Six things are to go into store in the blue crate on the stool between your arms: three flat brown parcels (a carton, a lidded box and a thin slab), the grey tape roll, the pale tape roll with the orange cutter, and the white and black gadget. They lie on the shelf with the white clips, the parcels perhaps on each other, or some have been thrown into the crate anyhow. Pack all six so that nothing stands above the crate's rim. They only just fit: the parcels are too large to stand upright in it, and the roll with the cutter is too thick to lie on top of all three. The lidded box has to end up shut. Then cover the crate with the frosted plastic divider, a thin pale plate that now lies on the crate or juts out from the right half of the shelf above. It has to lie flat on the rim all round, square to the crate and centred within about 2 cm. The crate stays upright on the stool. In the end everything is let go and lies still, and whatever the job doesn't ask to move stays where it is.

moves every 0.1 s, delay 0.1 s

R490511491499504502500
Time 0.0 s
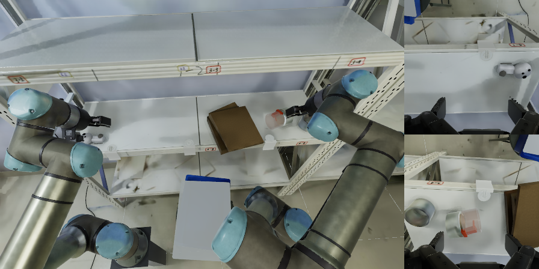C553 R598655388497588547400502490088 L395651374497586551400499495088

R480521482497508504500
R466536469495514506500
R459543463494517507500
R454549458494520508500
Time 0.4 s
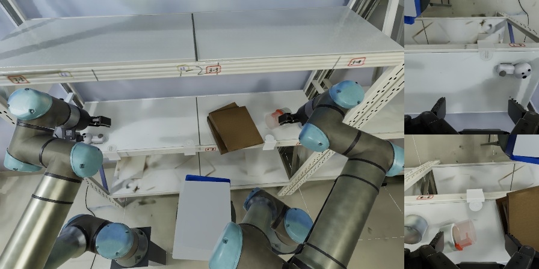C553 R588666379498590543400495506088 L395651374497586551400499495088

R454548459494520509500
R454549459494520509500
R454549459494519509500
R454548458495519508500
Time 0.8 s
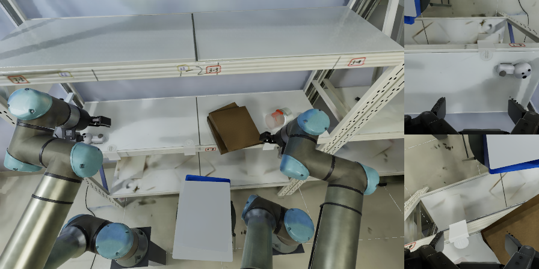C553 R570685364497593536406485532088 L395651374497586551400499495088

R455547457496519509500
R456547455498518509500
R457547453499518510500
R459544453501517510494
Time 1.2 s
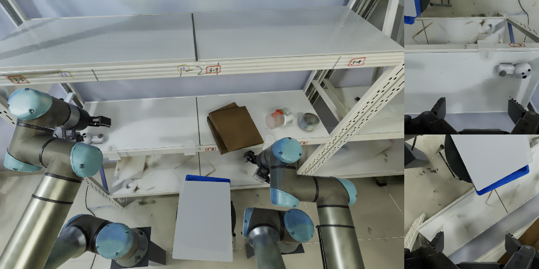C553 R554702347495594534419476553088 L395651374497586551400499495088

R461541453502517510494
R465537455504515509490
R467535456505514508495
R471532459506512508492
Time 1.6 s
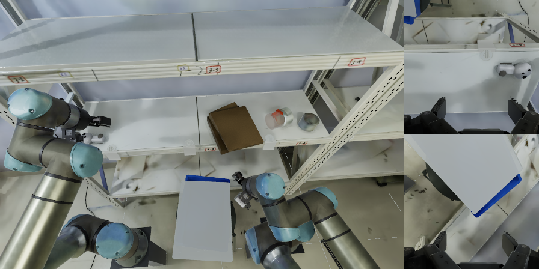C553 R540717330491592539435465567078 L395651374497586551400499495088

R473530459507512508500
R475528460507511508492
R475528460508511507495
R475528459508511507491
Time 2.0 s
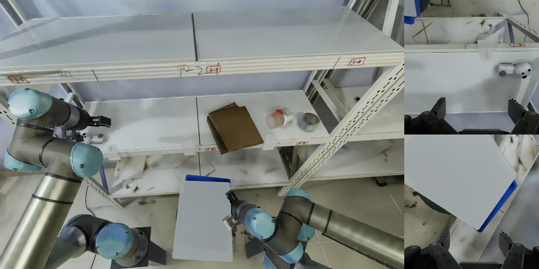C553 R530727316488586549449452572069 L395651374497586551400499495088

R475529457509512507495
R473530455509512508490
R471531454510512509494
R469533450510513510489
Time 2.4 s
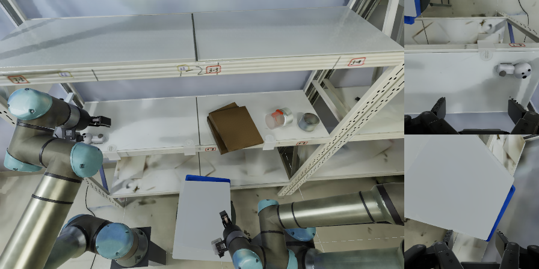C553 R521738300489579561466440572059 L395651374497586551400499495088

R469534448511514510494
R467536445511515510488
R467537444512515510493
R470534449510514509489
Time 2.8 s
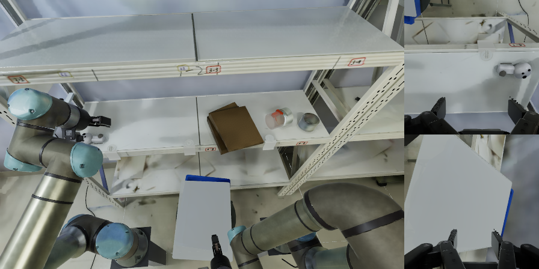C553 R509751280492568573487427567048 L395651374497586551400499495088

R474530455509512508495
R480522468507509506493
R485517475506507505500
R493508488503503503500
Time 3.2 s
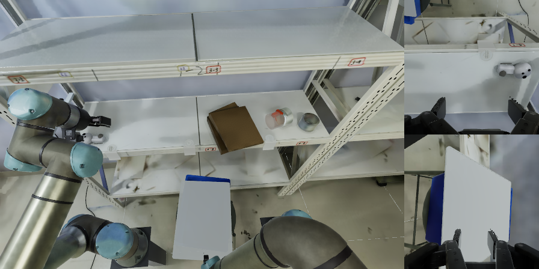C553 R501760267496560580501420560041 L395651374497586551400499495088

R497503495
hold
hold
hold
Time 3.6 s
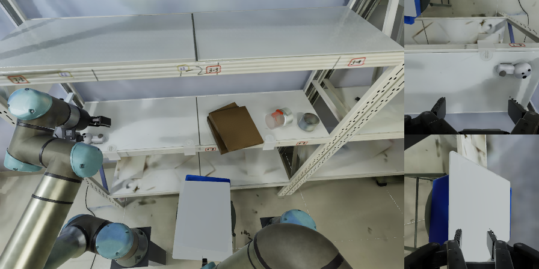C553 R500761265497559581504419559039 L395651374497586551400499495088

R497513499511500499500
R494527498523500498500
R491539496533500498500
R491540496535500499500
R493534502531500499494
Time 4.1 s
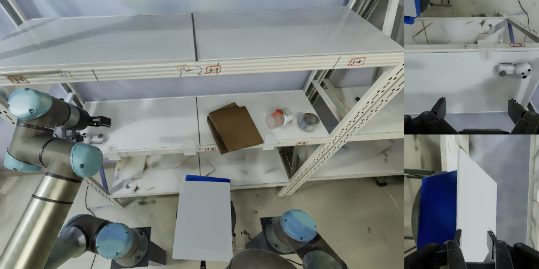C553 R497772265498527596501404527039 L395651374497586551400499495088

R495526509525500499494
R499512521517500499490
R500505529512500500495
R502499528506500500490
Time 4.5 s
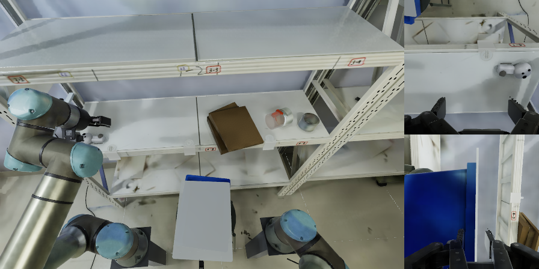C553 R496778271498502600500400502030 L395651374497586551400499495088

R501499522502500500494
R501499511500500500470
R500499505500500500476
R500499500500500500477
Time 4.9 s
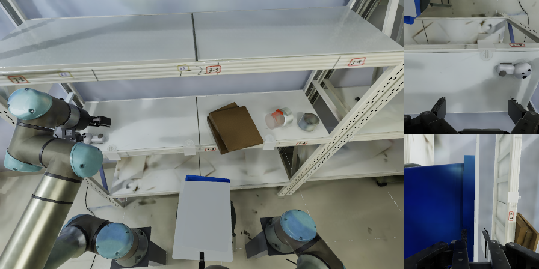C553 R497778276498500600500400500008 L395651374497586551400499495088

R500500500500500500492
hold
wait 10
R500483499
R500467499498501500496
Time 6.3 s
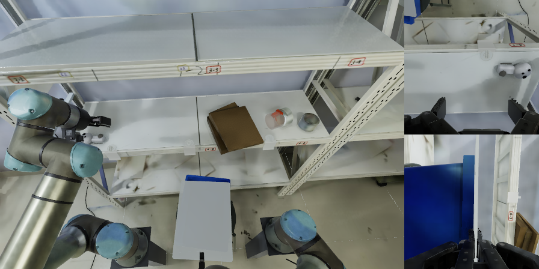C553 R497777276498500600500400500004 L395651374497586551400499495088

R498442500496499500496
R496432501495498500496
R493424503494496500496
R492425504493495499496
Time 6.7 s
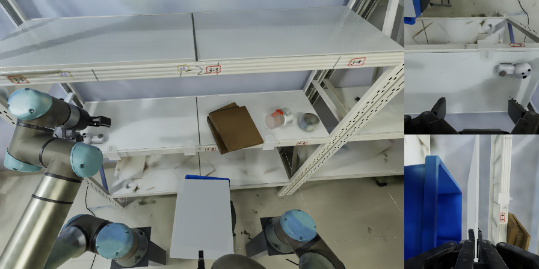C553 R495754276496505600500400505004 L395651374497586551400499495088

R491424505493494499496
R491424505493494499496
R491425505493494500496
R491425505493494499496
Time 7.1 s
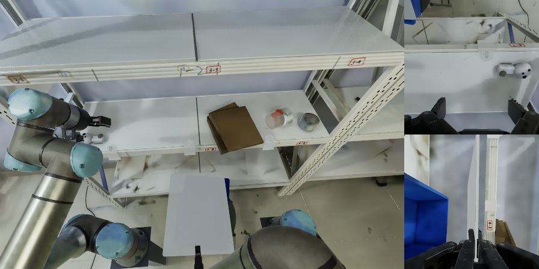C553 R492726278488515598498401515004 L395651374497586551400499495088

R491425505493494499496
R491424505493494499496
R491424505493494500496
R491424505494494500496
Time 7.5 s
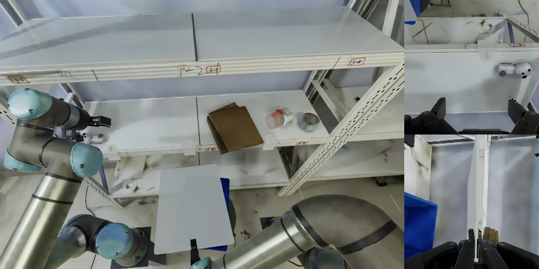C553 R489698280481524595496403523004 L395651374497586551400499495088

R488425508494495500496
R487426511494495499496
R479435526494496499496
R473445538495497500496
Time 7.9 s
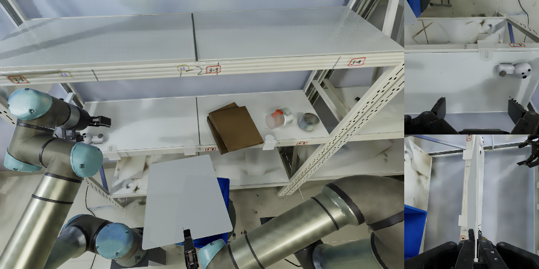C553 R485674283476530592494405530004 L395651374497586551400499495088

R466466553497500500496
R464482558498502500496
R462500564500503499496
R462506565501503500496
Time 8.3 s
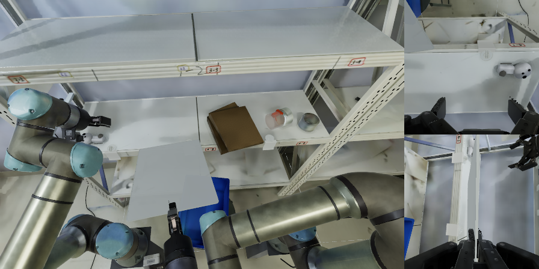C553 R471662305476534591494406534004 L395651374497586551400499495088

R462513566503502500496
R463515565504501500496
R464520564506500500496
R464522564507500501496
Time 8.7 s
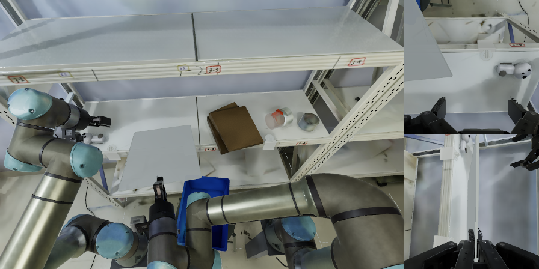C553 R457668329477530593495404529004 L395651374497586551400499495088

R465526564508500501496
R465527563508499501496
R466529562509498501496
R467528561509498502496
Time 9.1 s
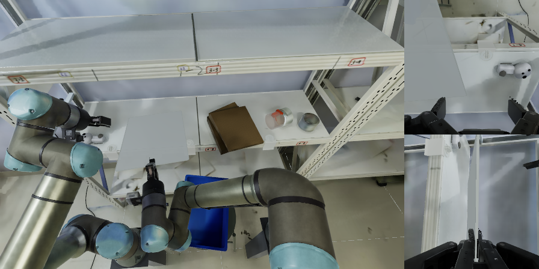C553 R444677353476519595497402519004 L395651374497586551400499495088

R471525554508499501496
R474522547506499501496
R481516534505499501496
R486513527504499501496
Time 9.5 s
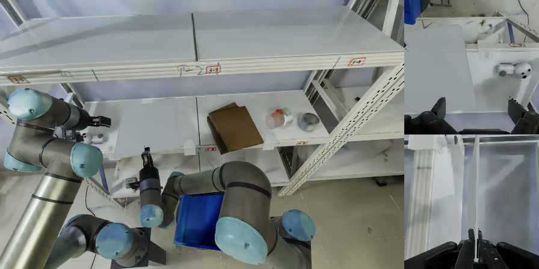C553 R435685371474510596498401510004 L395651374497586551400499495088

R493506513
R497503506
hold
hold
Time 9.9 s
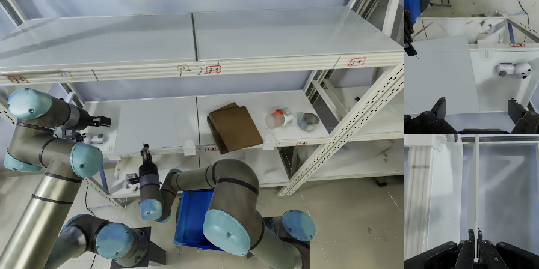C553 R433687374474508596498400508004 L395651374497586551400499495088

R499512501
R499523503502500500496
R499534504503500500496
R500535505504500501496
R500532504503500501496
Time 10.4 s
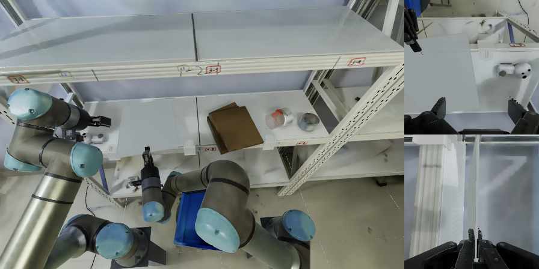C553 R433697375474505596499400505004 L395651374497586551400499495088

R500528504503500501496
R500521502503500500496
R500517501
R500509500501500500540
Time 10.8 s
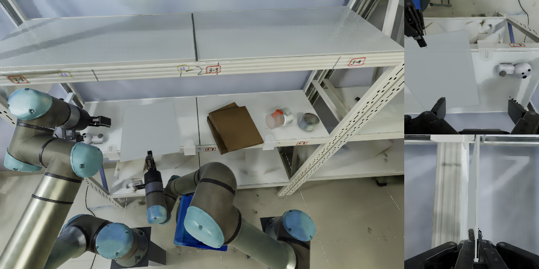C553 R433705376474501596500400501004 L395651374497586551400499495088

R499504500500500500540
R499501500500500500540
R500501500500500500540
R500501500500500500527
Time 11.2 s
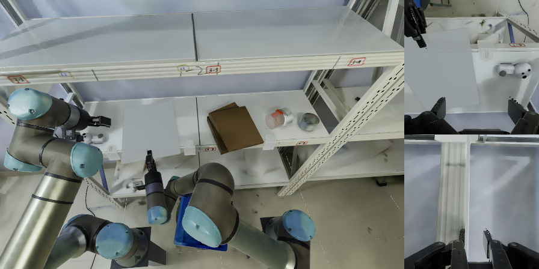C553 R433706376474501596500400501041 L395651374497586551400499495088

R500501500500500500515
hold
hold
hold
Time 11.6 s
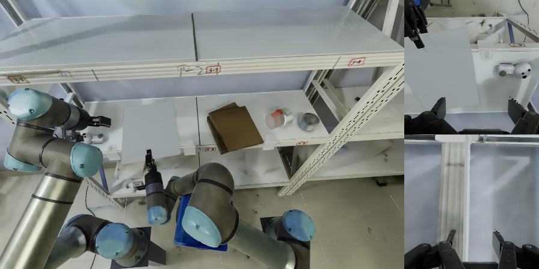C553 R433707376474501596500400501056 L395651374497586551400499495088

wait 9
R504500486
R508499471
R510498465
R510495470499500500500
R511489481494500499500
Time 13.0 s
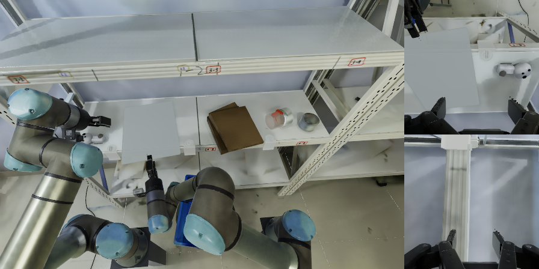C553 R436707366474502596499400501056 L395651374497586551400499495088

R513483487489500498500
R520474495484501497500
R526470496481500497500
R541473497483500497500
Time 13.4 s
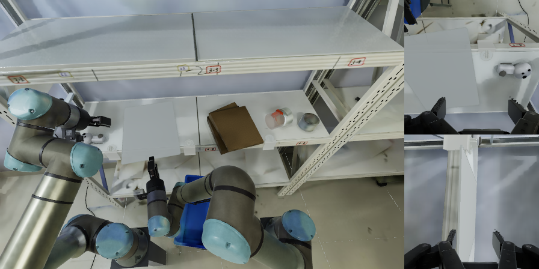C553 R442699362475520595495402520056 L395651374497586551400499495088

R551481496487500498500
R564489495491500498500
R570489495492500498500
R575490495492500498500
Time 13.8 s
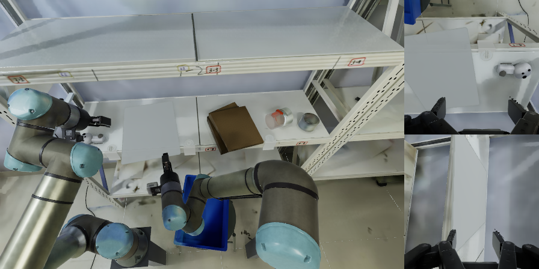C553 R464694360475535590492406534056 L395651374497586551400499495088

R575490496492500498500
R576491500492500498500
R576491504492499497500
R575491509492499497509
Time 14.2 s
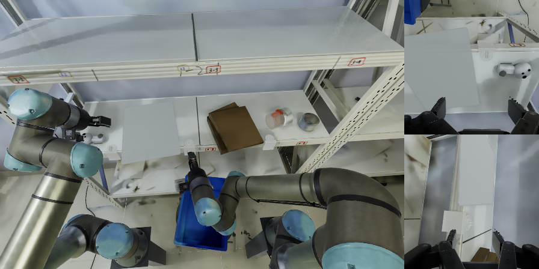C553 R492690360476545586489411543056 L395651374497586551400499495088

R575491512492500497509
R574491517492500498516
R573492520492500498508
R569493523492500498514
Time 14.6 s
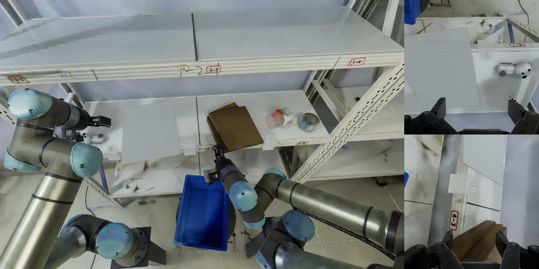C553 R516688365477553581486415552068 L395651374497586551400499495088

R566493524493500497508
R558494522494500498512
R552494519495500498506
R538495514496500499508
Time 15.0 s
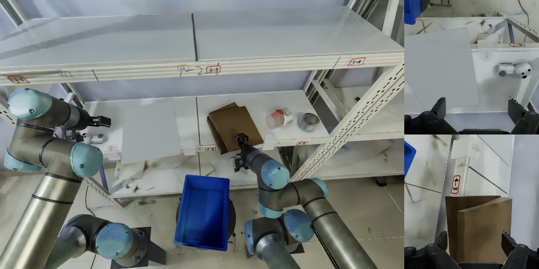C553 R542685374479562575484422560084 L395651374497586551400499495088

R529495511497500499500
R514498506
R506499503
hold
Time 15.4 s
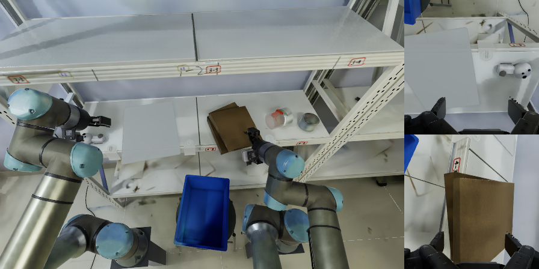C553 R549684376480564574483424562087 L395651374497586551400499495088

hold
hold
R496508510
R492515520
R490521526
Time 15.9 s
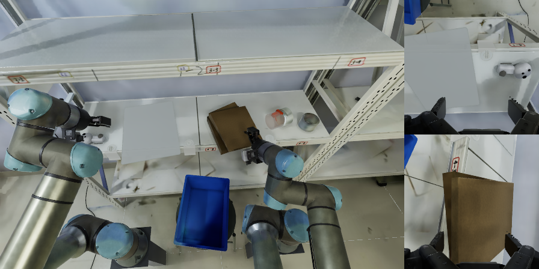C553 R548687380480564574483423562087 L395651374497586551400499495088

R491519525
R494513518
R496508512
R498490505503500501500
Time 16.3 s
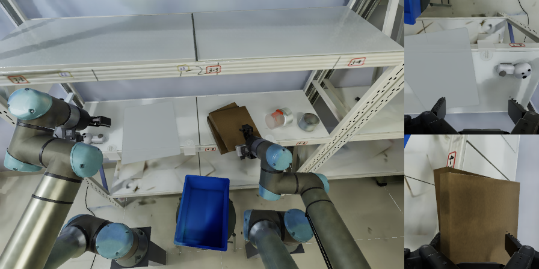C553 R545692387480564574483423562087 L395651374497586551400499495088

R499476503507500502500
R499464502510500503500
R500464503510500503500
R499463505510500503500
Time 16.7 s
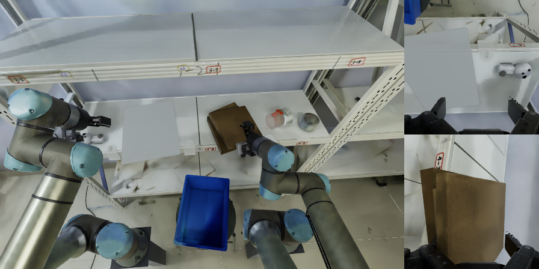C553 R545684388478558579485418556087 L395651374497586551400499495088

R499463505510500503500
R498467506509500502500
R499471505508500502500
R499483503505500501460
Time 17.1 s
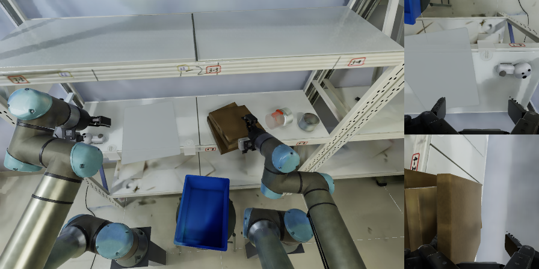C553 R544670390476546585488411544087 L395651374497586551400499495088

R500492501503500501460
R500499500501500500460
R500500500500500500460
R500500500500500500460
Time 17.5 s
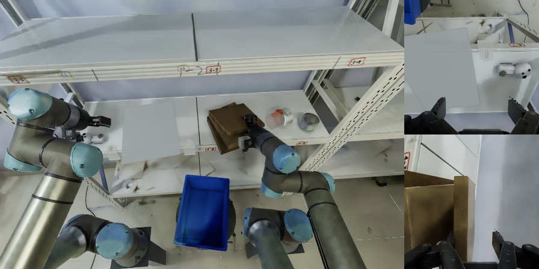C553 R544668390476544587488410542047 L395651374497586551400499495088

R500500500500500500460
R500499500500500500464
R500500500500500500480
R500500500500500500482
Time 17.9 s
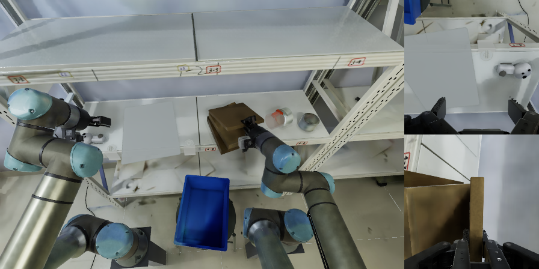C553 R544668390476544586488410543018 L395651374497586551400499495088

R500500500500500500482
R500500500500500500482
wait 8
R500484497
R500467494
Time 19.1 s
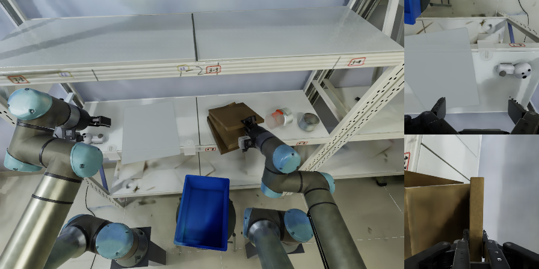C553 R544667390476544586488410543018 L395651374497586551400499495088

R498454484498501500490
R496456476497501499490
R490463457493502499490
R487471446491503498490
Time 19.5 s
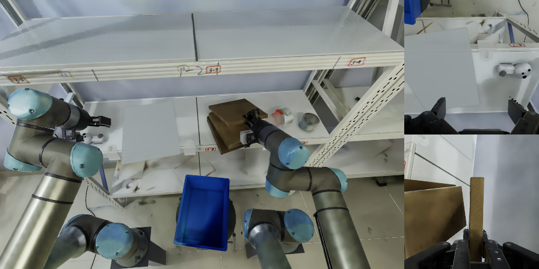C553 R543651382478548585488412546018 L395651374497586551400499495088

R483475433488504498490
R483476430487504498490
R480481427487505498490
R479488428487505498490
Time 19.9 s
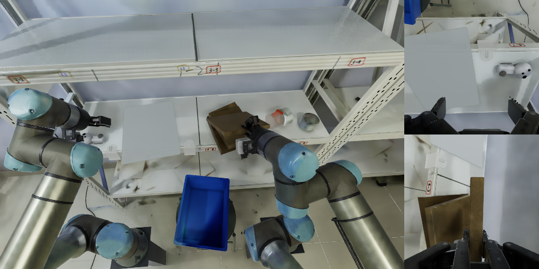C553 R537644360483560578489420559018 L395651374497586551400499495088

R475506431488506498490
R473520435488506498490
R470544447491507498490
R472555458493507499490
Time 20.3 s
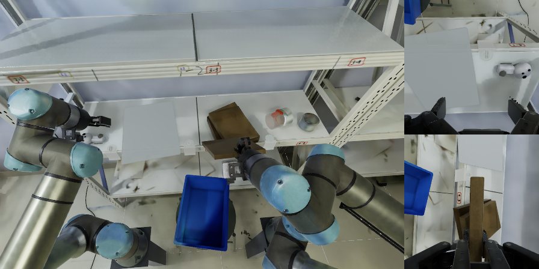C553 R526649333491573568493432573018 L395651374497586551400499495088

R473567469495507499490
R475569475496506500490
R475572479497506499490
R476572479497506500490
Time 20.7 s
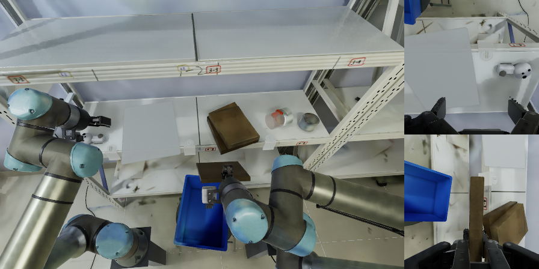C553 R517674323497577564499436577018 L395651374497586551400499495088

R475571479496506499490
R476571479496506500490
R476571479497506499490
R476571478497506499490
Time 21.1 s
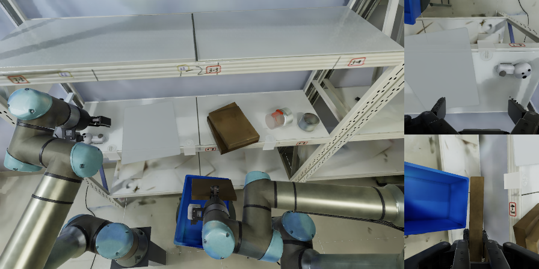C553 R507701315502579561505439579018 L395651374497586551400499495088

R479563481497505499490
R482555483497504500490
R487540488498503500490
R490530491
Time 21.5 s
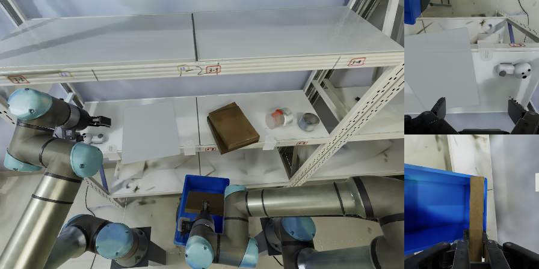C553 R500721309506581558509442581018 L395651374497586551400499495088

R495515496
R498506498
hold
hold
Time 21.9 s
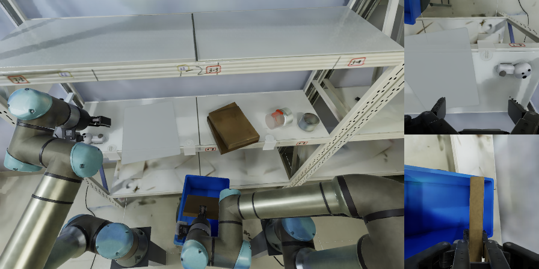C553 R499725308506582557510442581018 L395651374497586551400499495088

R500515502503501499490
R500530505505501499490
R500549510509500498490
R500557512510500498490
R500563513512500498490
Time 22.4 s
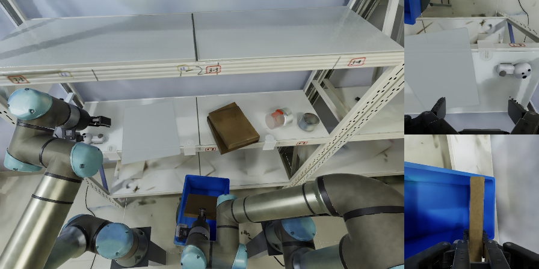C553 R499740311508576565509435575018 L395651374497586551400499495088

R500562513511500498490
R500562513512500498490
R500562513511500497490
R501560512511500498490
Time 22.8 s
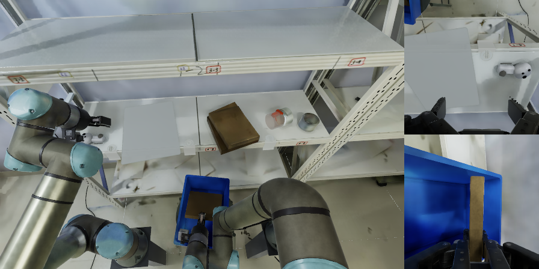C553 R498763316510565575507424565018 L395651374497586551400499495088

R500556512510500498490
R500545511508500499490
R500535510506500499490
R501524509504500499490
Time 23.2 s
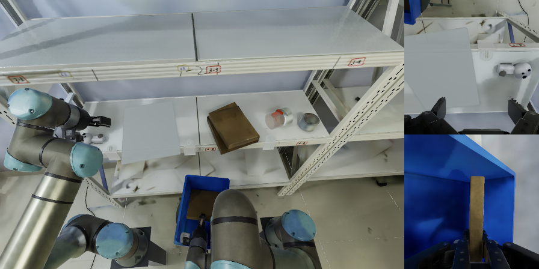C553 R498779319511557581506418557018 L395651374497586551400499495088

R502520509504500499490
R502512509501500500514
R501507508
R501503507498500500519
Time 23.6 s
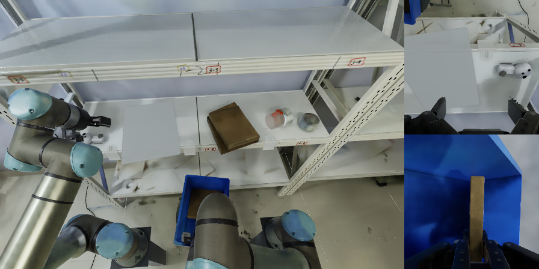C553 R499786323511555583506416554023 L395651374497586551400499495088

R502503507498500499513
R502503507497500500524
R502504507497500500519
R501505507497500500537
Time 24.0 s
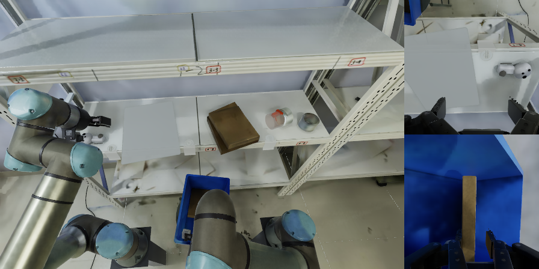C553 R499787325511557581506418557049 L395651374497586551400499495088

R501506507497500500524
R501510504495501500532
R502514502494501500520
R501519499492500501514
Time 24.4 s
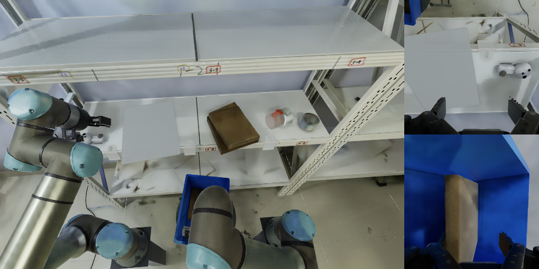C553 R499790327511562578507421562084 L395651374497586551400499495088

R500522496492500501500
R501523494491500501500
R500523494491500500500
R500523495491500501500
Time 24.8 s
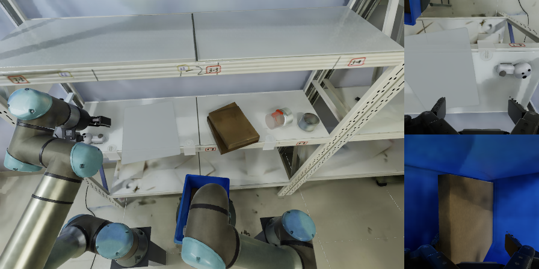C553 R499798325510570570508429570087 L395651374497586551400499495088

R500524495491500501500
R501524496491500501500
R500524496491500501500
R500523495491500501500
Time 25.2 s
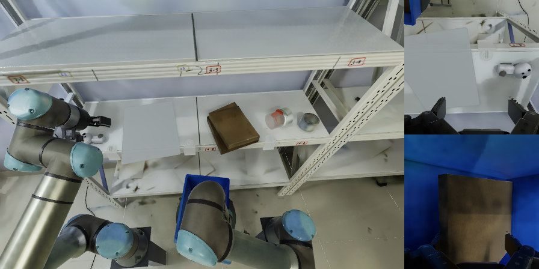C553 R499807323509578562509437578087 L395651374497586551400499495088

R500522495490500501500
R500516492491500501500
R499512489492501501500
R499506486494501500500
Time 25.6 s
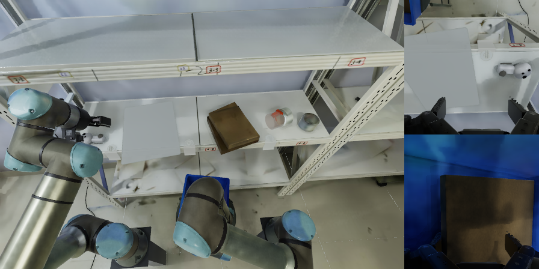C553 R499814321508585553510447584087 L395651374497586551400499495088

R498504485494500500500
R498501491497500500500
R499501496
hold
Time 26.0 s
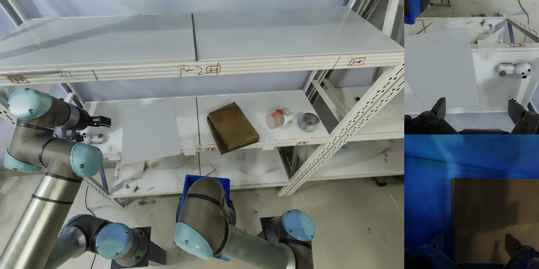C553 R499815317508587548510451587087 L395651374497586551400499495088

hold
hold
hold
R500483500
R499466499
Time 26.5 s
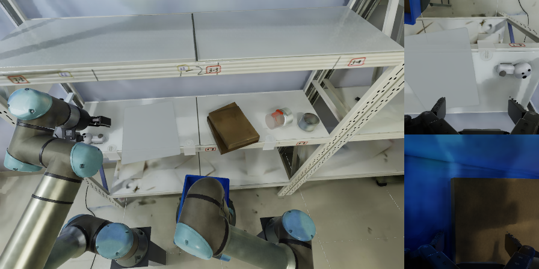C553 R499814317508587548510451587087 L395651374497586551400499495088

R499443499
R498433498
R498425499
R498425499500499500500
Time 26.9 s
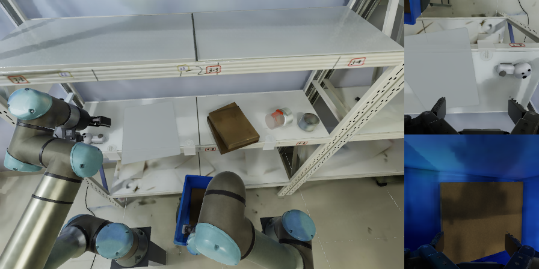C553 R498790316508587548510451587087 L395651374497586551400499495088

R500426506500494497500
R502427512499489493500
R504430525499480487500
R505433532499475483500
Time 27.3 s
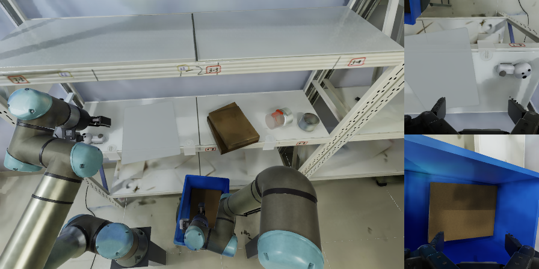C553 R499763320509587549495452587087 L395651374497586551400499495088

R506437539499470480500
R506439540498469479500
R507441541498468478500
R507441541498468478500
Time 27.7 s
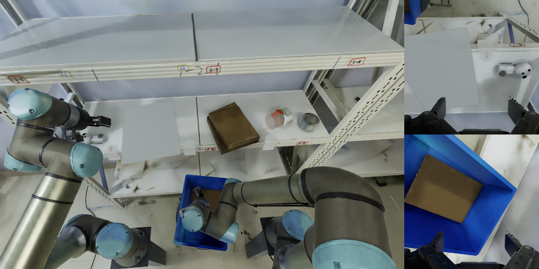C553 R501741334512585551450461577087 L395651374497586551400499495088

R507441541499468478500
R506441542498468478500
R507442543498468479500
R508443544498469480500
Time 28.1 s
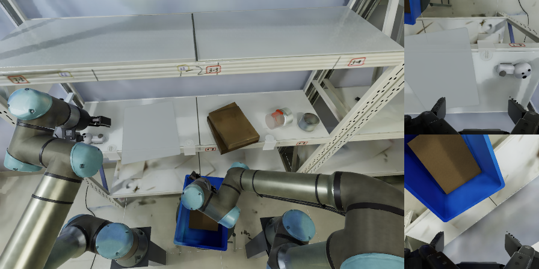C553 R503719350514583554415482549087 L395651374497586551400499495088

R509448546498470482500
R509451549498471483500
R510457555497472486500
R511460560496473488500
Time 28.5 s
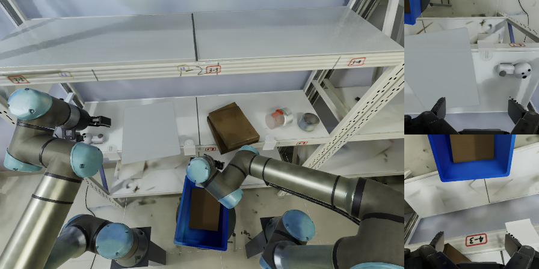C553 R506702365512582557402502518087 L395651374497586551400499495088

R513469565495476492500
R514474568495478494500
R515483571494481497500
R516488572493483499500
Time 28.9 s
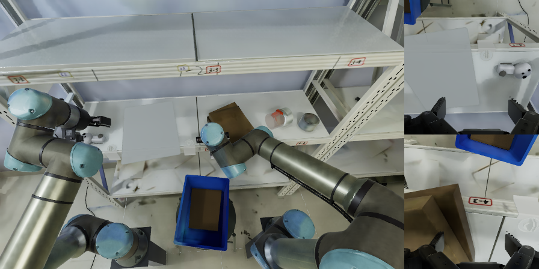C553 R512690392502585553402512483087 L395651374497586551400499495088

R517495573492485501500
R517497573492486502500
R516499572491487503500
R516498571491488503500
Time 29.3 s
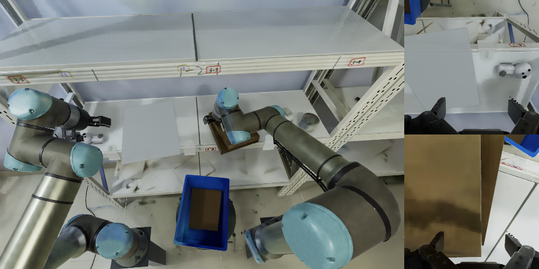C553 R518688419491590543407507464087 L395651374497586551400499495088

R514499562493489503500
R513499554494490502500
R509500539496493501500
R507500530496495501500
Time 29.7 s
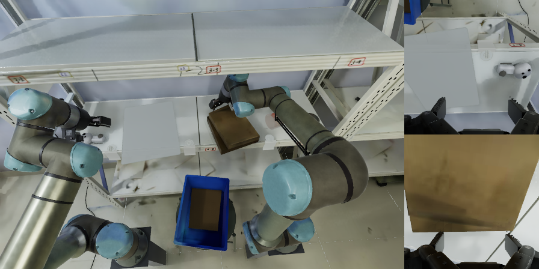C553 R523687440483592534412501452087 L395651374497586551400499495088

R503501514498498501500
R502501507
hold
hold
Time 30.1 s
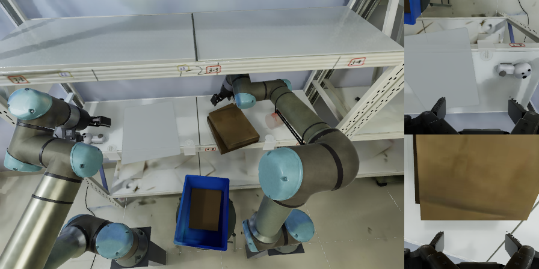C553 R523687443481593532413500451087 L395651374497586551400499495088

hold
R498514506500504500500
R495527512500509500500
R494532513500508500500
R495527509500503500500
R499517500
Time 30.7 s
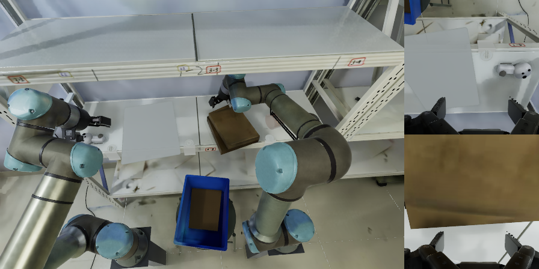C553 R522697447484593534409500458087 L395651374497586551400499495088

R502510493
R509503485
R515500481
R518499479
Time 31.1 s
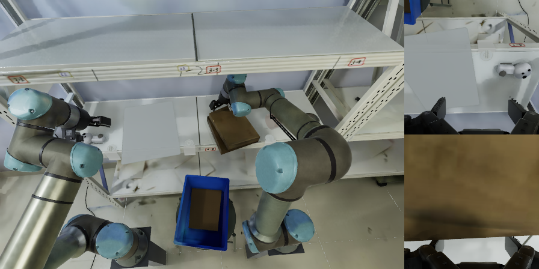C553 R525699443484593534410500457087 L395651374497586551400499495088

R518499480
R510485490
R503472499
R499466503500502501500
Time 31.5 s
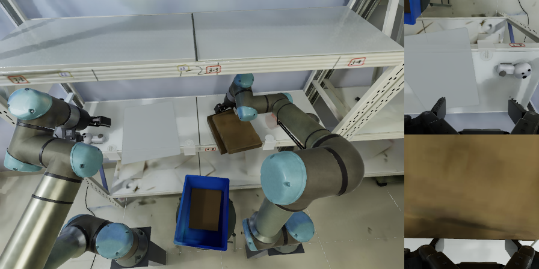C553 R529697438484593533410500457087 L395651374497586551400499495088

R501470498500504502500
R506480487500510505500
R512487478500515507500
R520493462499524512500
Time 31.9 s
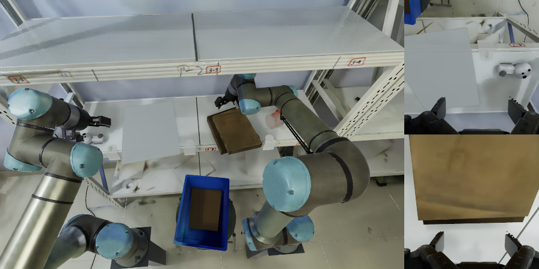C553 R531687435483592535406495468087 L395651374497586551400499495088

R525493452499530515500
R528493444499535518500
R528494444500536518500
R529494444500536518500
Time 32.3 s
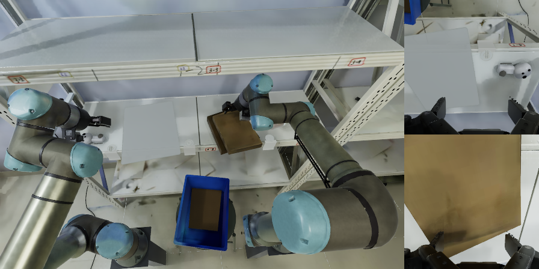C553 R540685416480589542404474508087 L395651374497586551400499495088

R529494444499535518500
R529493444499535518500
R528494444499535518500
R520501449502534521500
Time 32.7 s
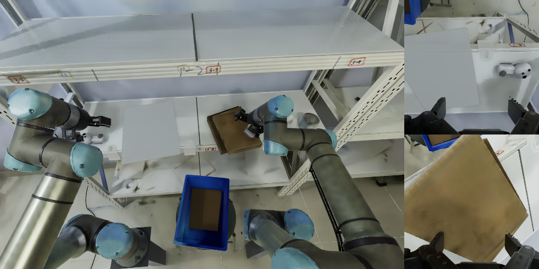C553 R551683395481585550425454549087 L395651374497586551400499495088

R511508454505532523500
R497517465509527524500
R489522473511523524500
R486521483511517520500
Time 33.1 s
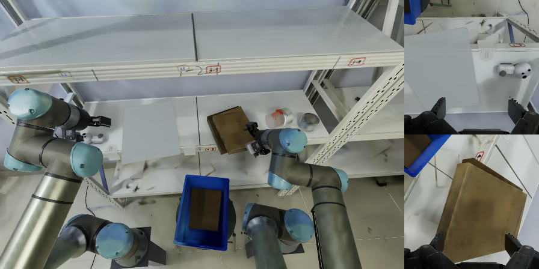C553 R551689381478573565464432564087 L395651374497586551400499495088

R489516487509513515500
R494507494505507507500
R497503497502503503500
hold
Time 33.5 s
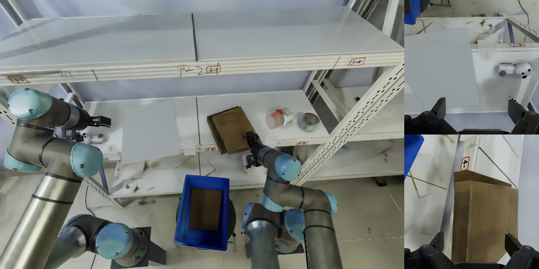C553 R549693377477564573481423561087 L395651374497586551400499495088

hold
hold
R497508510
R493515520
R490521525499501500500
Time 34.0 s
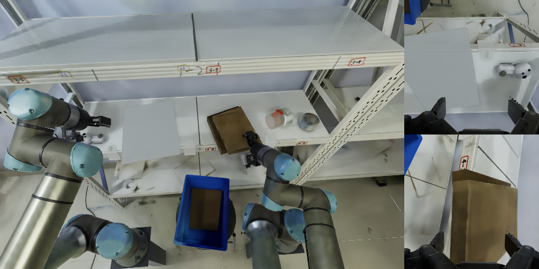C553 R548695381477564573481423561087 L395651374497586551400499495088

R491519524
R493514517
R496509512
R498489505503500501500
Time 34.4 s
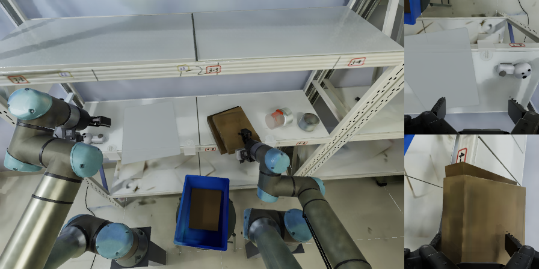C553 R545700388478565573482424562087 L395651374497586551400499495088

R499474504507500502500
R499460503510500503500
R499460504510500503500
R499459506510500503500
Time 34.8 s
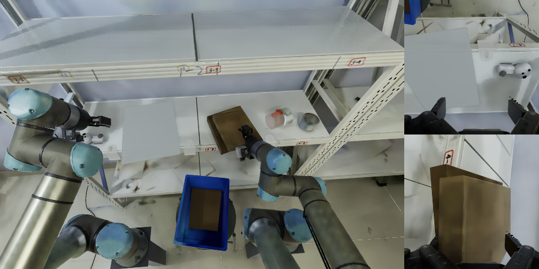C553 R545689389476556579484417554087 L395651374497586551400499495088

R498460507510500503500
R498464507509500502500
R498467506508500502500
R499481504505500501460
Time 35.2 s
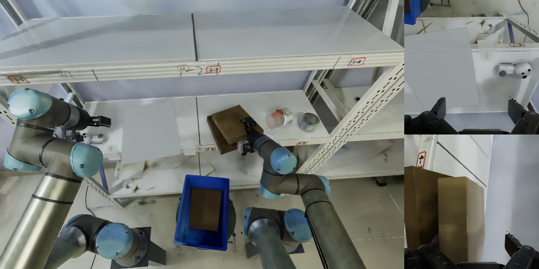C553 R544676391474546585487411544087 L395651374497586551400499495088

R500491502503500501460
R500499501501500500460
R500500500500500500460
R500500500500500500460
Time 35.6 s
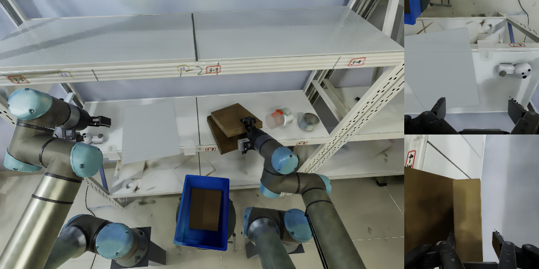C553 R544674392474544586487410542047 L395651374497586551400499495088

R500499500500500500460
R500499500500500500464
R500500500500500500465
R500500500500500500465
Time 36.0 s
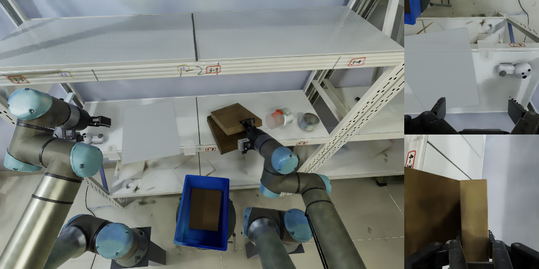C553 R544674392474544586487410542035 L395651374497586551400499495088

R500500500500500500465
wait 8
R500484497
R500467495
R499457485499501500490
R497461478498501500490
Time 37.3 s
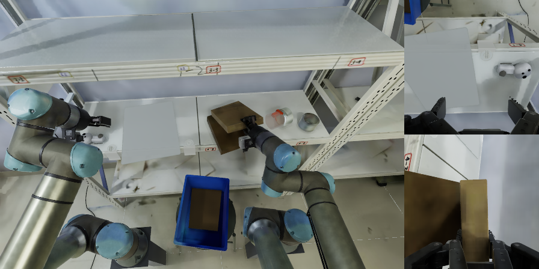C553 R544667390474545586487411543035 L395651374497586551400499495088

R491473460494503499490
R487484450492503498490
R483491434489504498490
R482492428488505498490
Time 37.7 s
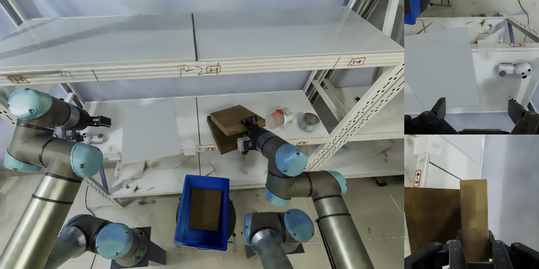C553 R540658373479554582488416552035 L395651374497586551400499495088

R480491422487506498490
R480492422487506498490
R480493424487505498490
R479495424487505498490
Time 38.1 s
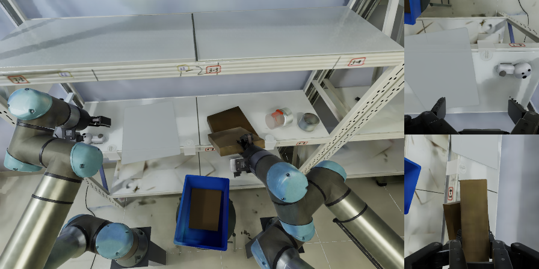C553 R532655344486568572490426567034 L395651374497586551400499495088

R476505427487506498490
R474514428488507498490
R470532438490508498490
R468544446492508498490
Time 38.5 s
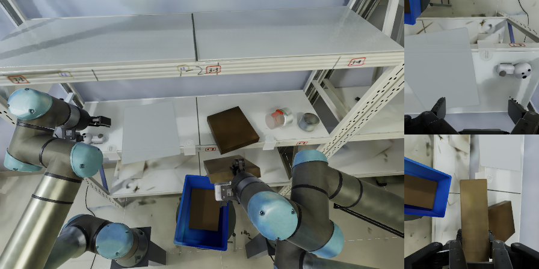C553 R524658320493578563494437577034 L395651374497586551400499495088

R467560464494508498490
R468566475496507499490
R469573489498506499490
R471574494500506499490
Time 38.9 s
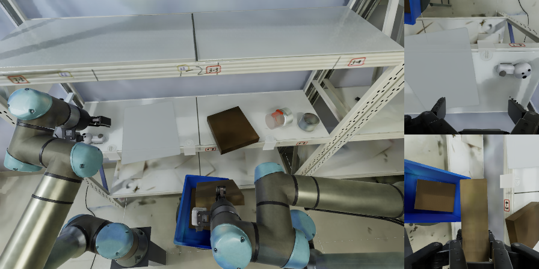C553 R511683307501582557501443582034 L395651374497586551400499495088

R472575498500506499490
R473573498501506499490
R475565498500505499490
R478558498500504499490
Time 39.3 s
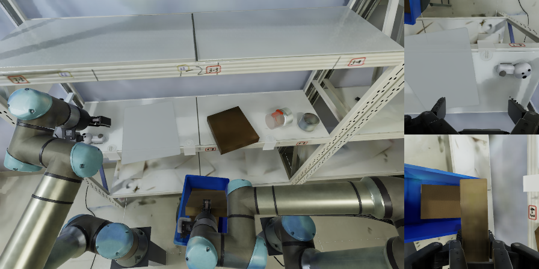C553 R502707306506582557506443582034 L395651374497586551400499495088

R484542499500503500490
R489533499500503500490
R495516499
R498507500
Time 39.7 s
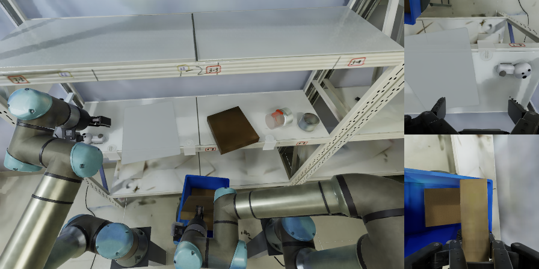C553 R496722306508582557509442581034 L395651374497586551400499495088

hold
hold
R501517504503500500490
R501533507506499499490
R503554512510499498490
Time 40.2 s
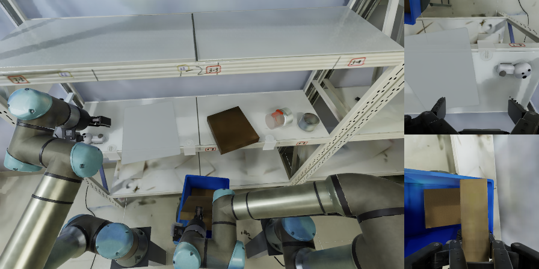C553 R496728307509580560509440579034 L395651374497586551400499495088

R503561514512500498490
R504567516513500498490
R503566515512500499490
R503565515512499498490
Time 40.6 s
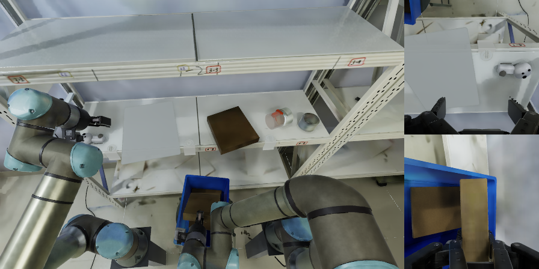C553 R497751313510570571507428569034 L395651374497586551400499495088

R504563514512500498490
R504551513510500498490
R503540512507500499490
R501527511504500500490
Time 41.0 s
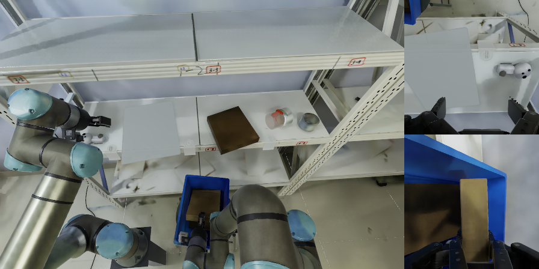C553 R498771317511560579506420560034 L395651374497586551400499495088

R502523511503500500490
R501514508
R501510507499500500490
R501506506498500500514
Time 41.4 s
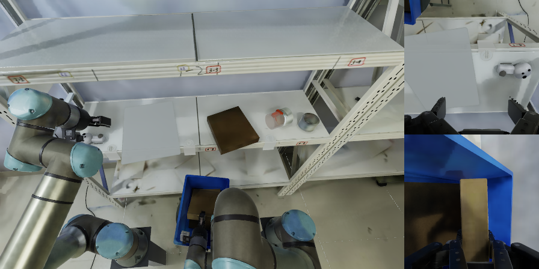C553 R498777320511558581506418558034 L395651374497586551400499495088

R502507506497500500505
R502507505498500500525
R501507505497500500521
R501509505497500500538
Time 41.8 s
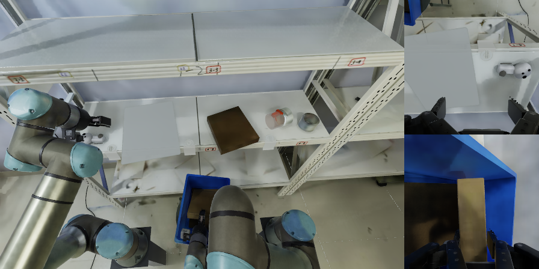C553 R499780323511561579506421560052 L395651374497586551400499495088

R501510505496500500526
R502516502495500501529
R501520499493500501518
R501525496492500501508
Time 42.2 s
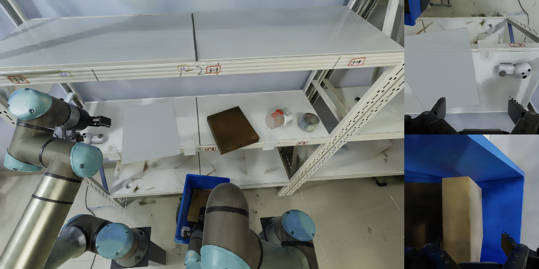C553 R499785324510566575507425565086 L395651374497586551400499495088

R500525495491500500500
R500525495491500501500
R500524495492500501500
R501525495492500501500
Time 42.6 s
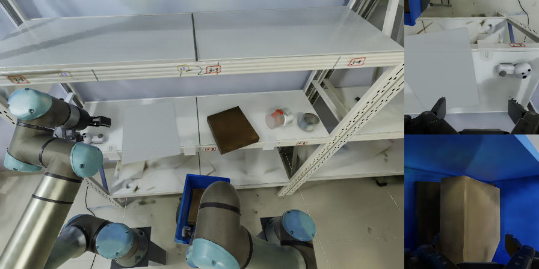C553 R499794322509574567508433573087 L395651374497586551400499495088

R501525495492500501500
R500525497491501501500
R500525497491501501500
R500525497490500501500
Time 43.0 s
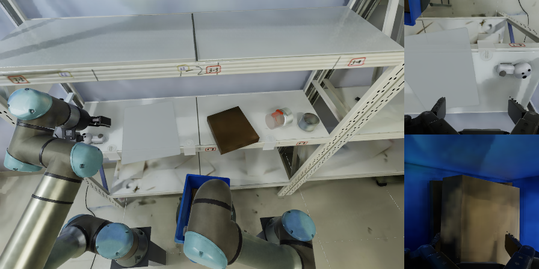C553 R499803320509581558509441580087 L395651374497586551400499495088

R501525496490500501500
R500519492488500501500
R500514489487500501500
R499508486486500502500
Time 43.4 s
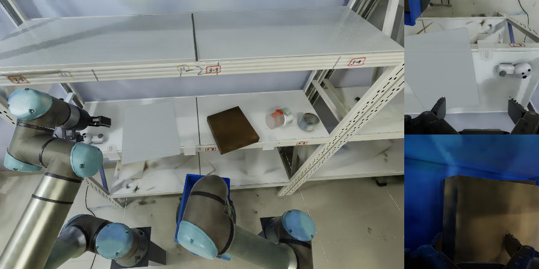C553 R499810317508589546510454588087 L395651374497586551400499495088

R498506486487501502500
R498503491492501501500
R499501496497500500500
hold
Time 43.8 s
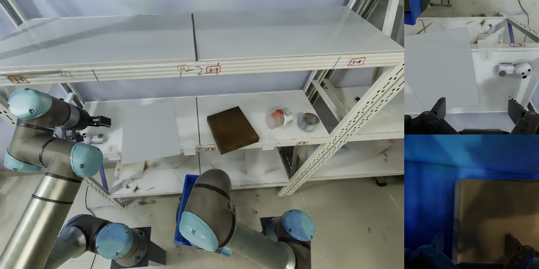C553 R498812314507593535511464593087 L395651374497586551400499495088

hold
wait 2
R500483500
R499466500
R499443499
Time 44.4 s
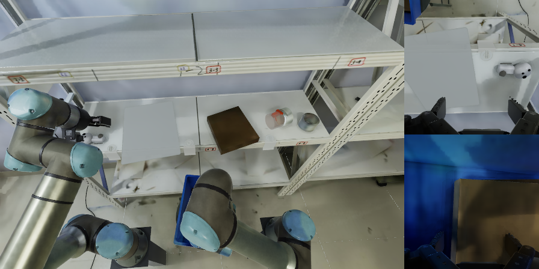C553 R498806314506593535511464593087 L395651374497586551400499495088

R498432499
R499424500
R500424502
R506425511502498501500
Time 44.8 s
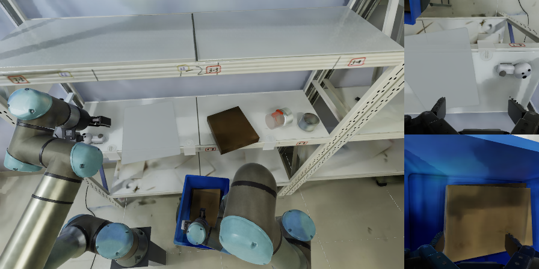C553 R498784314507593535511464593087 L395651374497586551400499495088

R510427519504496501500
R517433530506494501500
R520436536507494501500
R523439541508494501500
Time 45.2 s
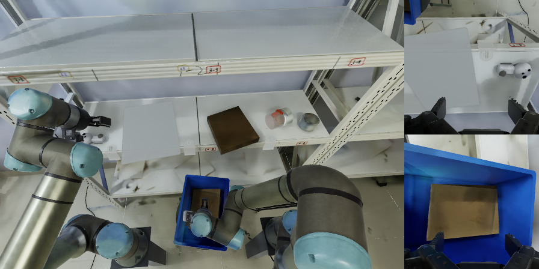C553 R503755323503591542505458591087 L395651374497586551400499495088

R523439541509493501500
R524440541509493501500
R525441542509493501500
R526444545509492501500
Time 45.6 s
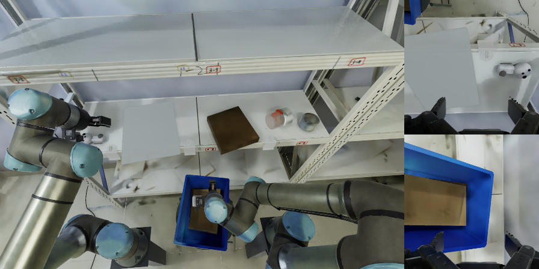C553 R512732338497585552498448585087 L395651374497586551400499495088

R527448548509491501500
R530455553510490502500
R532460556511490502500
R534468560512490502500
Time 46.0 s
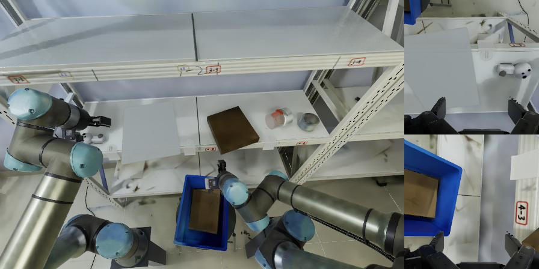C553 R522714357488578562489437577087 L395651374497586551400499495088

R534472561512490501500
R531479555511491501500
R528482547510492501500
R520488534507494501500
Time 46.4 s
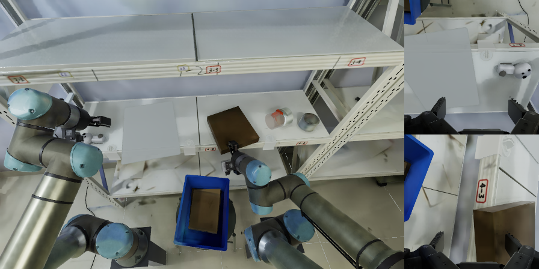C553 R534705378479568570482427566087 L395651374497586551400499495088

R516491526505495501500
R507496513503497501500
R504498506
hold
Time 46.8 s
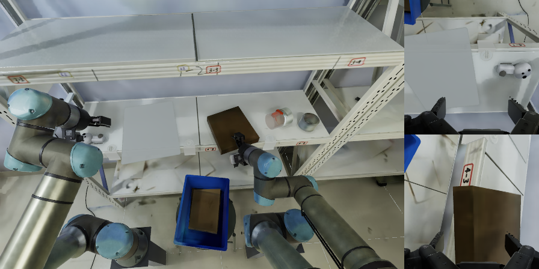C553 R538703384475564573480423561087 L395651374497586551400499495088

hold
hold
R496508511
R493514522
R490518527
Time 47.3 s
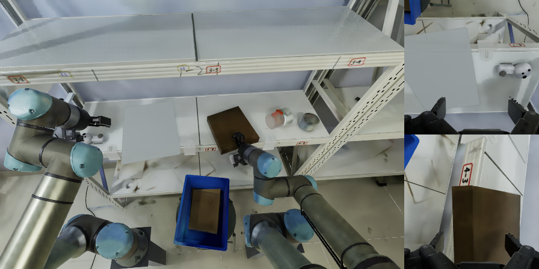C553 R537705388475564573480423561087 L395651374497586551400499495088

R492516525
R494511518
R496507512
R497489506503500501500
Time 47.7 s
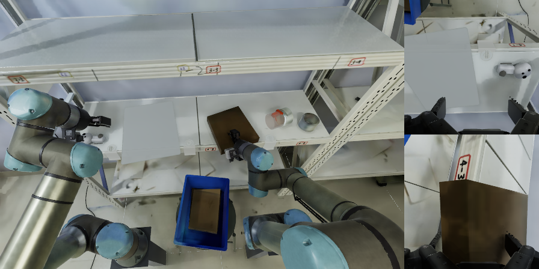C553 R534710395475564573480423561087 L395651374497586551400499495088

R498474504506500502500
R499462503509500503500
R499461503509500503500
R498461505510500504500
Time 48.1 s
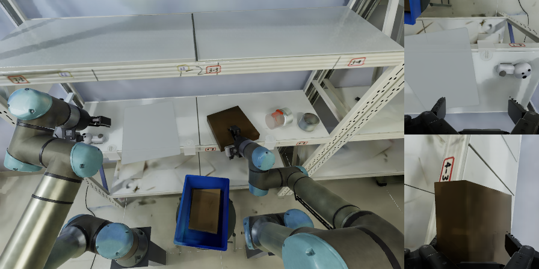C553 R534699396473557578482418554087 L395651374497586551400499495088

R498461507510500504500
R498466508509500503500
R498469507508500503500
R499481504505500502460
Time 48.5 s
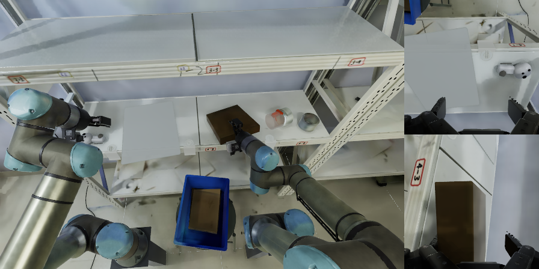C553 R533686399471546584485411544087 L395651374497586551400499495088

R499491501502500501460
R500499500500500500460
R500500500500500500460
R500500501500500500460
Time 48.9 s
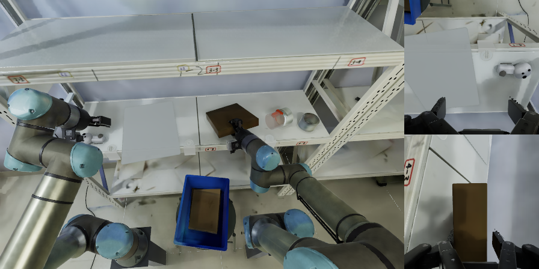C553 R533684399471544585486410542047 L395651374497586551400499495088

R500500500500500500460
R500500500500500500462
R500499500500500500462
R500500500500500500462
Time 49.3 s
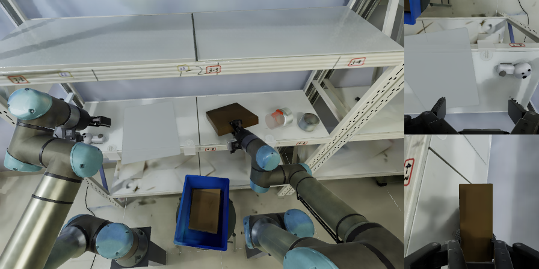C553 R533684399471544585486410542038 L395651374497586551400499495088

hold
hold
hold
hold
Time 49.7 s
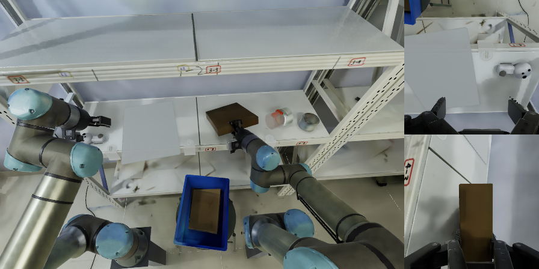C553 R533684399471544585486410542038 L395651374497586551400499495088

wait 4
R500484497
R500468495
R499457486
R498461478
R496472461498502500490
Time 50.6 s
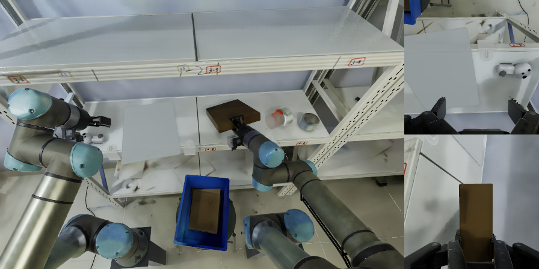C553 R533672394471545585486411542038 L395651374497586551400499495088

R494482451497503500490
R491490435496504499490
R491491428497504499490
R488493422496504499490
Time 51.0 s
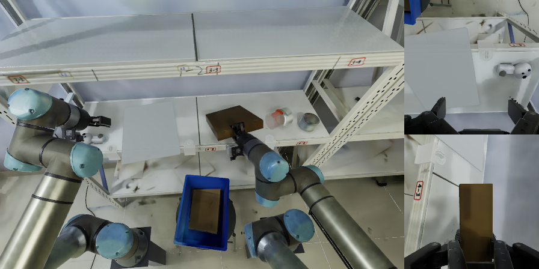C553 R530667373475549584487413547038 L395651374497586551400499495088

R488496423495504500490
R482506425494505500490
R480514428493507499490
R472529436491508499490
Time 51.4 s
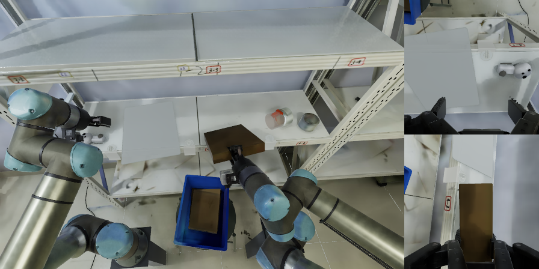C553 R525668348480555581489416554038 L395651374497586551400499495088

R470537442490509499490
R465550454490509499490
R464555461490510498490
R463562469489510498490
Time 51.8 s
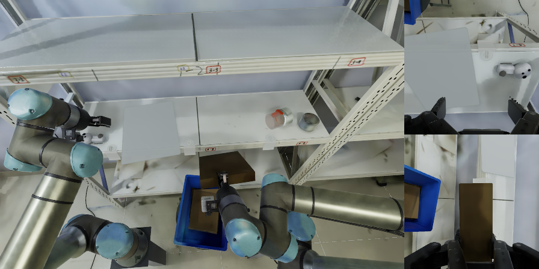C553 R512686327492566575495425566038 L395651374497586551400499495088

R462563471488510498490
R462564473489510499490
R462563473489510499490
R467556476490509499490
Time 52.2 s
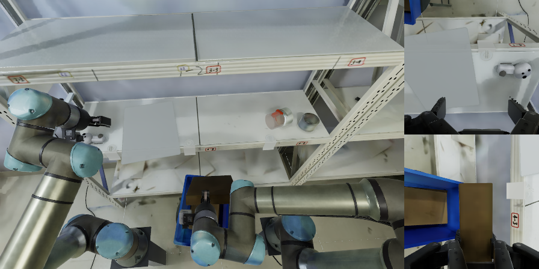C553 R500707318501575566502434575038 L395651374497586551400499495088

R471548479491507499490
R479535485494505499490
R484527489496504499490
R491513495498502500490
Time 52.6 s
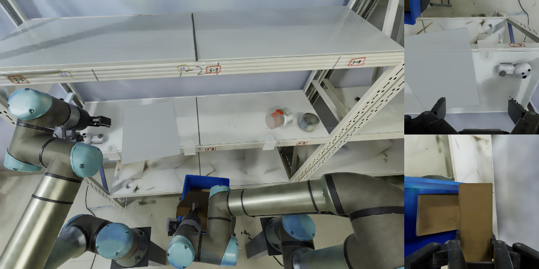C553 R489724310508582557508442581038 L395651374497586551400499495088

R496505497
hold
hold
hold
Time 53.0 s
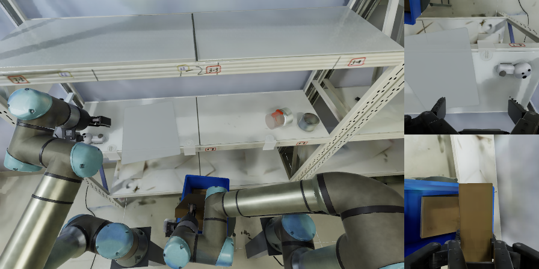C553 R488726310508582557509443581038 L395651374497586551400499495088

hold
R501515503504500499490
R501530506509500499490
R502549510514500498490
R502557511517500498490
R504563512518500497490
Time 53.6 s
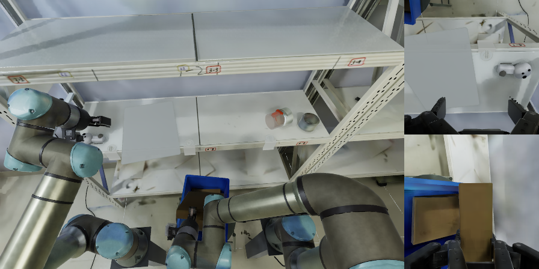C553 R489741313510572568508431572038 L395651374497586551400499495088

R503563512518500498490
R503559512517500498490
R503557511517500498490
R503545511512500498490
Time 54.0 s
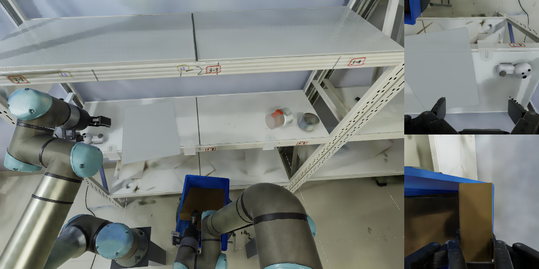C553 R490760316511557581506418557038 L395651374497586551400499495088

R502536510508500499490
R501524510505500499490
R501521509504500499490
R501513509501500500490
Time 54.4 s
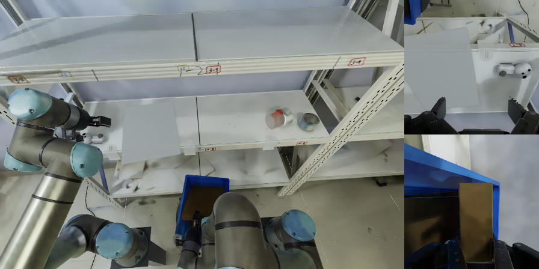C553 R491774320512547587504412547038 L395651374497586551400499495088

R501508508
R501505507498500500514
R501505507497500500500
R501506507497500500522
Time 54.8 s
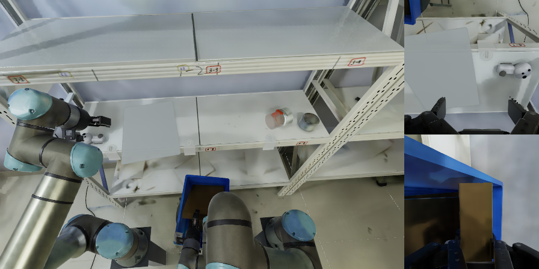C553 R491776323512549586505413549041 L395651374497586551400499495088

R502506507497500500518
R501507506497500500528
R502508507497500500521
R501514504495500500528
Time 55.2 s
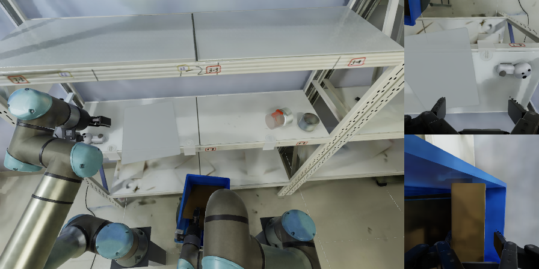C553 R491778325511553584505415552072 L395651374497586551400499495088

R501520502494500501515
R500524499492500501508
R501526498492501501500
R501526497492501500500
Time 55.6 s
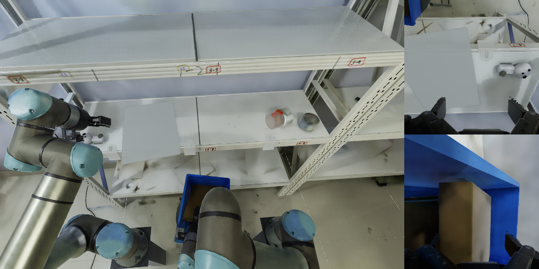C553 R492786325511560579506420560087 L395651374497586551400499495088

R501526497492500501500
R500525497492500501500
R501525497492500501500
R500520494491501501500
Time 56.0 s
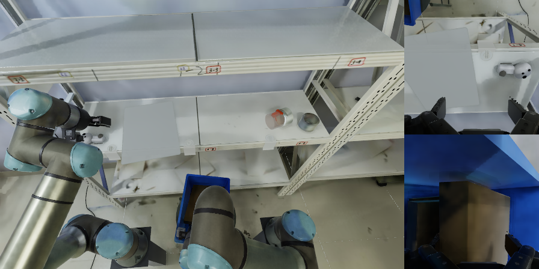C553 R492795324510568572507427568087 L395651374497586551400499495088

R499516490490500501500
R498509487490500501500
R498505486491500501500
R499501491495500501500
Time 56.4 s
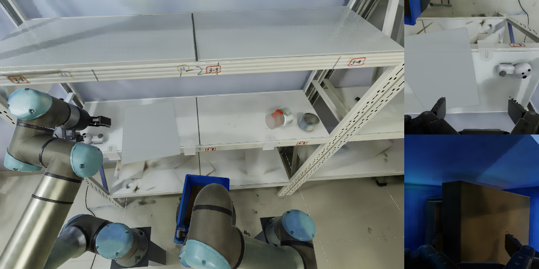C553 R491800319509577564508436576087 L395651374497586551400499495088

R500501497
hold
hold
hold
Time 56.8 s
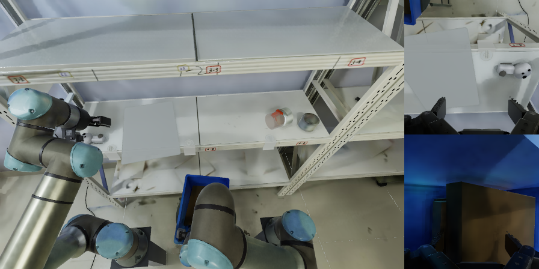C553 R491800318509578562509437577087 L395651374497586551400499495088

hold
R500483500
R499466499
R497442499
R497432498
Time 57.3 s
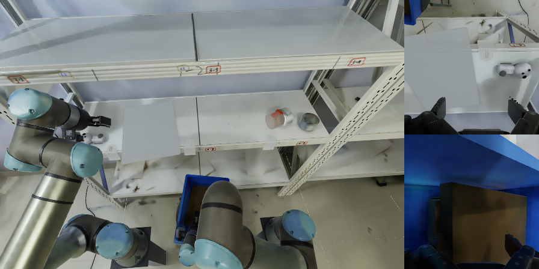C553 R491790318509578562508437577087 L395651374497586551400499495088

R503424504
R509426508499499500500
R523435523498497500500
R533444531497496500500
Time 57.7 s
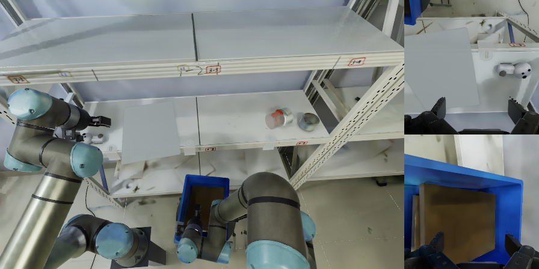C553 R494763321508578562507438578087 L395651374497586551400499495088

R542451539498495500500
R543452539498495500500
R544453541498494500500
R544453541497495500500
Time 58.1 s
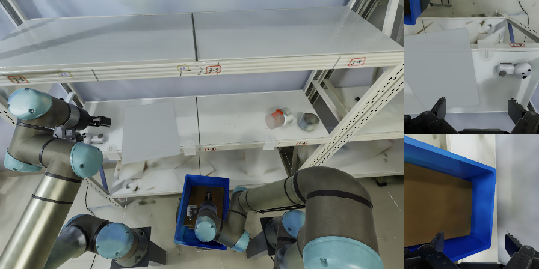C553 R510745336505580560502440580087 L395651374497586551400499495088

R543453541497495500500
R543453540497495500500
R544454541498494500500
R545454541498494500500
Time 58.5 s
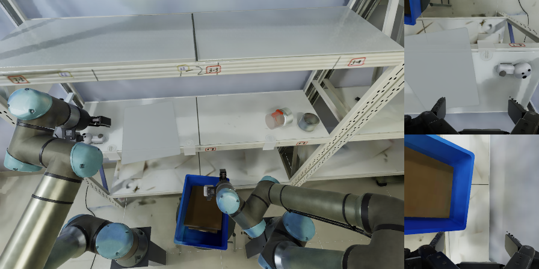C553 R526728351501582557496443582087 L395651374497586551400499495088

R547457542497494500500
R547458543497494500500
R548462545497494500500
R549464546498494500500
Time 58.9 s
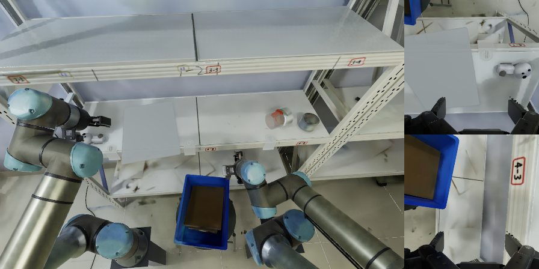C553 R544713367497585553489447584087 L395651374497586551400499495088

R551468547498494500500
R552470548498494500500
R552474549497494500500
R553476549497494500500
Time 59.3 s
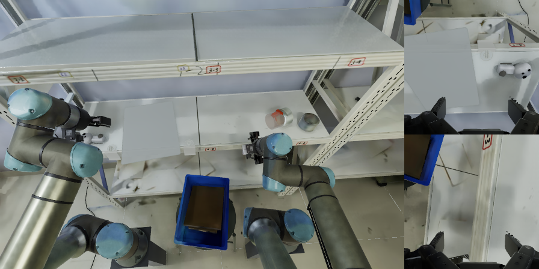C553 R561703382493586551484449584087 L395651374497586551400499495088

R554479549497494500500
R554480550497493500500
R553482549496493500500
R553482549497493500500
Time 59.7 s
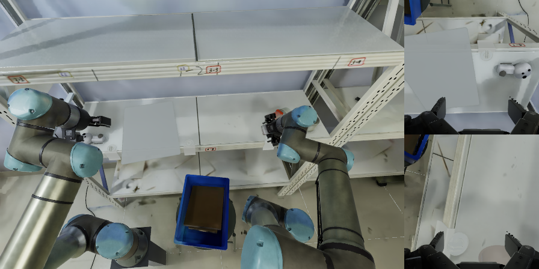C553 R583694402489588545475453585087 L395651374497586551400499495088

R547484543497495500500
R541486538498495500500
R529490527498496500500
R522492520499497500500
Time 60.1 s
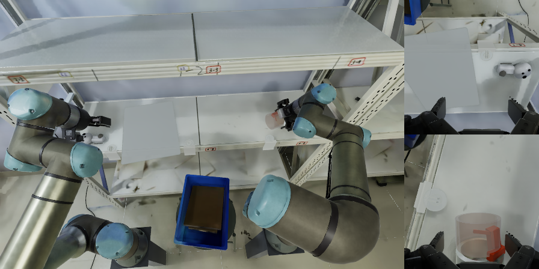C553 R599689416486590542470456585087 L395651374497586551400499495088

R510495510
R504497504
hold
hold
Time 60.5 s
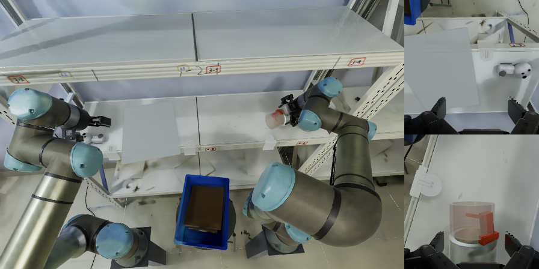C553 R602688419486590541469457585087 L395651374497586551400499495088

R495510502
R489522504500499501500
R487528505
R490524506
R494516505
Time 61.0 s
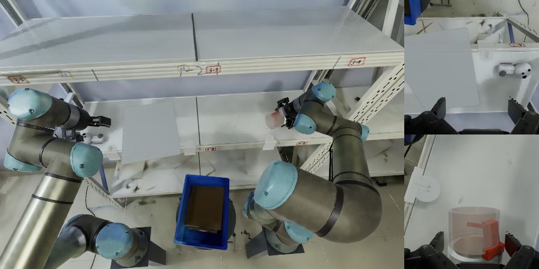C553 R599695420485590541469456584087 L395651374497586551400499495088

R496513505
R498510504
R498511504
R499507502500500500487
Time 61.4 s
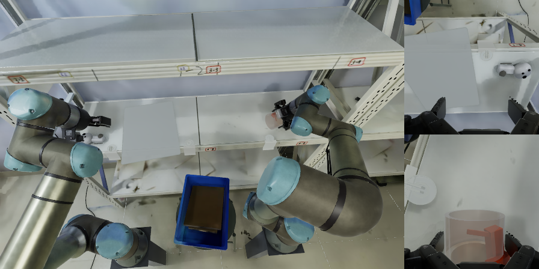C553 R597700422485590541469456584087 L395651374497586551400499495088

R499504501500500500487
R499501500500500500487
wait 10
R500492498501500500490
R500483497503500501490
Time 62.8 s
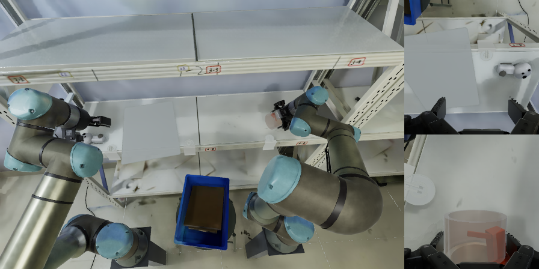C553 R597701423485590541469456584086 L395651374497586551400499495088

R501475489515500501490
R502474482526500502490
R491473465526491500490
R481471456520483498490
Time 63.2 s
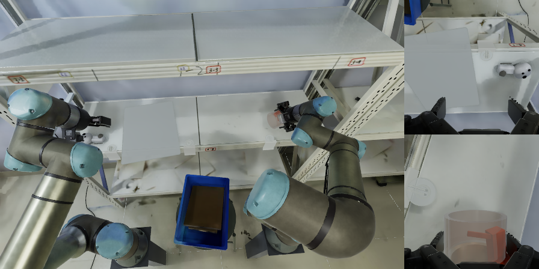C553 R597692416482577561468436570086 L395651374497586551400499495088

R467475449506473493490
R463481448497469490490
R457491446492465488490
R456499445493464488490
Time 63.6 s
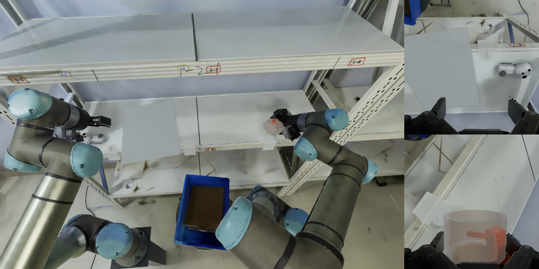C553 R583685396467579552438440551086 L395651374497586551400499495088

R455515446496463490490
R456525448497463491490
R458535449499463492490 L491512500499489499500
R458538449499464492490 L483524500498479498500
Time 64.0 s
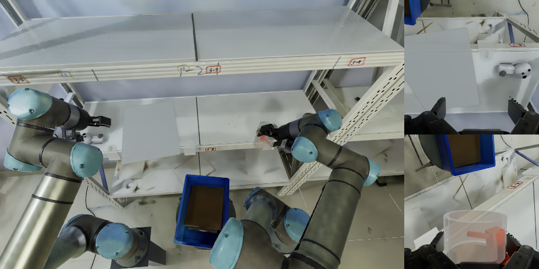C553 R567693377457585530415451518086 L394652374495586551400499492088

R459540450499464493490 L474538500498468497500
R459540450499464493490 L471543499497464497500
R459540450499464493490 L469546500497461497500
R459540450499464493490 L469546500497461497500
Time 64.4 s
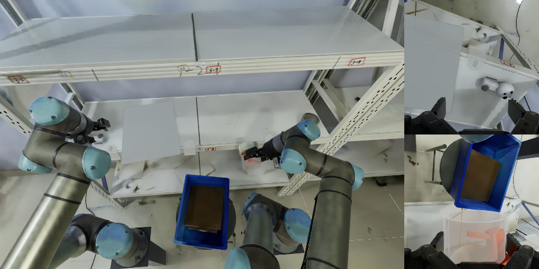C553 R551708358457590508412459477086 L384667374478588541414502450088

R460541450498464493490 L470543505497461497495
R460541450498465494490 L470541511497461497495
R460542450498467494490 L472536525497461497483
R461542451499468495490 L473531536497461497488
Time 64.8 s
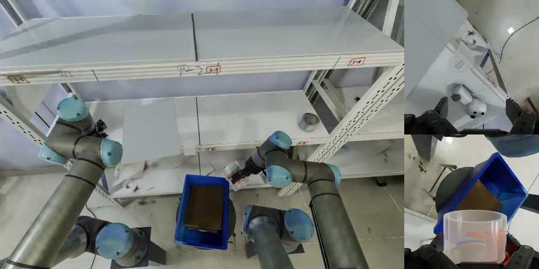C553 R536723340465593488427465441086 L373682378465591523449502414082

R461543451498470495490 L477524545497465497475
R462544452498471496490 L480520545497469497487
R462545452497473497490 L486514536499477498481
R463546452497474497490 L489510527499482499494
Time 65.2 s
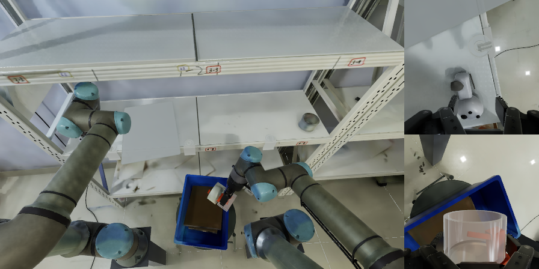C553 R522739322477594475452467419086 L365690394462593505487500401057

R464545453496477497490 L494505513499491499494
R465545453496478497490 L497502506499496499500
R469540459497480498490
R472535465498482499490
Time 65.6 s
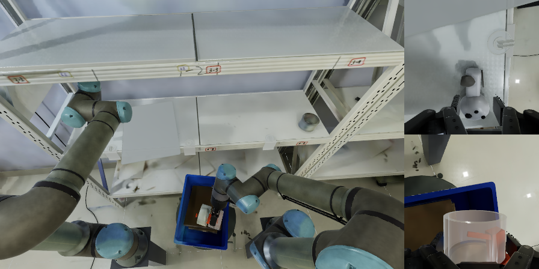C553 R509756305490593465476464410086 L364691397463593501495499400051

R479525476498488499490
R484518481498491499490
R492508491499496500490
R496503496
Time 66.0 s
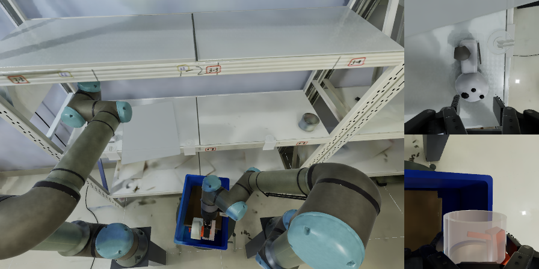C553 R503764297496592462488462408086 L364691397463593501495499400051

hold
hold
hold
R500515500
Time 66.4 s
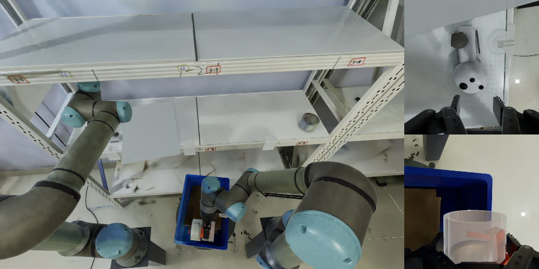C553 R503764297495592462488462408086 L364691397463593501495499400051

R501531499
R504550497500499500490
R504555496
R503549496
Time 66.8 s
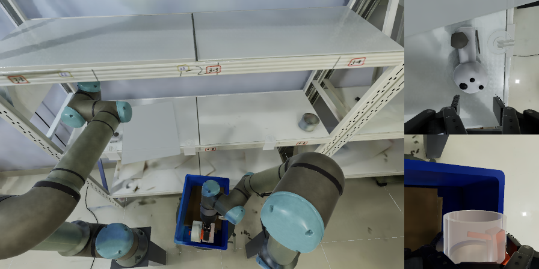C553 R503779297495593463489462408086 L364691397463593501495499400051

R502539496
R501525497
R501519498
R500513499
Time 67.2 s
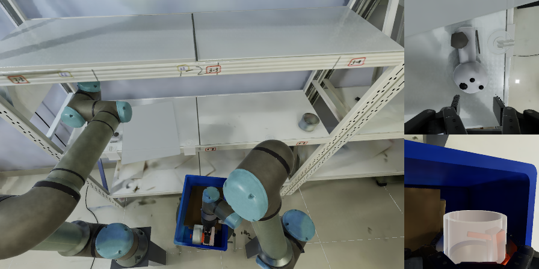C553 R504790296495593463489462408086 L364691397463593501495499400051

R500512500
R500511500
R501511500
R501508500500500500514
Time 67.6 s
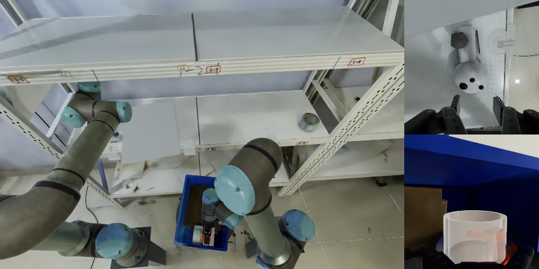C553 R504794296495593463489462408086 L364691397463593501495499400051

R500503500
hold
hold
hold
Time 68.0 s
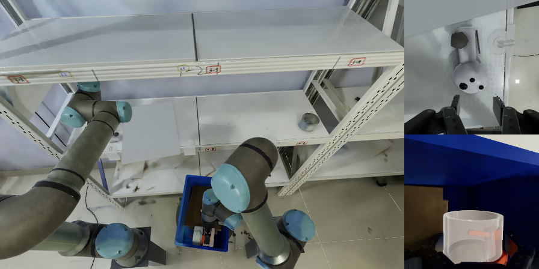C553 R504795296495593463489462408087 L364691397463593501495499400051

hold
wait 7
L515503503500498496500
L529506506500496492500
L538509508500495489500
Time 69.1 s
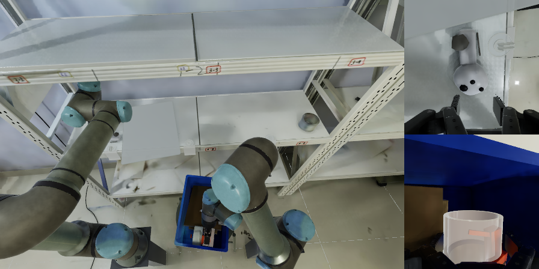C553 R504795296495593463489462408087 L368692398467594500498500400051

L536509507500495489500
L526515505500496492500
L518520504501497494500
L505528502500499497500
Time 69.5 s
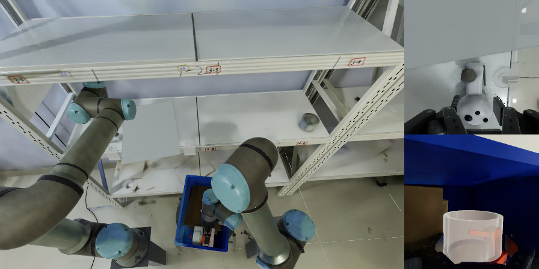C553 R504795296495593463489462408087 L378696400477597499503500400051

L498532501
L493530499
L495525499
L498513499500500500460
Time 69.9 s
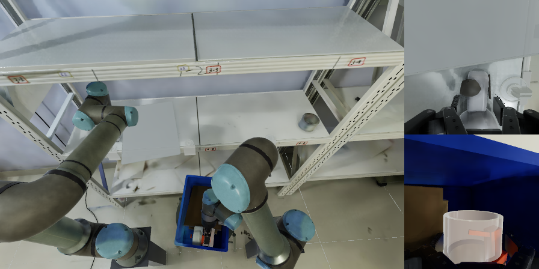C553 R504795296495593463489462408087 L377708401479598499503500400051

L499506500500500500460
L500501500500500500460
L500501499500500500469
L500501499500500500470
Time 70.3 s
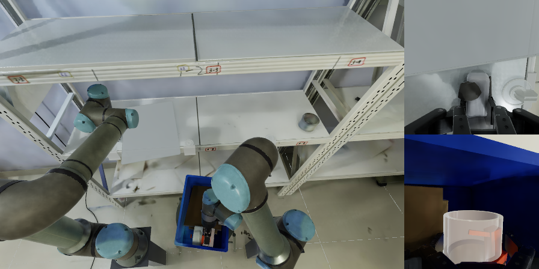C553 R504795296495593463489462408087 L377709401479598499503500400030

L500501499500500500470
L500501499500500500470
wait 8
R501484507 L500488499
R502468513 L500476499
R502446519 L503470497
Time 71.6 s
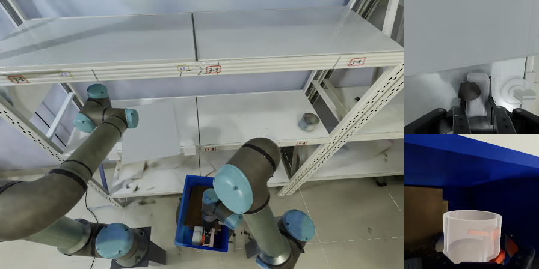C553 R504790298495592462489462408087 L377705400479598499503500400030

R503438518 L506475494
R504439516 L517480484
R507448512501500499500 L526482477
R520457518502499497500 L543491468
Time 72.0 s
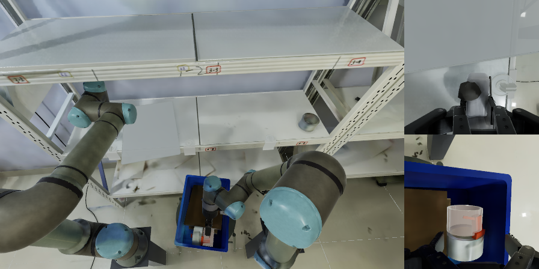C553 R506771302495592462489462408087 L381698397479598499504500400030

R531461527503498496500 L553498464500502500490
R543461538504498495500 L562503460
R548458541504498495500 L563502459501503500490
R551455544504498495500 L564503459
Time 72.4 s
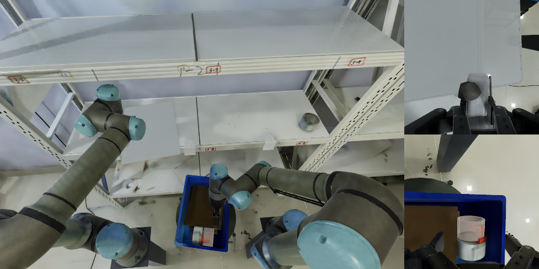C553 R520753314502594466489466406087 L403697381479598500502500400030

R552456543504498495500 L564503459501503500490
R551456544504498495500 L565505459500503500490
R552456543505498494500 L565506459500503500490
R552455544504498494500 L566511462500503499490
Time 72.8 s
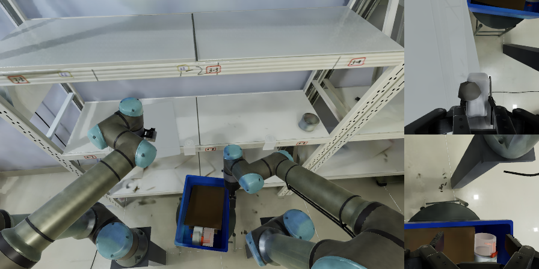C553 R536739328508595470489471405087 L424699368479598501498501400030

R552456543504498494500 L566515465
R553457544504498494500 L566523470500503500490
R554459544505498494500 L565528473501503500490
R555461545504498494495 L563537479500503500490
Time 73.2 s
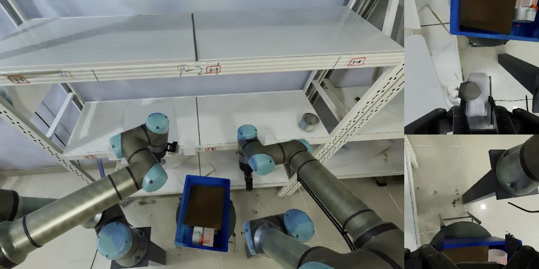C553 R558721346517596476490478403087 L451706354480598502494501400030

R556464546504497494495 L562541482500503499490
R557468547504497494490 L559548488
R559471548504497493495 L557551491501503500490
R560474548504498493488 L554554495
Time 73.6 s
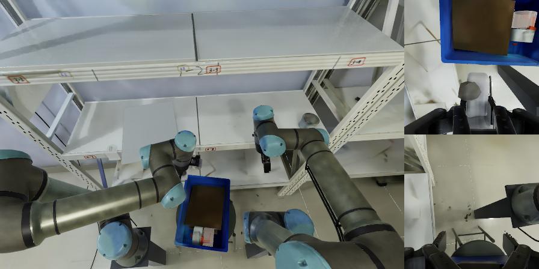C553 R579709363525595482492484402078 L473723349481598503492501400030

R561476549504498493493 L554555496500503500490
R561480549505498494484 L552555497500503500490
R561482550505498493491 L553556497500503500490
R562483550505497493483 L548559498
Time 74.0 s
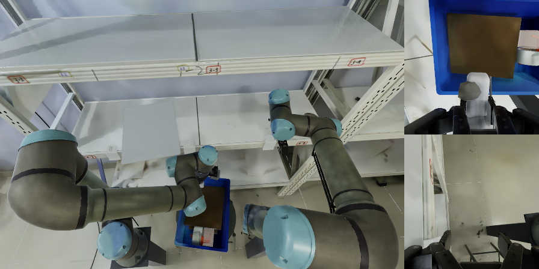C553 R601701381533594489494490401062 L493743348481598504488501401030

R562483550504497493491 L543563500500502500490
R562484549504497493483 L528569502
R561484549504498493491 L519572504
R555486543504498494486 L508570505
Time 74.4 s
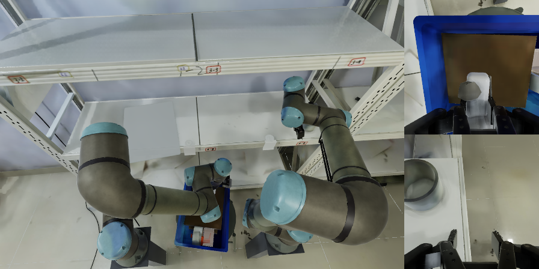C553 R623695399542591495497496400046 L505768349481598504486502401030

R549487538503499495493 L504565505
R536491527502499496491 L500550504
R527493521502499497500 L499539502
R514497510 L500526501
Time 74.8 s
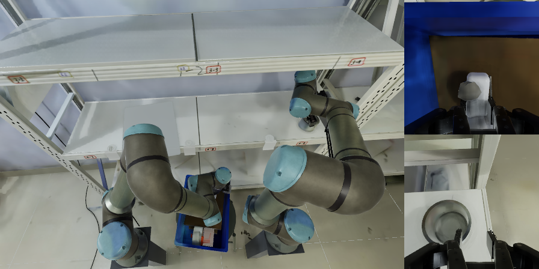C553 R638691410547588499499500400036 L506788350481598504486501401030

R507499505 L500522501
L500511501501500500524
L500505501501500500524
L500500500500500500524
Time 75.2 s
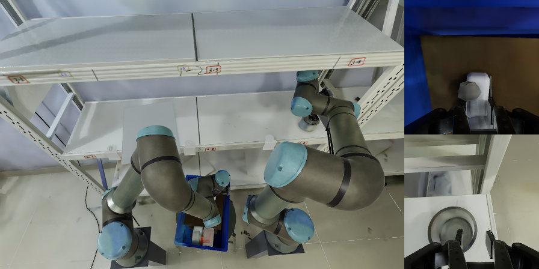C553 R639691411547588500499500400036 L506793350481598504486502401035

L501500499500500500515
hold
hold
hold
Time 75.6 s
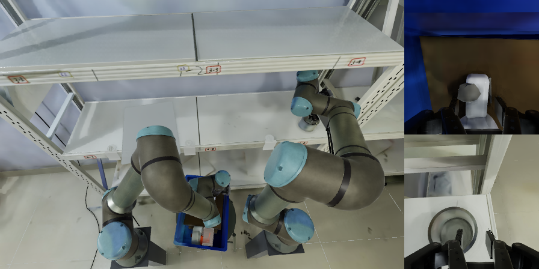C553 R639690412547588500499500400036 L506793350481598505487502401054

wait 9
R505512499
R510525498
R512531497
R511526499
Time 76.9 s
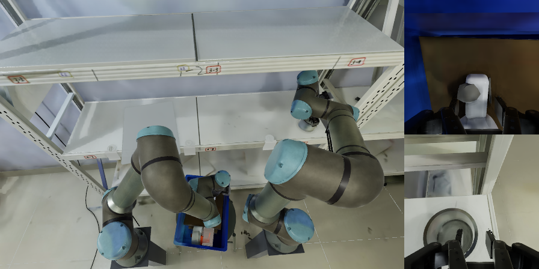C553 R642696411547588500499501400036 L506793350481598505486502401054

R506515499499500500464
R502507500499500500464
R499501499500500500464
R499500500500500500480
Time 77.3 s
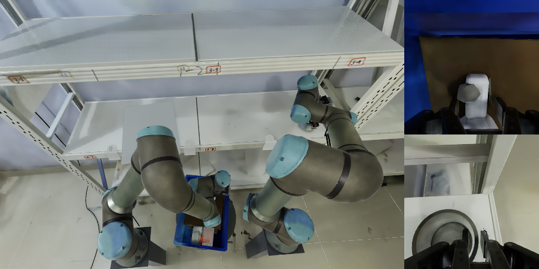C553 R644701411547588499499500400015 L506793350481598505486502401054

R499500500500500500490
R499500500500500500490
R499500500500500500490
hold
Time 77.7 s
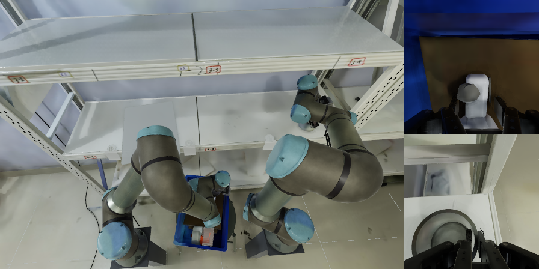C553 R644701411547588499499500400010 L506793350481598505486502401054

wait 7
R500490499 L502483500
R501479499 L505466499
R501474491 L504441497
R502478484 L500430495
R498484474 L491423495500502499500
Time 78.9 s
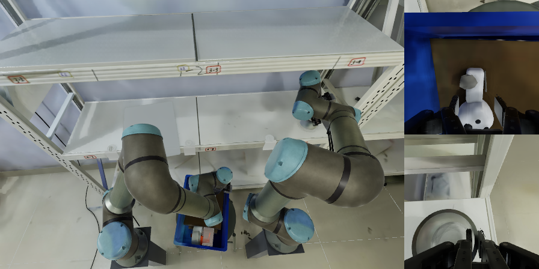C553 R644693408547588499499500400010 L507776349481598505486502401054

R494488470 L485425496500504500500
R480496465500499500490 L471430502502510501500
R470501464500498500490 L461435507503513502500
R455506458500496500490 L450442511504518503507
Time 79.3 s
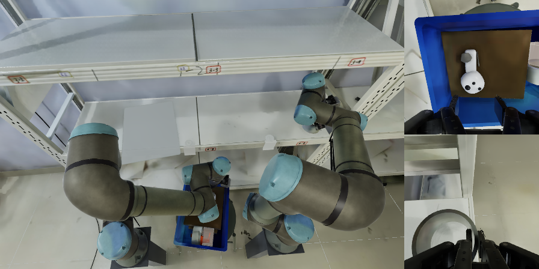C553 R638691396547588500500500400010 L497750349480598508476503403054

R449507453501496500490 L446446513503519503507
R444509449501496500490 L443448514504520503509
R445509448500496500490 L443448514504520503500
R445508448500496500490 L444448513504520504505
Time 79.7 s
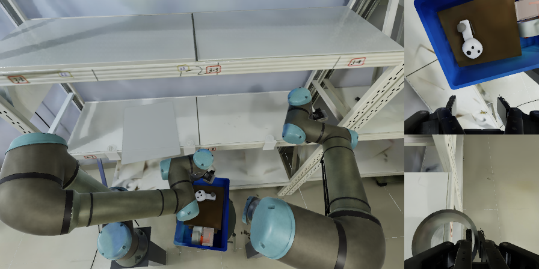C553 R618693378547588503505500400010 L477730354479596518452506412064

R445508449500496500490 L443448514503520504500
R444509450500496500490 L443448514503520503506
R444510450500496499490 L443449514504520503500
R442513452500496499490 L443449513504520503506
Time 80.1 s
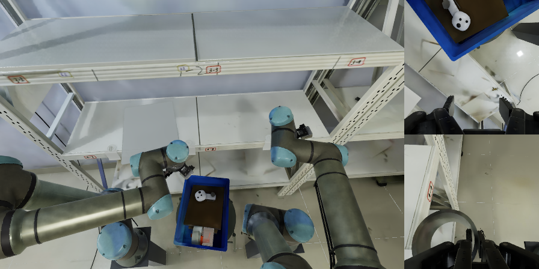C553 R597696359547588505510500401010 L457712359481594527431507428070

R442516454501496500490 L443448513504520504500
R440521457500495500490 L443447513504520503506
R440523460500495500490 L444448513504520503500
R439528464500495499490 L444448513504520503506
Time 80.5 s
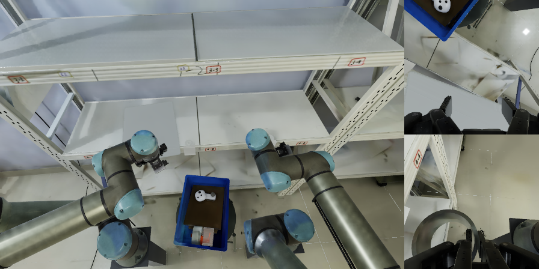C553 R575703343547588508516501401010 L436693364485592537414507449076

R439531467500496500490 L443447513504520504500
R439537471500496500490 L444448513504520504506
R439539474500496500490 L445449513504519503500
R439541478500496500490 L447450512504519503506
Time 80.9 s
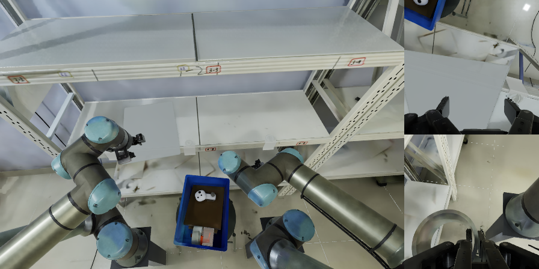C553 R552716332547588511521501402010 L416674369491589544404504473082

R439542479500496499490 L447451512503518503500
R439542480500496500490 L453457510503517503500
R439542480500496500490 L458462509503514503500
R439542480500496500490 L469472506502511502500
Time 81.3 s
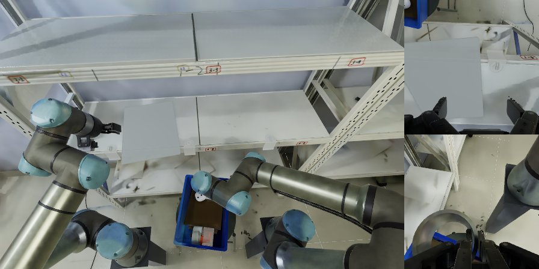C553 R533729326547587514526501403010 L400660372498588548400501493085

R439543480500496499490 L477478505501508501500
R445549481500496499490 L488489503501504500500
R450555484500496500490 L495494501
R467565490
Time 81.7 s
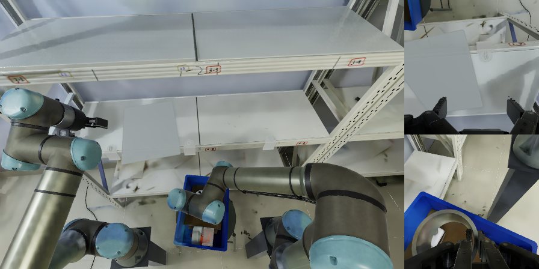C553 R509748318547587516532501405010 L392653374501587550400500502085

R480571494
R495570498
R499565499
R501551500
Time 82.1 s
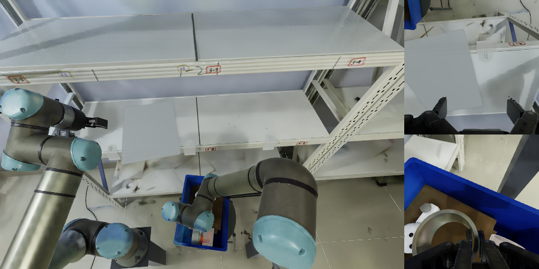C553 R504773317546587517533501405010 L392653374501587550400500502085

R502540500
R502527500
R502522500
R501512500500500500524
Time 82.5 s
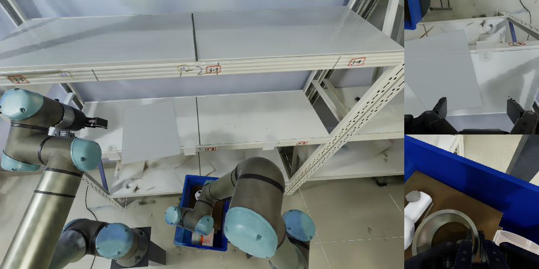C553 R504785317546587517533501405010 L392653374501587550400500502085

R501506500500500500524
R501502500500500500524
R501501500499500499515
hold
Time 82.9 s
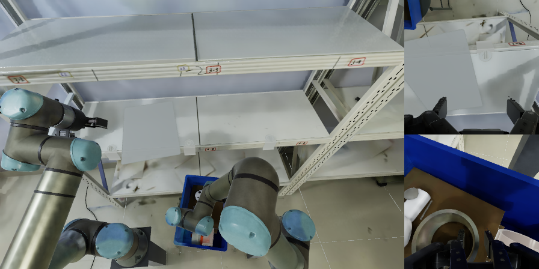C553 R504787317546587517533501405034 L392652374501587550400500502085

hold
hold
hold
hold
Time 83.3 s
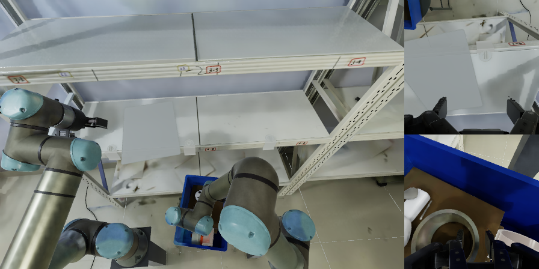C553 R504787317547587516533500405034 L392652374501587550400500502085

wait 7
R493487498
R487473496
R487454496
R492446497
R489440505500490496500
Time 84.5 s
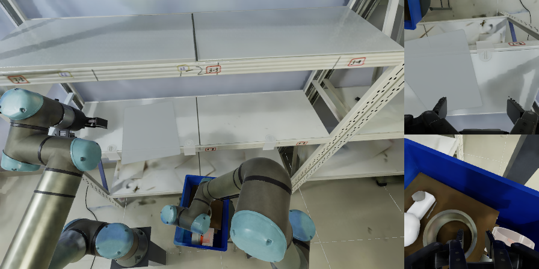C553 R501773316547587516533500405034 L392652374501587550400500502085

R481440512499481490500
R474449520498471484500
R471458523498468482500
R470466524497465481500
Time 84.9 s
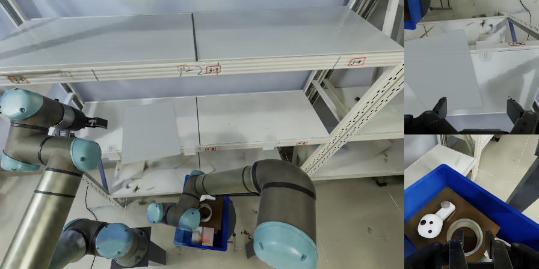C553 R493754322554579530559490420034 L392652374501587550400500502085

R469465524497465481500
R469466524497465481500
R469466524497465481500
R469466525497465481500
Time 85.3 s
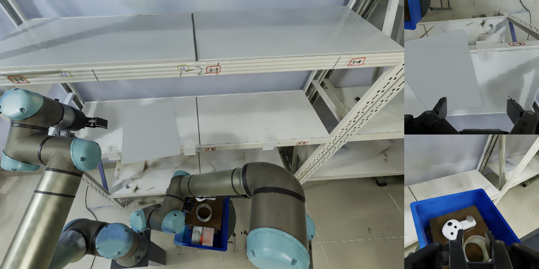C553 R482741332553567552583470454034 L392652374501587550400500502085

R469465524497466481500
R468465524498466481500
R468465524498466481500
R469466523498466482500
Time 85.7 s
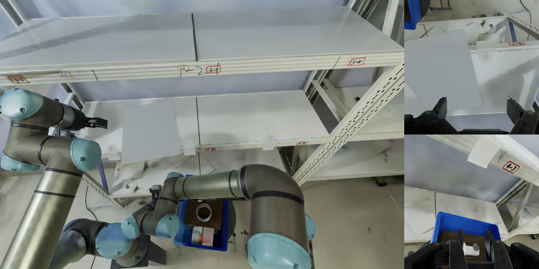C553 R470729341541557571585447493034 L392652374501587550400500502085

R470467522497467482500
R472469520498470483500
R474471519498472484500
R477473518498474485500
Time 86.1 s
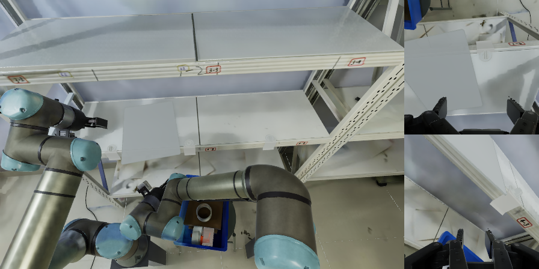C553 R459718349523553582567430526034 L392652374501587550400500502085

R477474518498475486500
R477474518498475486500
R477474517498474486500
R476473518498473485505
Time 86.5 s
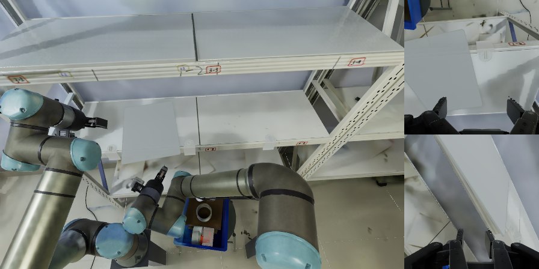C553 R450708355505553585541422547034 L392652374501587550400500502085

R474472519498472484505
R473471519498471484505
R473470519498471484500
R479475515498477488500
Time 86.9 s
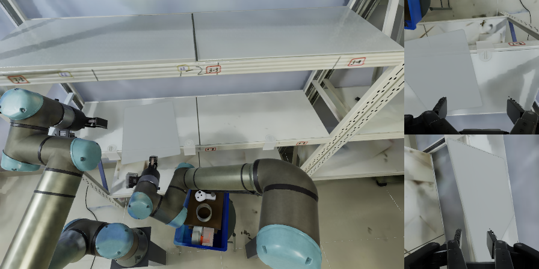C553 R441698362485557581504418558040 L392652374501587550400500502085

R484481512499483490500
R492489505499491496500
R497494503500496498500
R500498500
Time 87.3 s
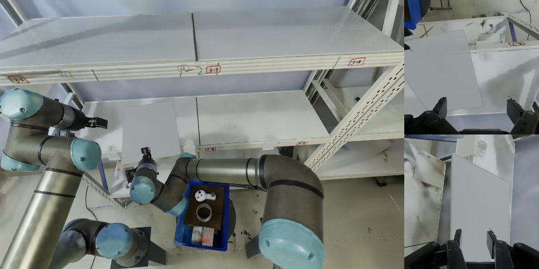C553 R436694365478559577489420558040 L392652374501587550400500502085

hold
hold
hold
R500509498509500502500
R499518497517500504500
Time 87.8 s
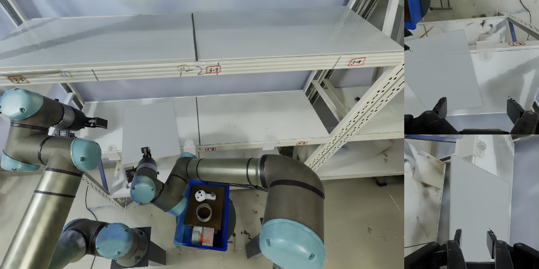C553 R437694365477558578489419557040 L392652374501587550400500502085

R499527495523500504500
R498526496523500504500
R498526498523500504495
R497526501522501504495
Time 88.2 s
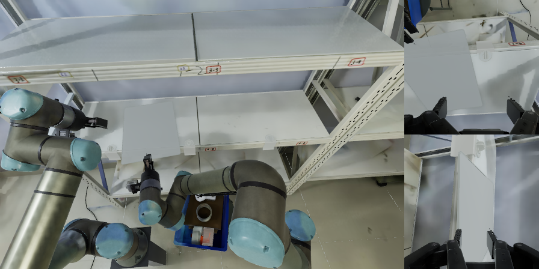C553 R436702364475533591494406533040 L392652374501587550400500502085

R496520512516501503494
R495516521510500502500
R495509527503500500500
R494507526
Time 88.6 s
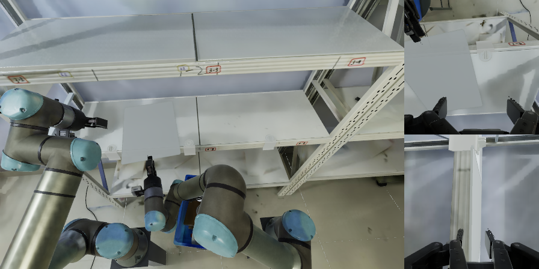C553 R434709370474514596498401514034 L392652374501587550400500502085

R496497517
R498491510
R499480504
R499473504
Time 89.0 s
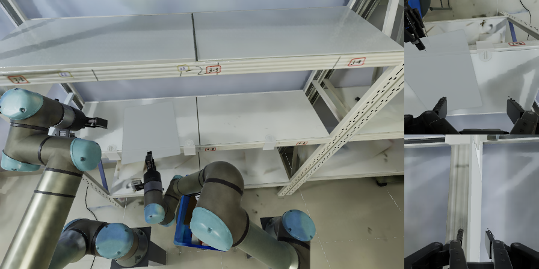C553 R433707375475515596497401515034 L392652374501587550400500502085

R499470503
R500472503
R500483502501500501466
R500492501501500501466
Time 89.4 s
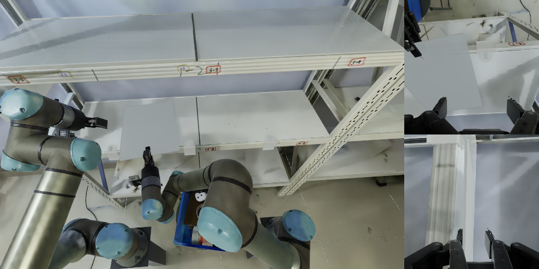C553 R433699376475515596497401514034 L392652374501587550400500502085

R500499500500500501466
R500500500500500500482
hold
hold
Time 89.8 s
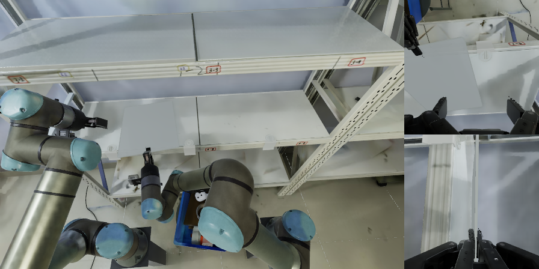C553 R433697376475514596498401514004 L392652374501587550400500502085

hold
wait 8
R503486489
R506473478
R517461459497501500496
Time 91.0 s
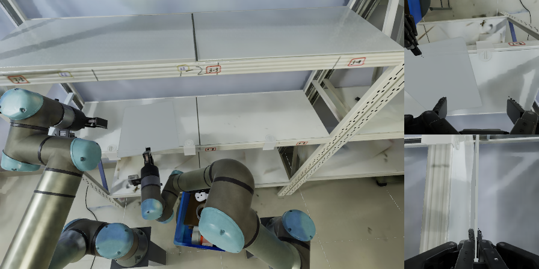C553 R433695374475514596497401514004 L392652374501587550400500502085

R526461450495502499496
R535461442494502499496
R536463441494502499496
R537463440494503500496
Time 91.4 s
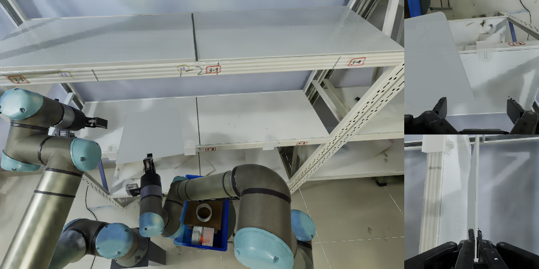C553 R444680353477521595496402521004 L392652374501587550400500502085

R538463440494503500496
R539466439494502500496
R539469438494501499496
R539474436496499499496
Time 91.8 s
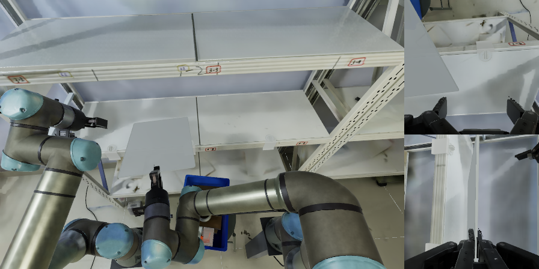C553 R458668330480529594496404529004 L392652374501587550400500502085

R539477435497498500496
R539483434498496500496
R539485433498495500496
R539498435499495500496
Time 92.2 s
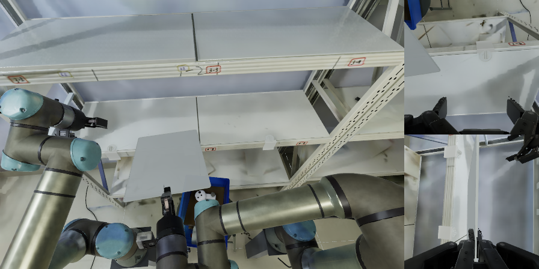C553 R472661306477533592493405532004 L392652374501587550400500502085

R538507435499496501496
R534532447499501501496
R529549457500504500496
R521568477500508500496
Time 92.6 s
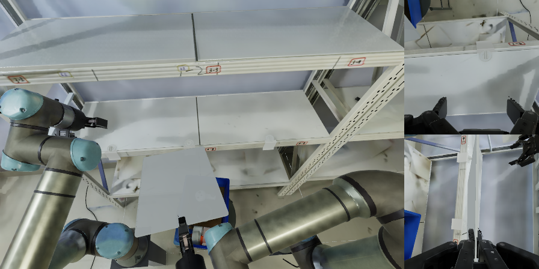C553 R485671286477533591494406533004 L392652374501587550400500502085

R514573487500509500496
R510577496500511500496
R510578496501511499496
R510577497501511499496
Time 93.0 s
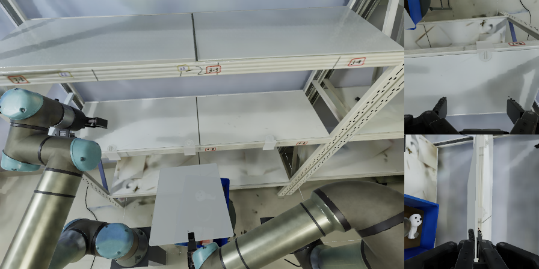C553 R489698282489533594498406533004 L392652374501587550400500502085

R510577497501511499496
R509567497500510500496
R508559498500508500496
R506543499500506500496
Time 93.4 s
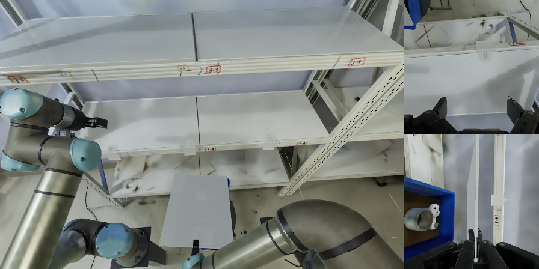C553 R492724281501533594502406533004 L392652374501587550400500502085

R504533500501504499496
R502516500
R501506500
hold
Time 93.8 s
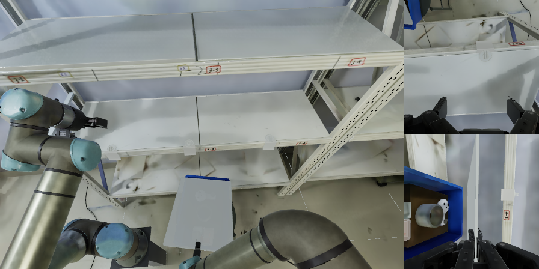C553 R493732281504532595502405532004 L392652374501587550400500502085

hold
R500513499503501500496
R500527499506501499496
R499548497511500499496
R499558497514499498496
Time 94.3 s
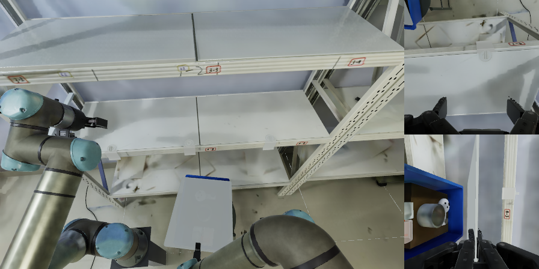C553 R493741280506526597502403525004 L392652374501587550400500502085

R498565496516500498496
R498563496515500498496
R499554497512500499496
R500546498510499499496
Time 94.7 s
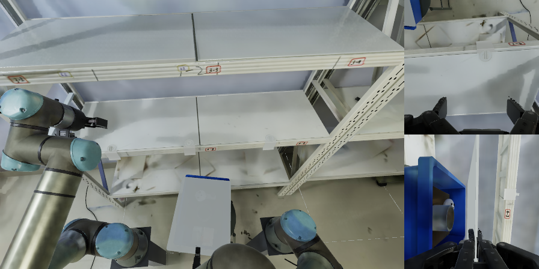C553 R493764279506507600500400507004 L392652374501587550400500502085

R500533499507500499496
R500525498505500499496
R501518499
R501518499502500499496
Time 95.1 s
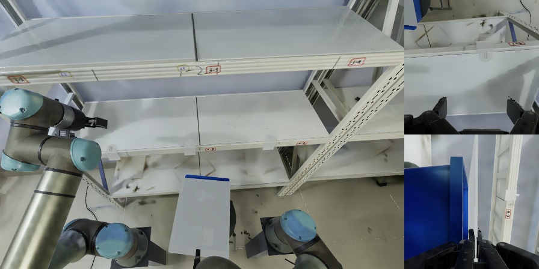C553 R492774279506500600499400500004 L392652374501587550400500502085

R501511500
R500505500
R501501500498500500515
R501502500497500501515
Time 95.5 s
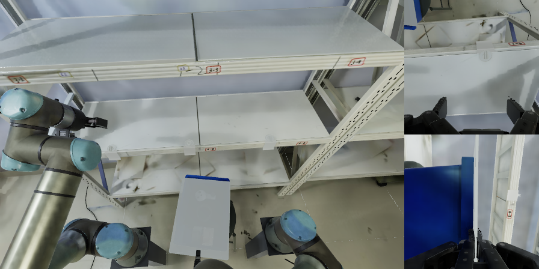C553 R493777279506499600498400499004 L392652374501587550400500502085

R501502500494500501532
R500501500492500501522
R501501501485501501524
R501501503480501502513
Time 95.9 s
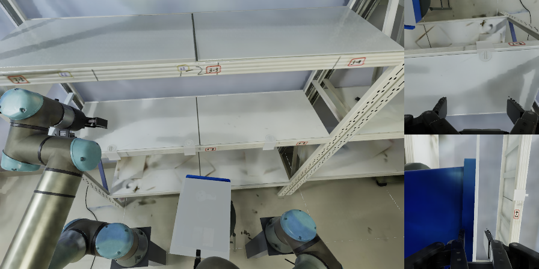C553 R493778279506510599500400510036 L392652374501587550400500502085

R501501504474502502516
R501501504473502502510
R501501503468502503521
R502502503465502503513
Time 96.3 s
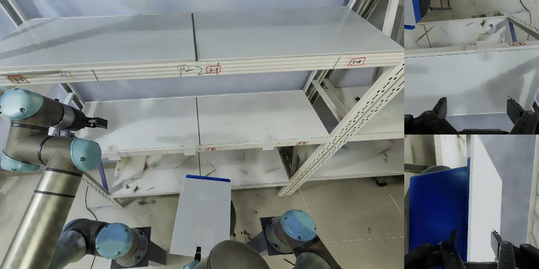C553 R493779280507544590504410544052 L392652374501587550400500502085

R501501504460502504525
R501502504458502504516
R501501504462502504522
R501501502468502503511
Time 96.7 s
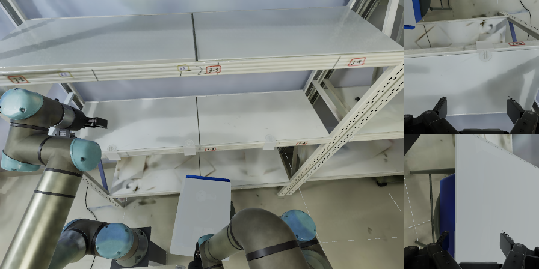C553 R494780281506583556510444582077 L392652374501587550400500502085

R502500508481501501510
R502500514490500501500
R503500519
R503500519
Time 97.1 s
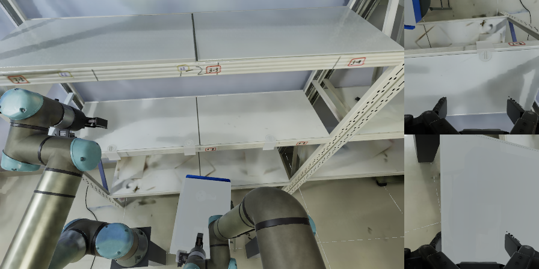C553 R494780285505591540511460591087 L392652374501587550400500502085

R503499518
R502499518
R501499512
R501500505
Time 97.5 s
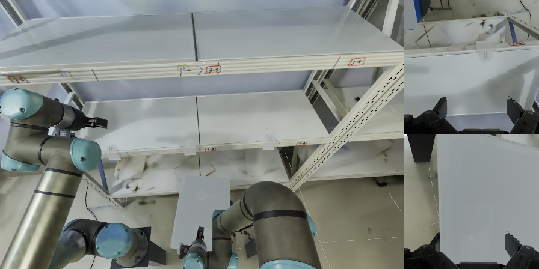C553 R495780292505592540511460591087 L392652374501587550400500502085

hold
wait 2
R499492488
R497484476
R495468471502500500500
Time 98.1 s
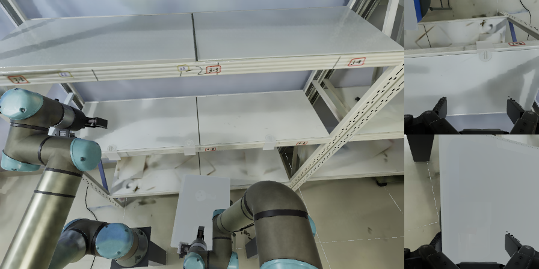C553 R495779289505591540511460591087 L392652374501587550400500502085

R495459475504500500500
R495441475506500500500
R495432472507500499500
R495432473507500499500
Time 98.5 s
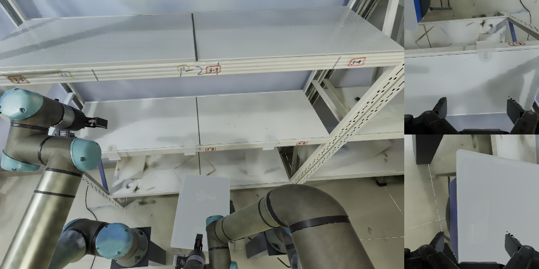C553 R493758278506589546511454588087 L392652374501587550400500502085

R495440476506500500500
R497457483504500500500
R497467487503500500500
R499484494
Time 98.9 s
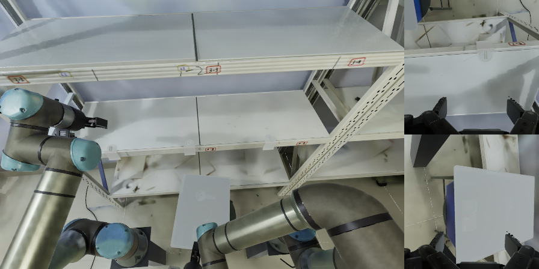C553 R492741271507585552510448585087 L392652374501587550400500502085

R499492497
hold
hold
hold
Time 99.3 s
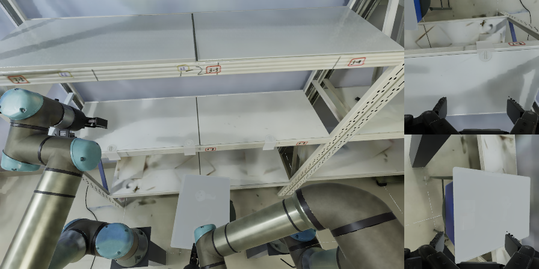C553 R492739270507585552511447584087 L392652374501587550400500502085

hold
hold
hold
hold
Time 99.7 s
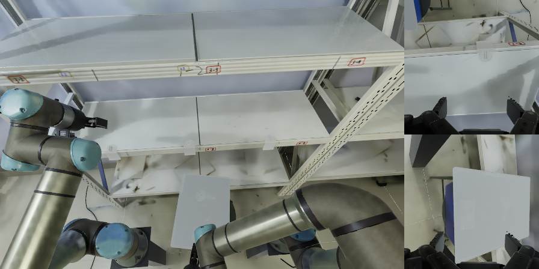C553 R492739270507585552511447584087 L392652374501587550400500502085

hold
hold
hold
hold
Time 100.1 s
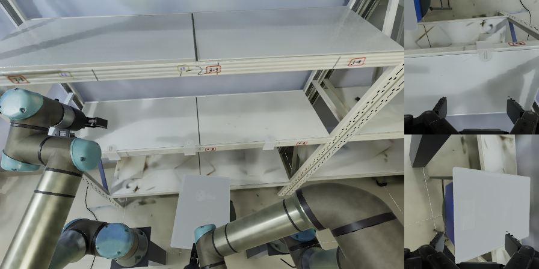C553 R492739270507585552511447584087 L392652374501587550400500502085

hold
hold
hold
hold
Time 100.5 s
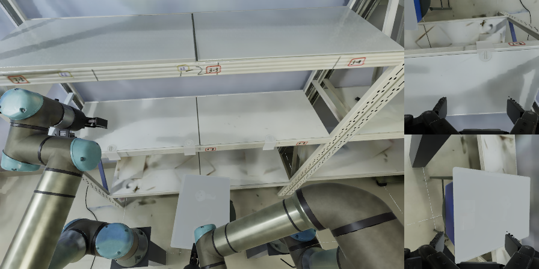C553 R492739270507585552511447584087 L392652374501587550400500502085

done
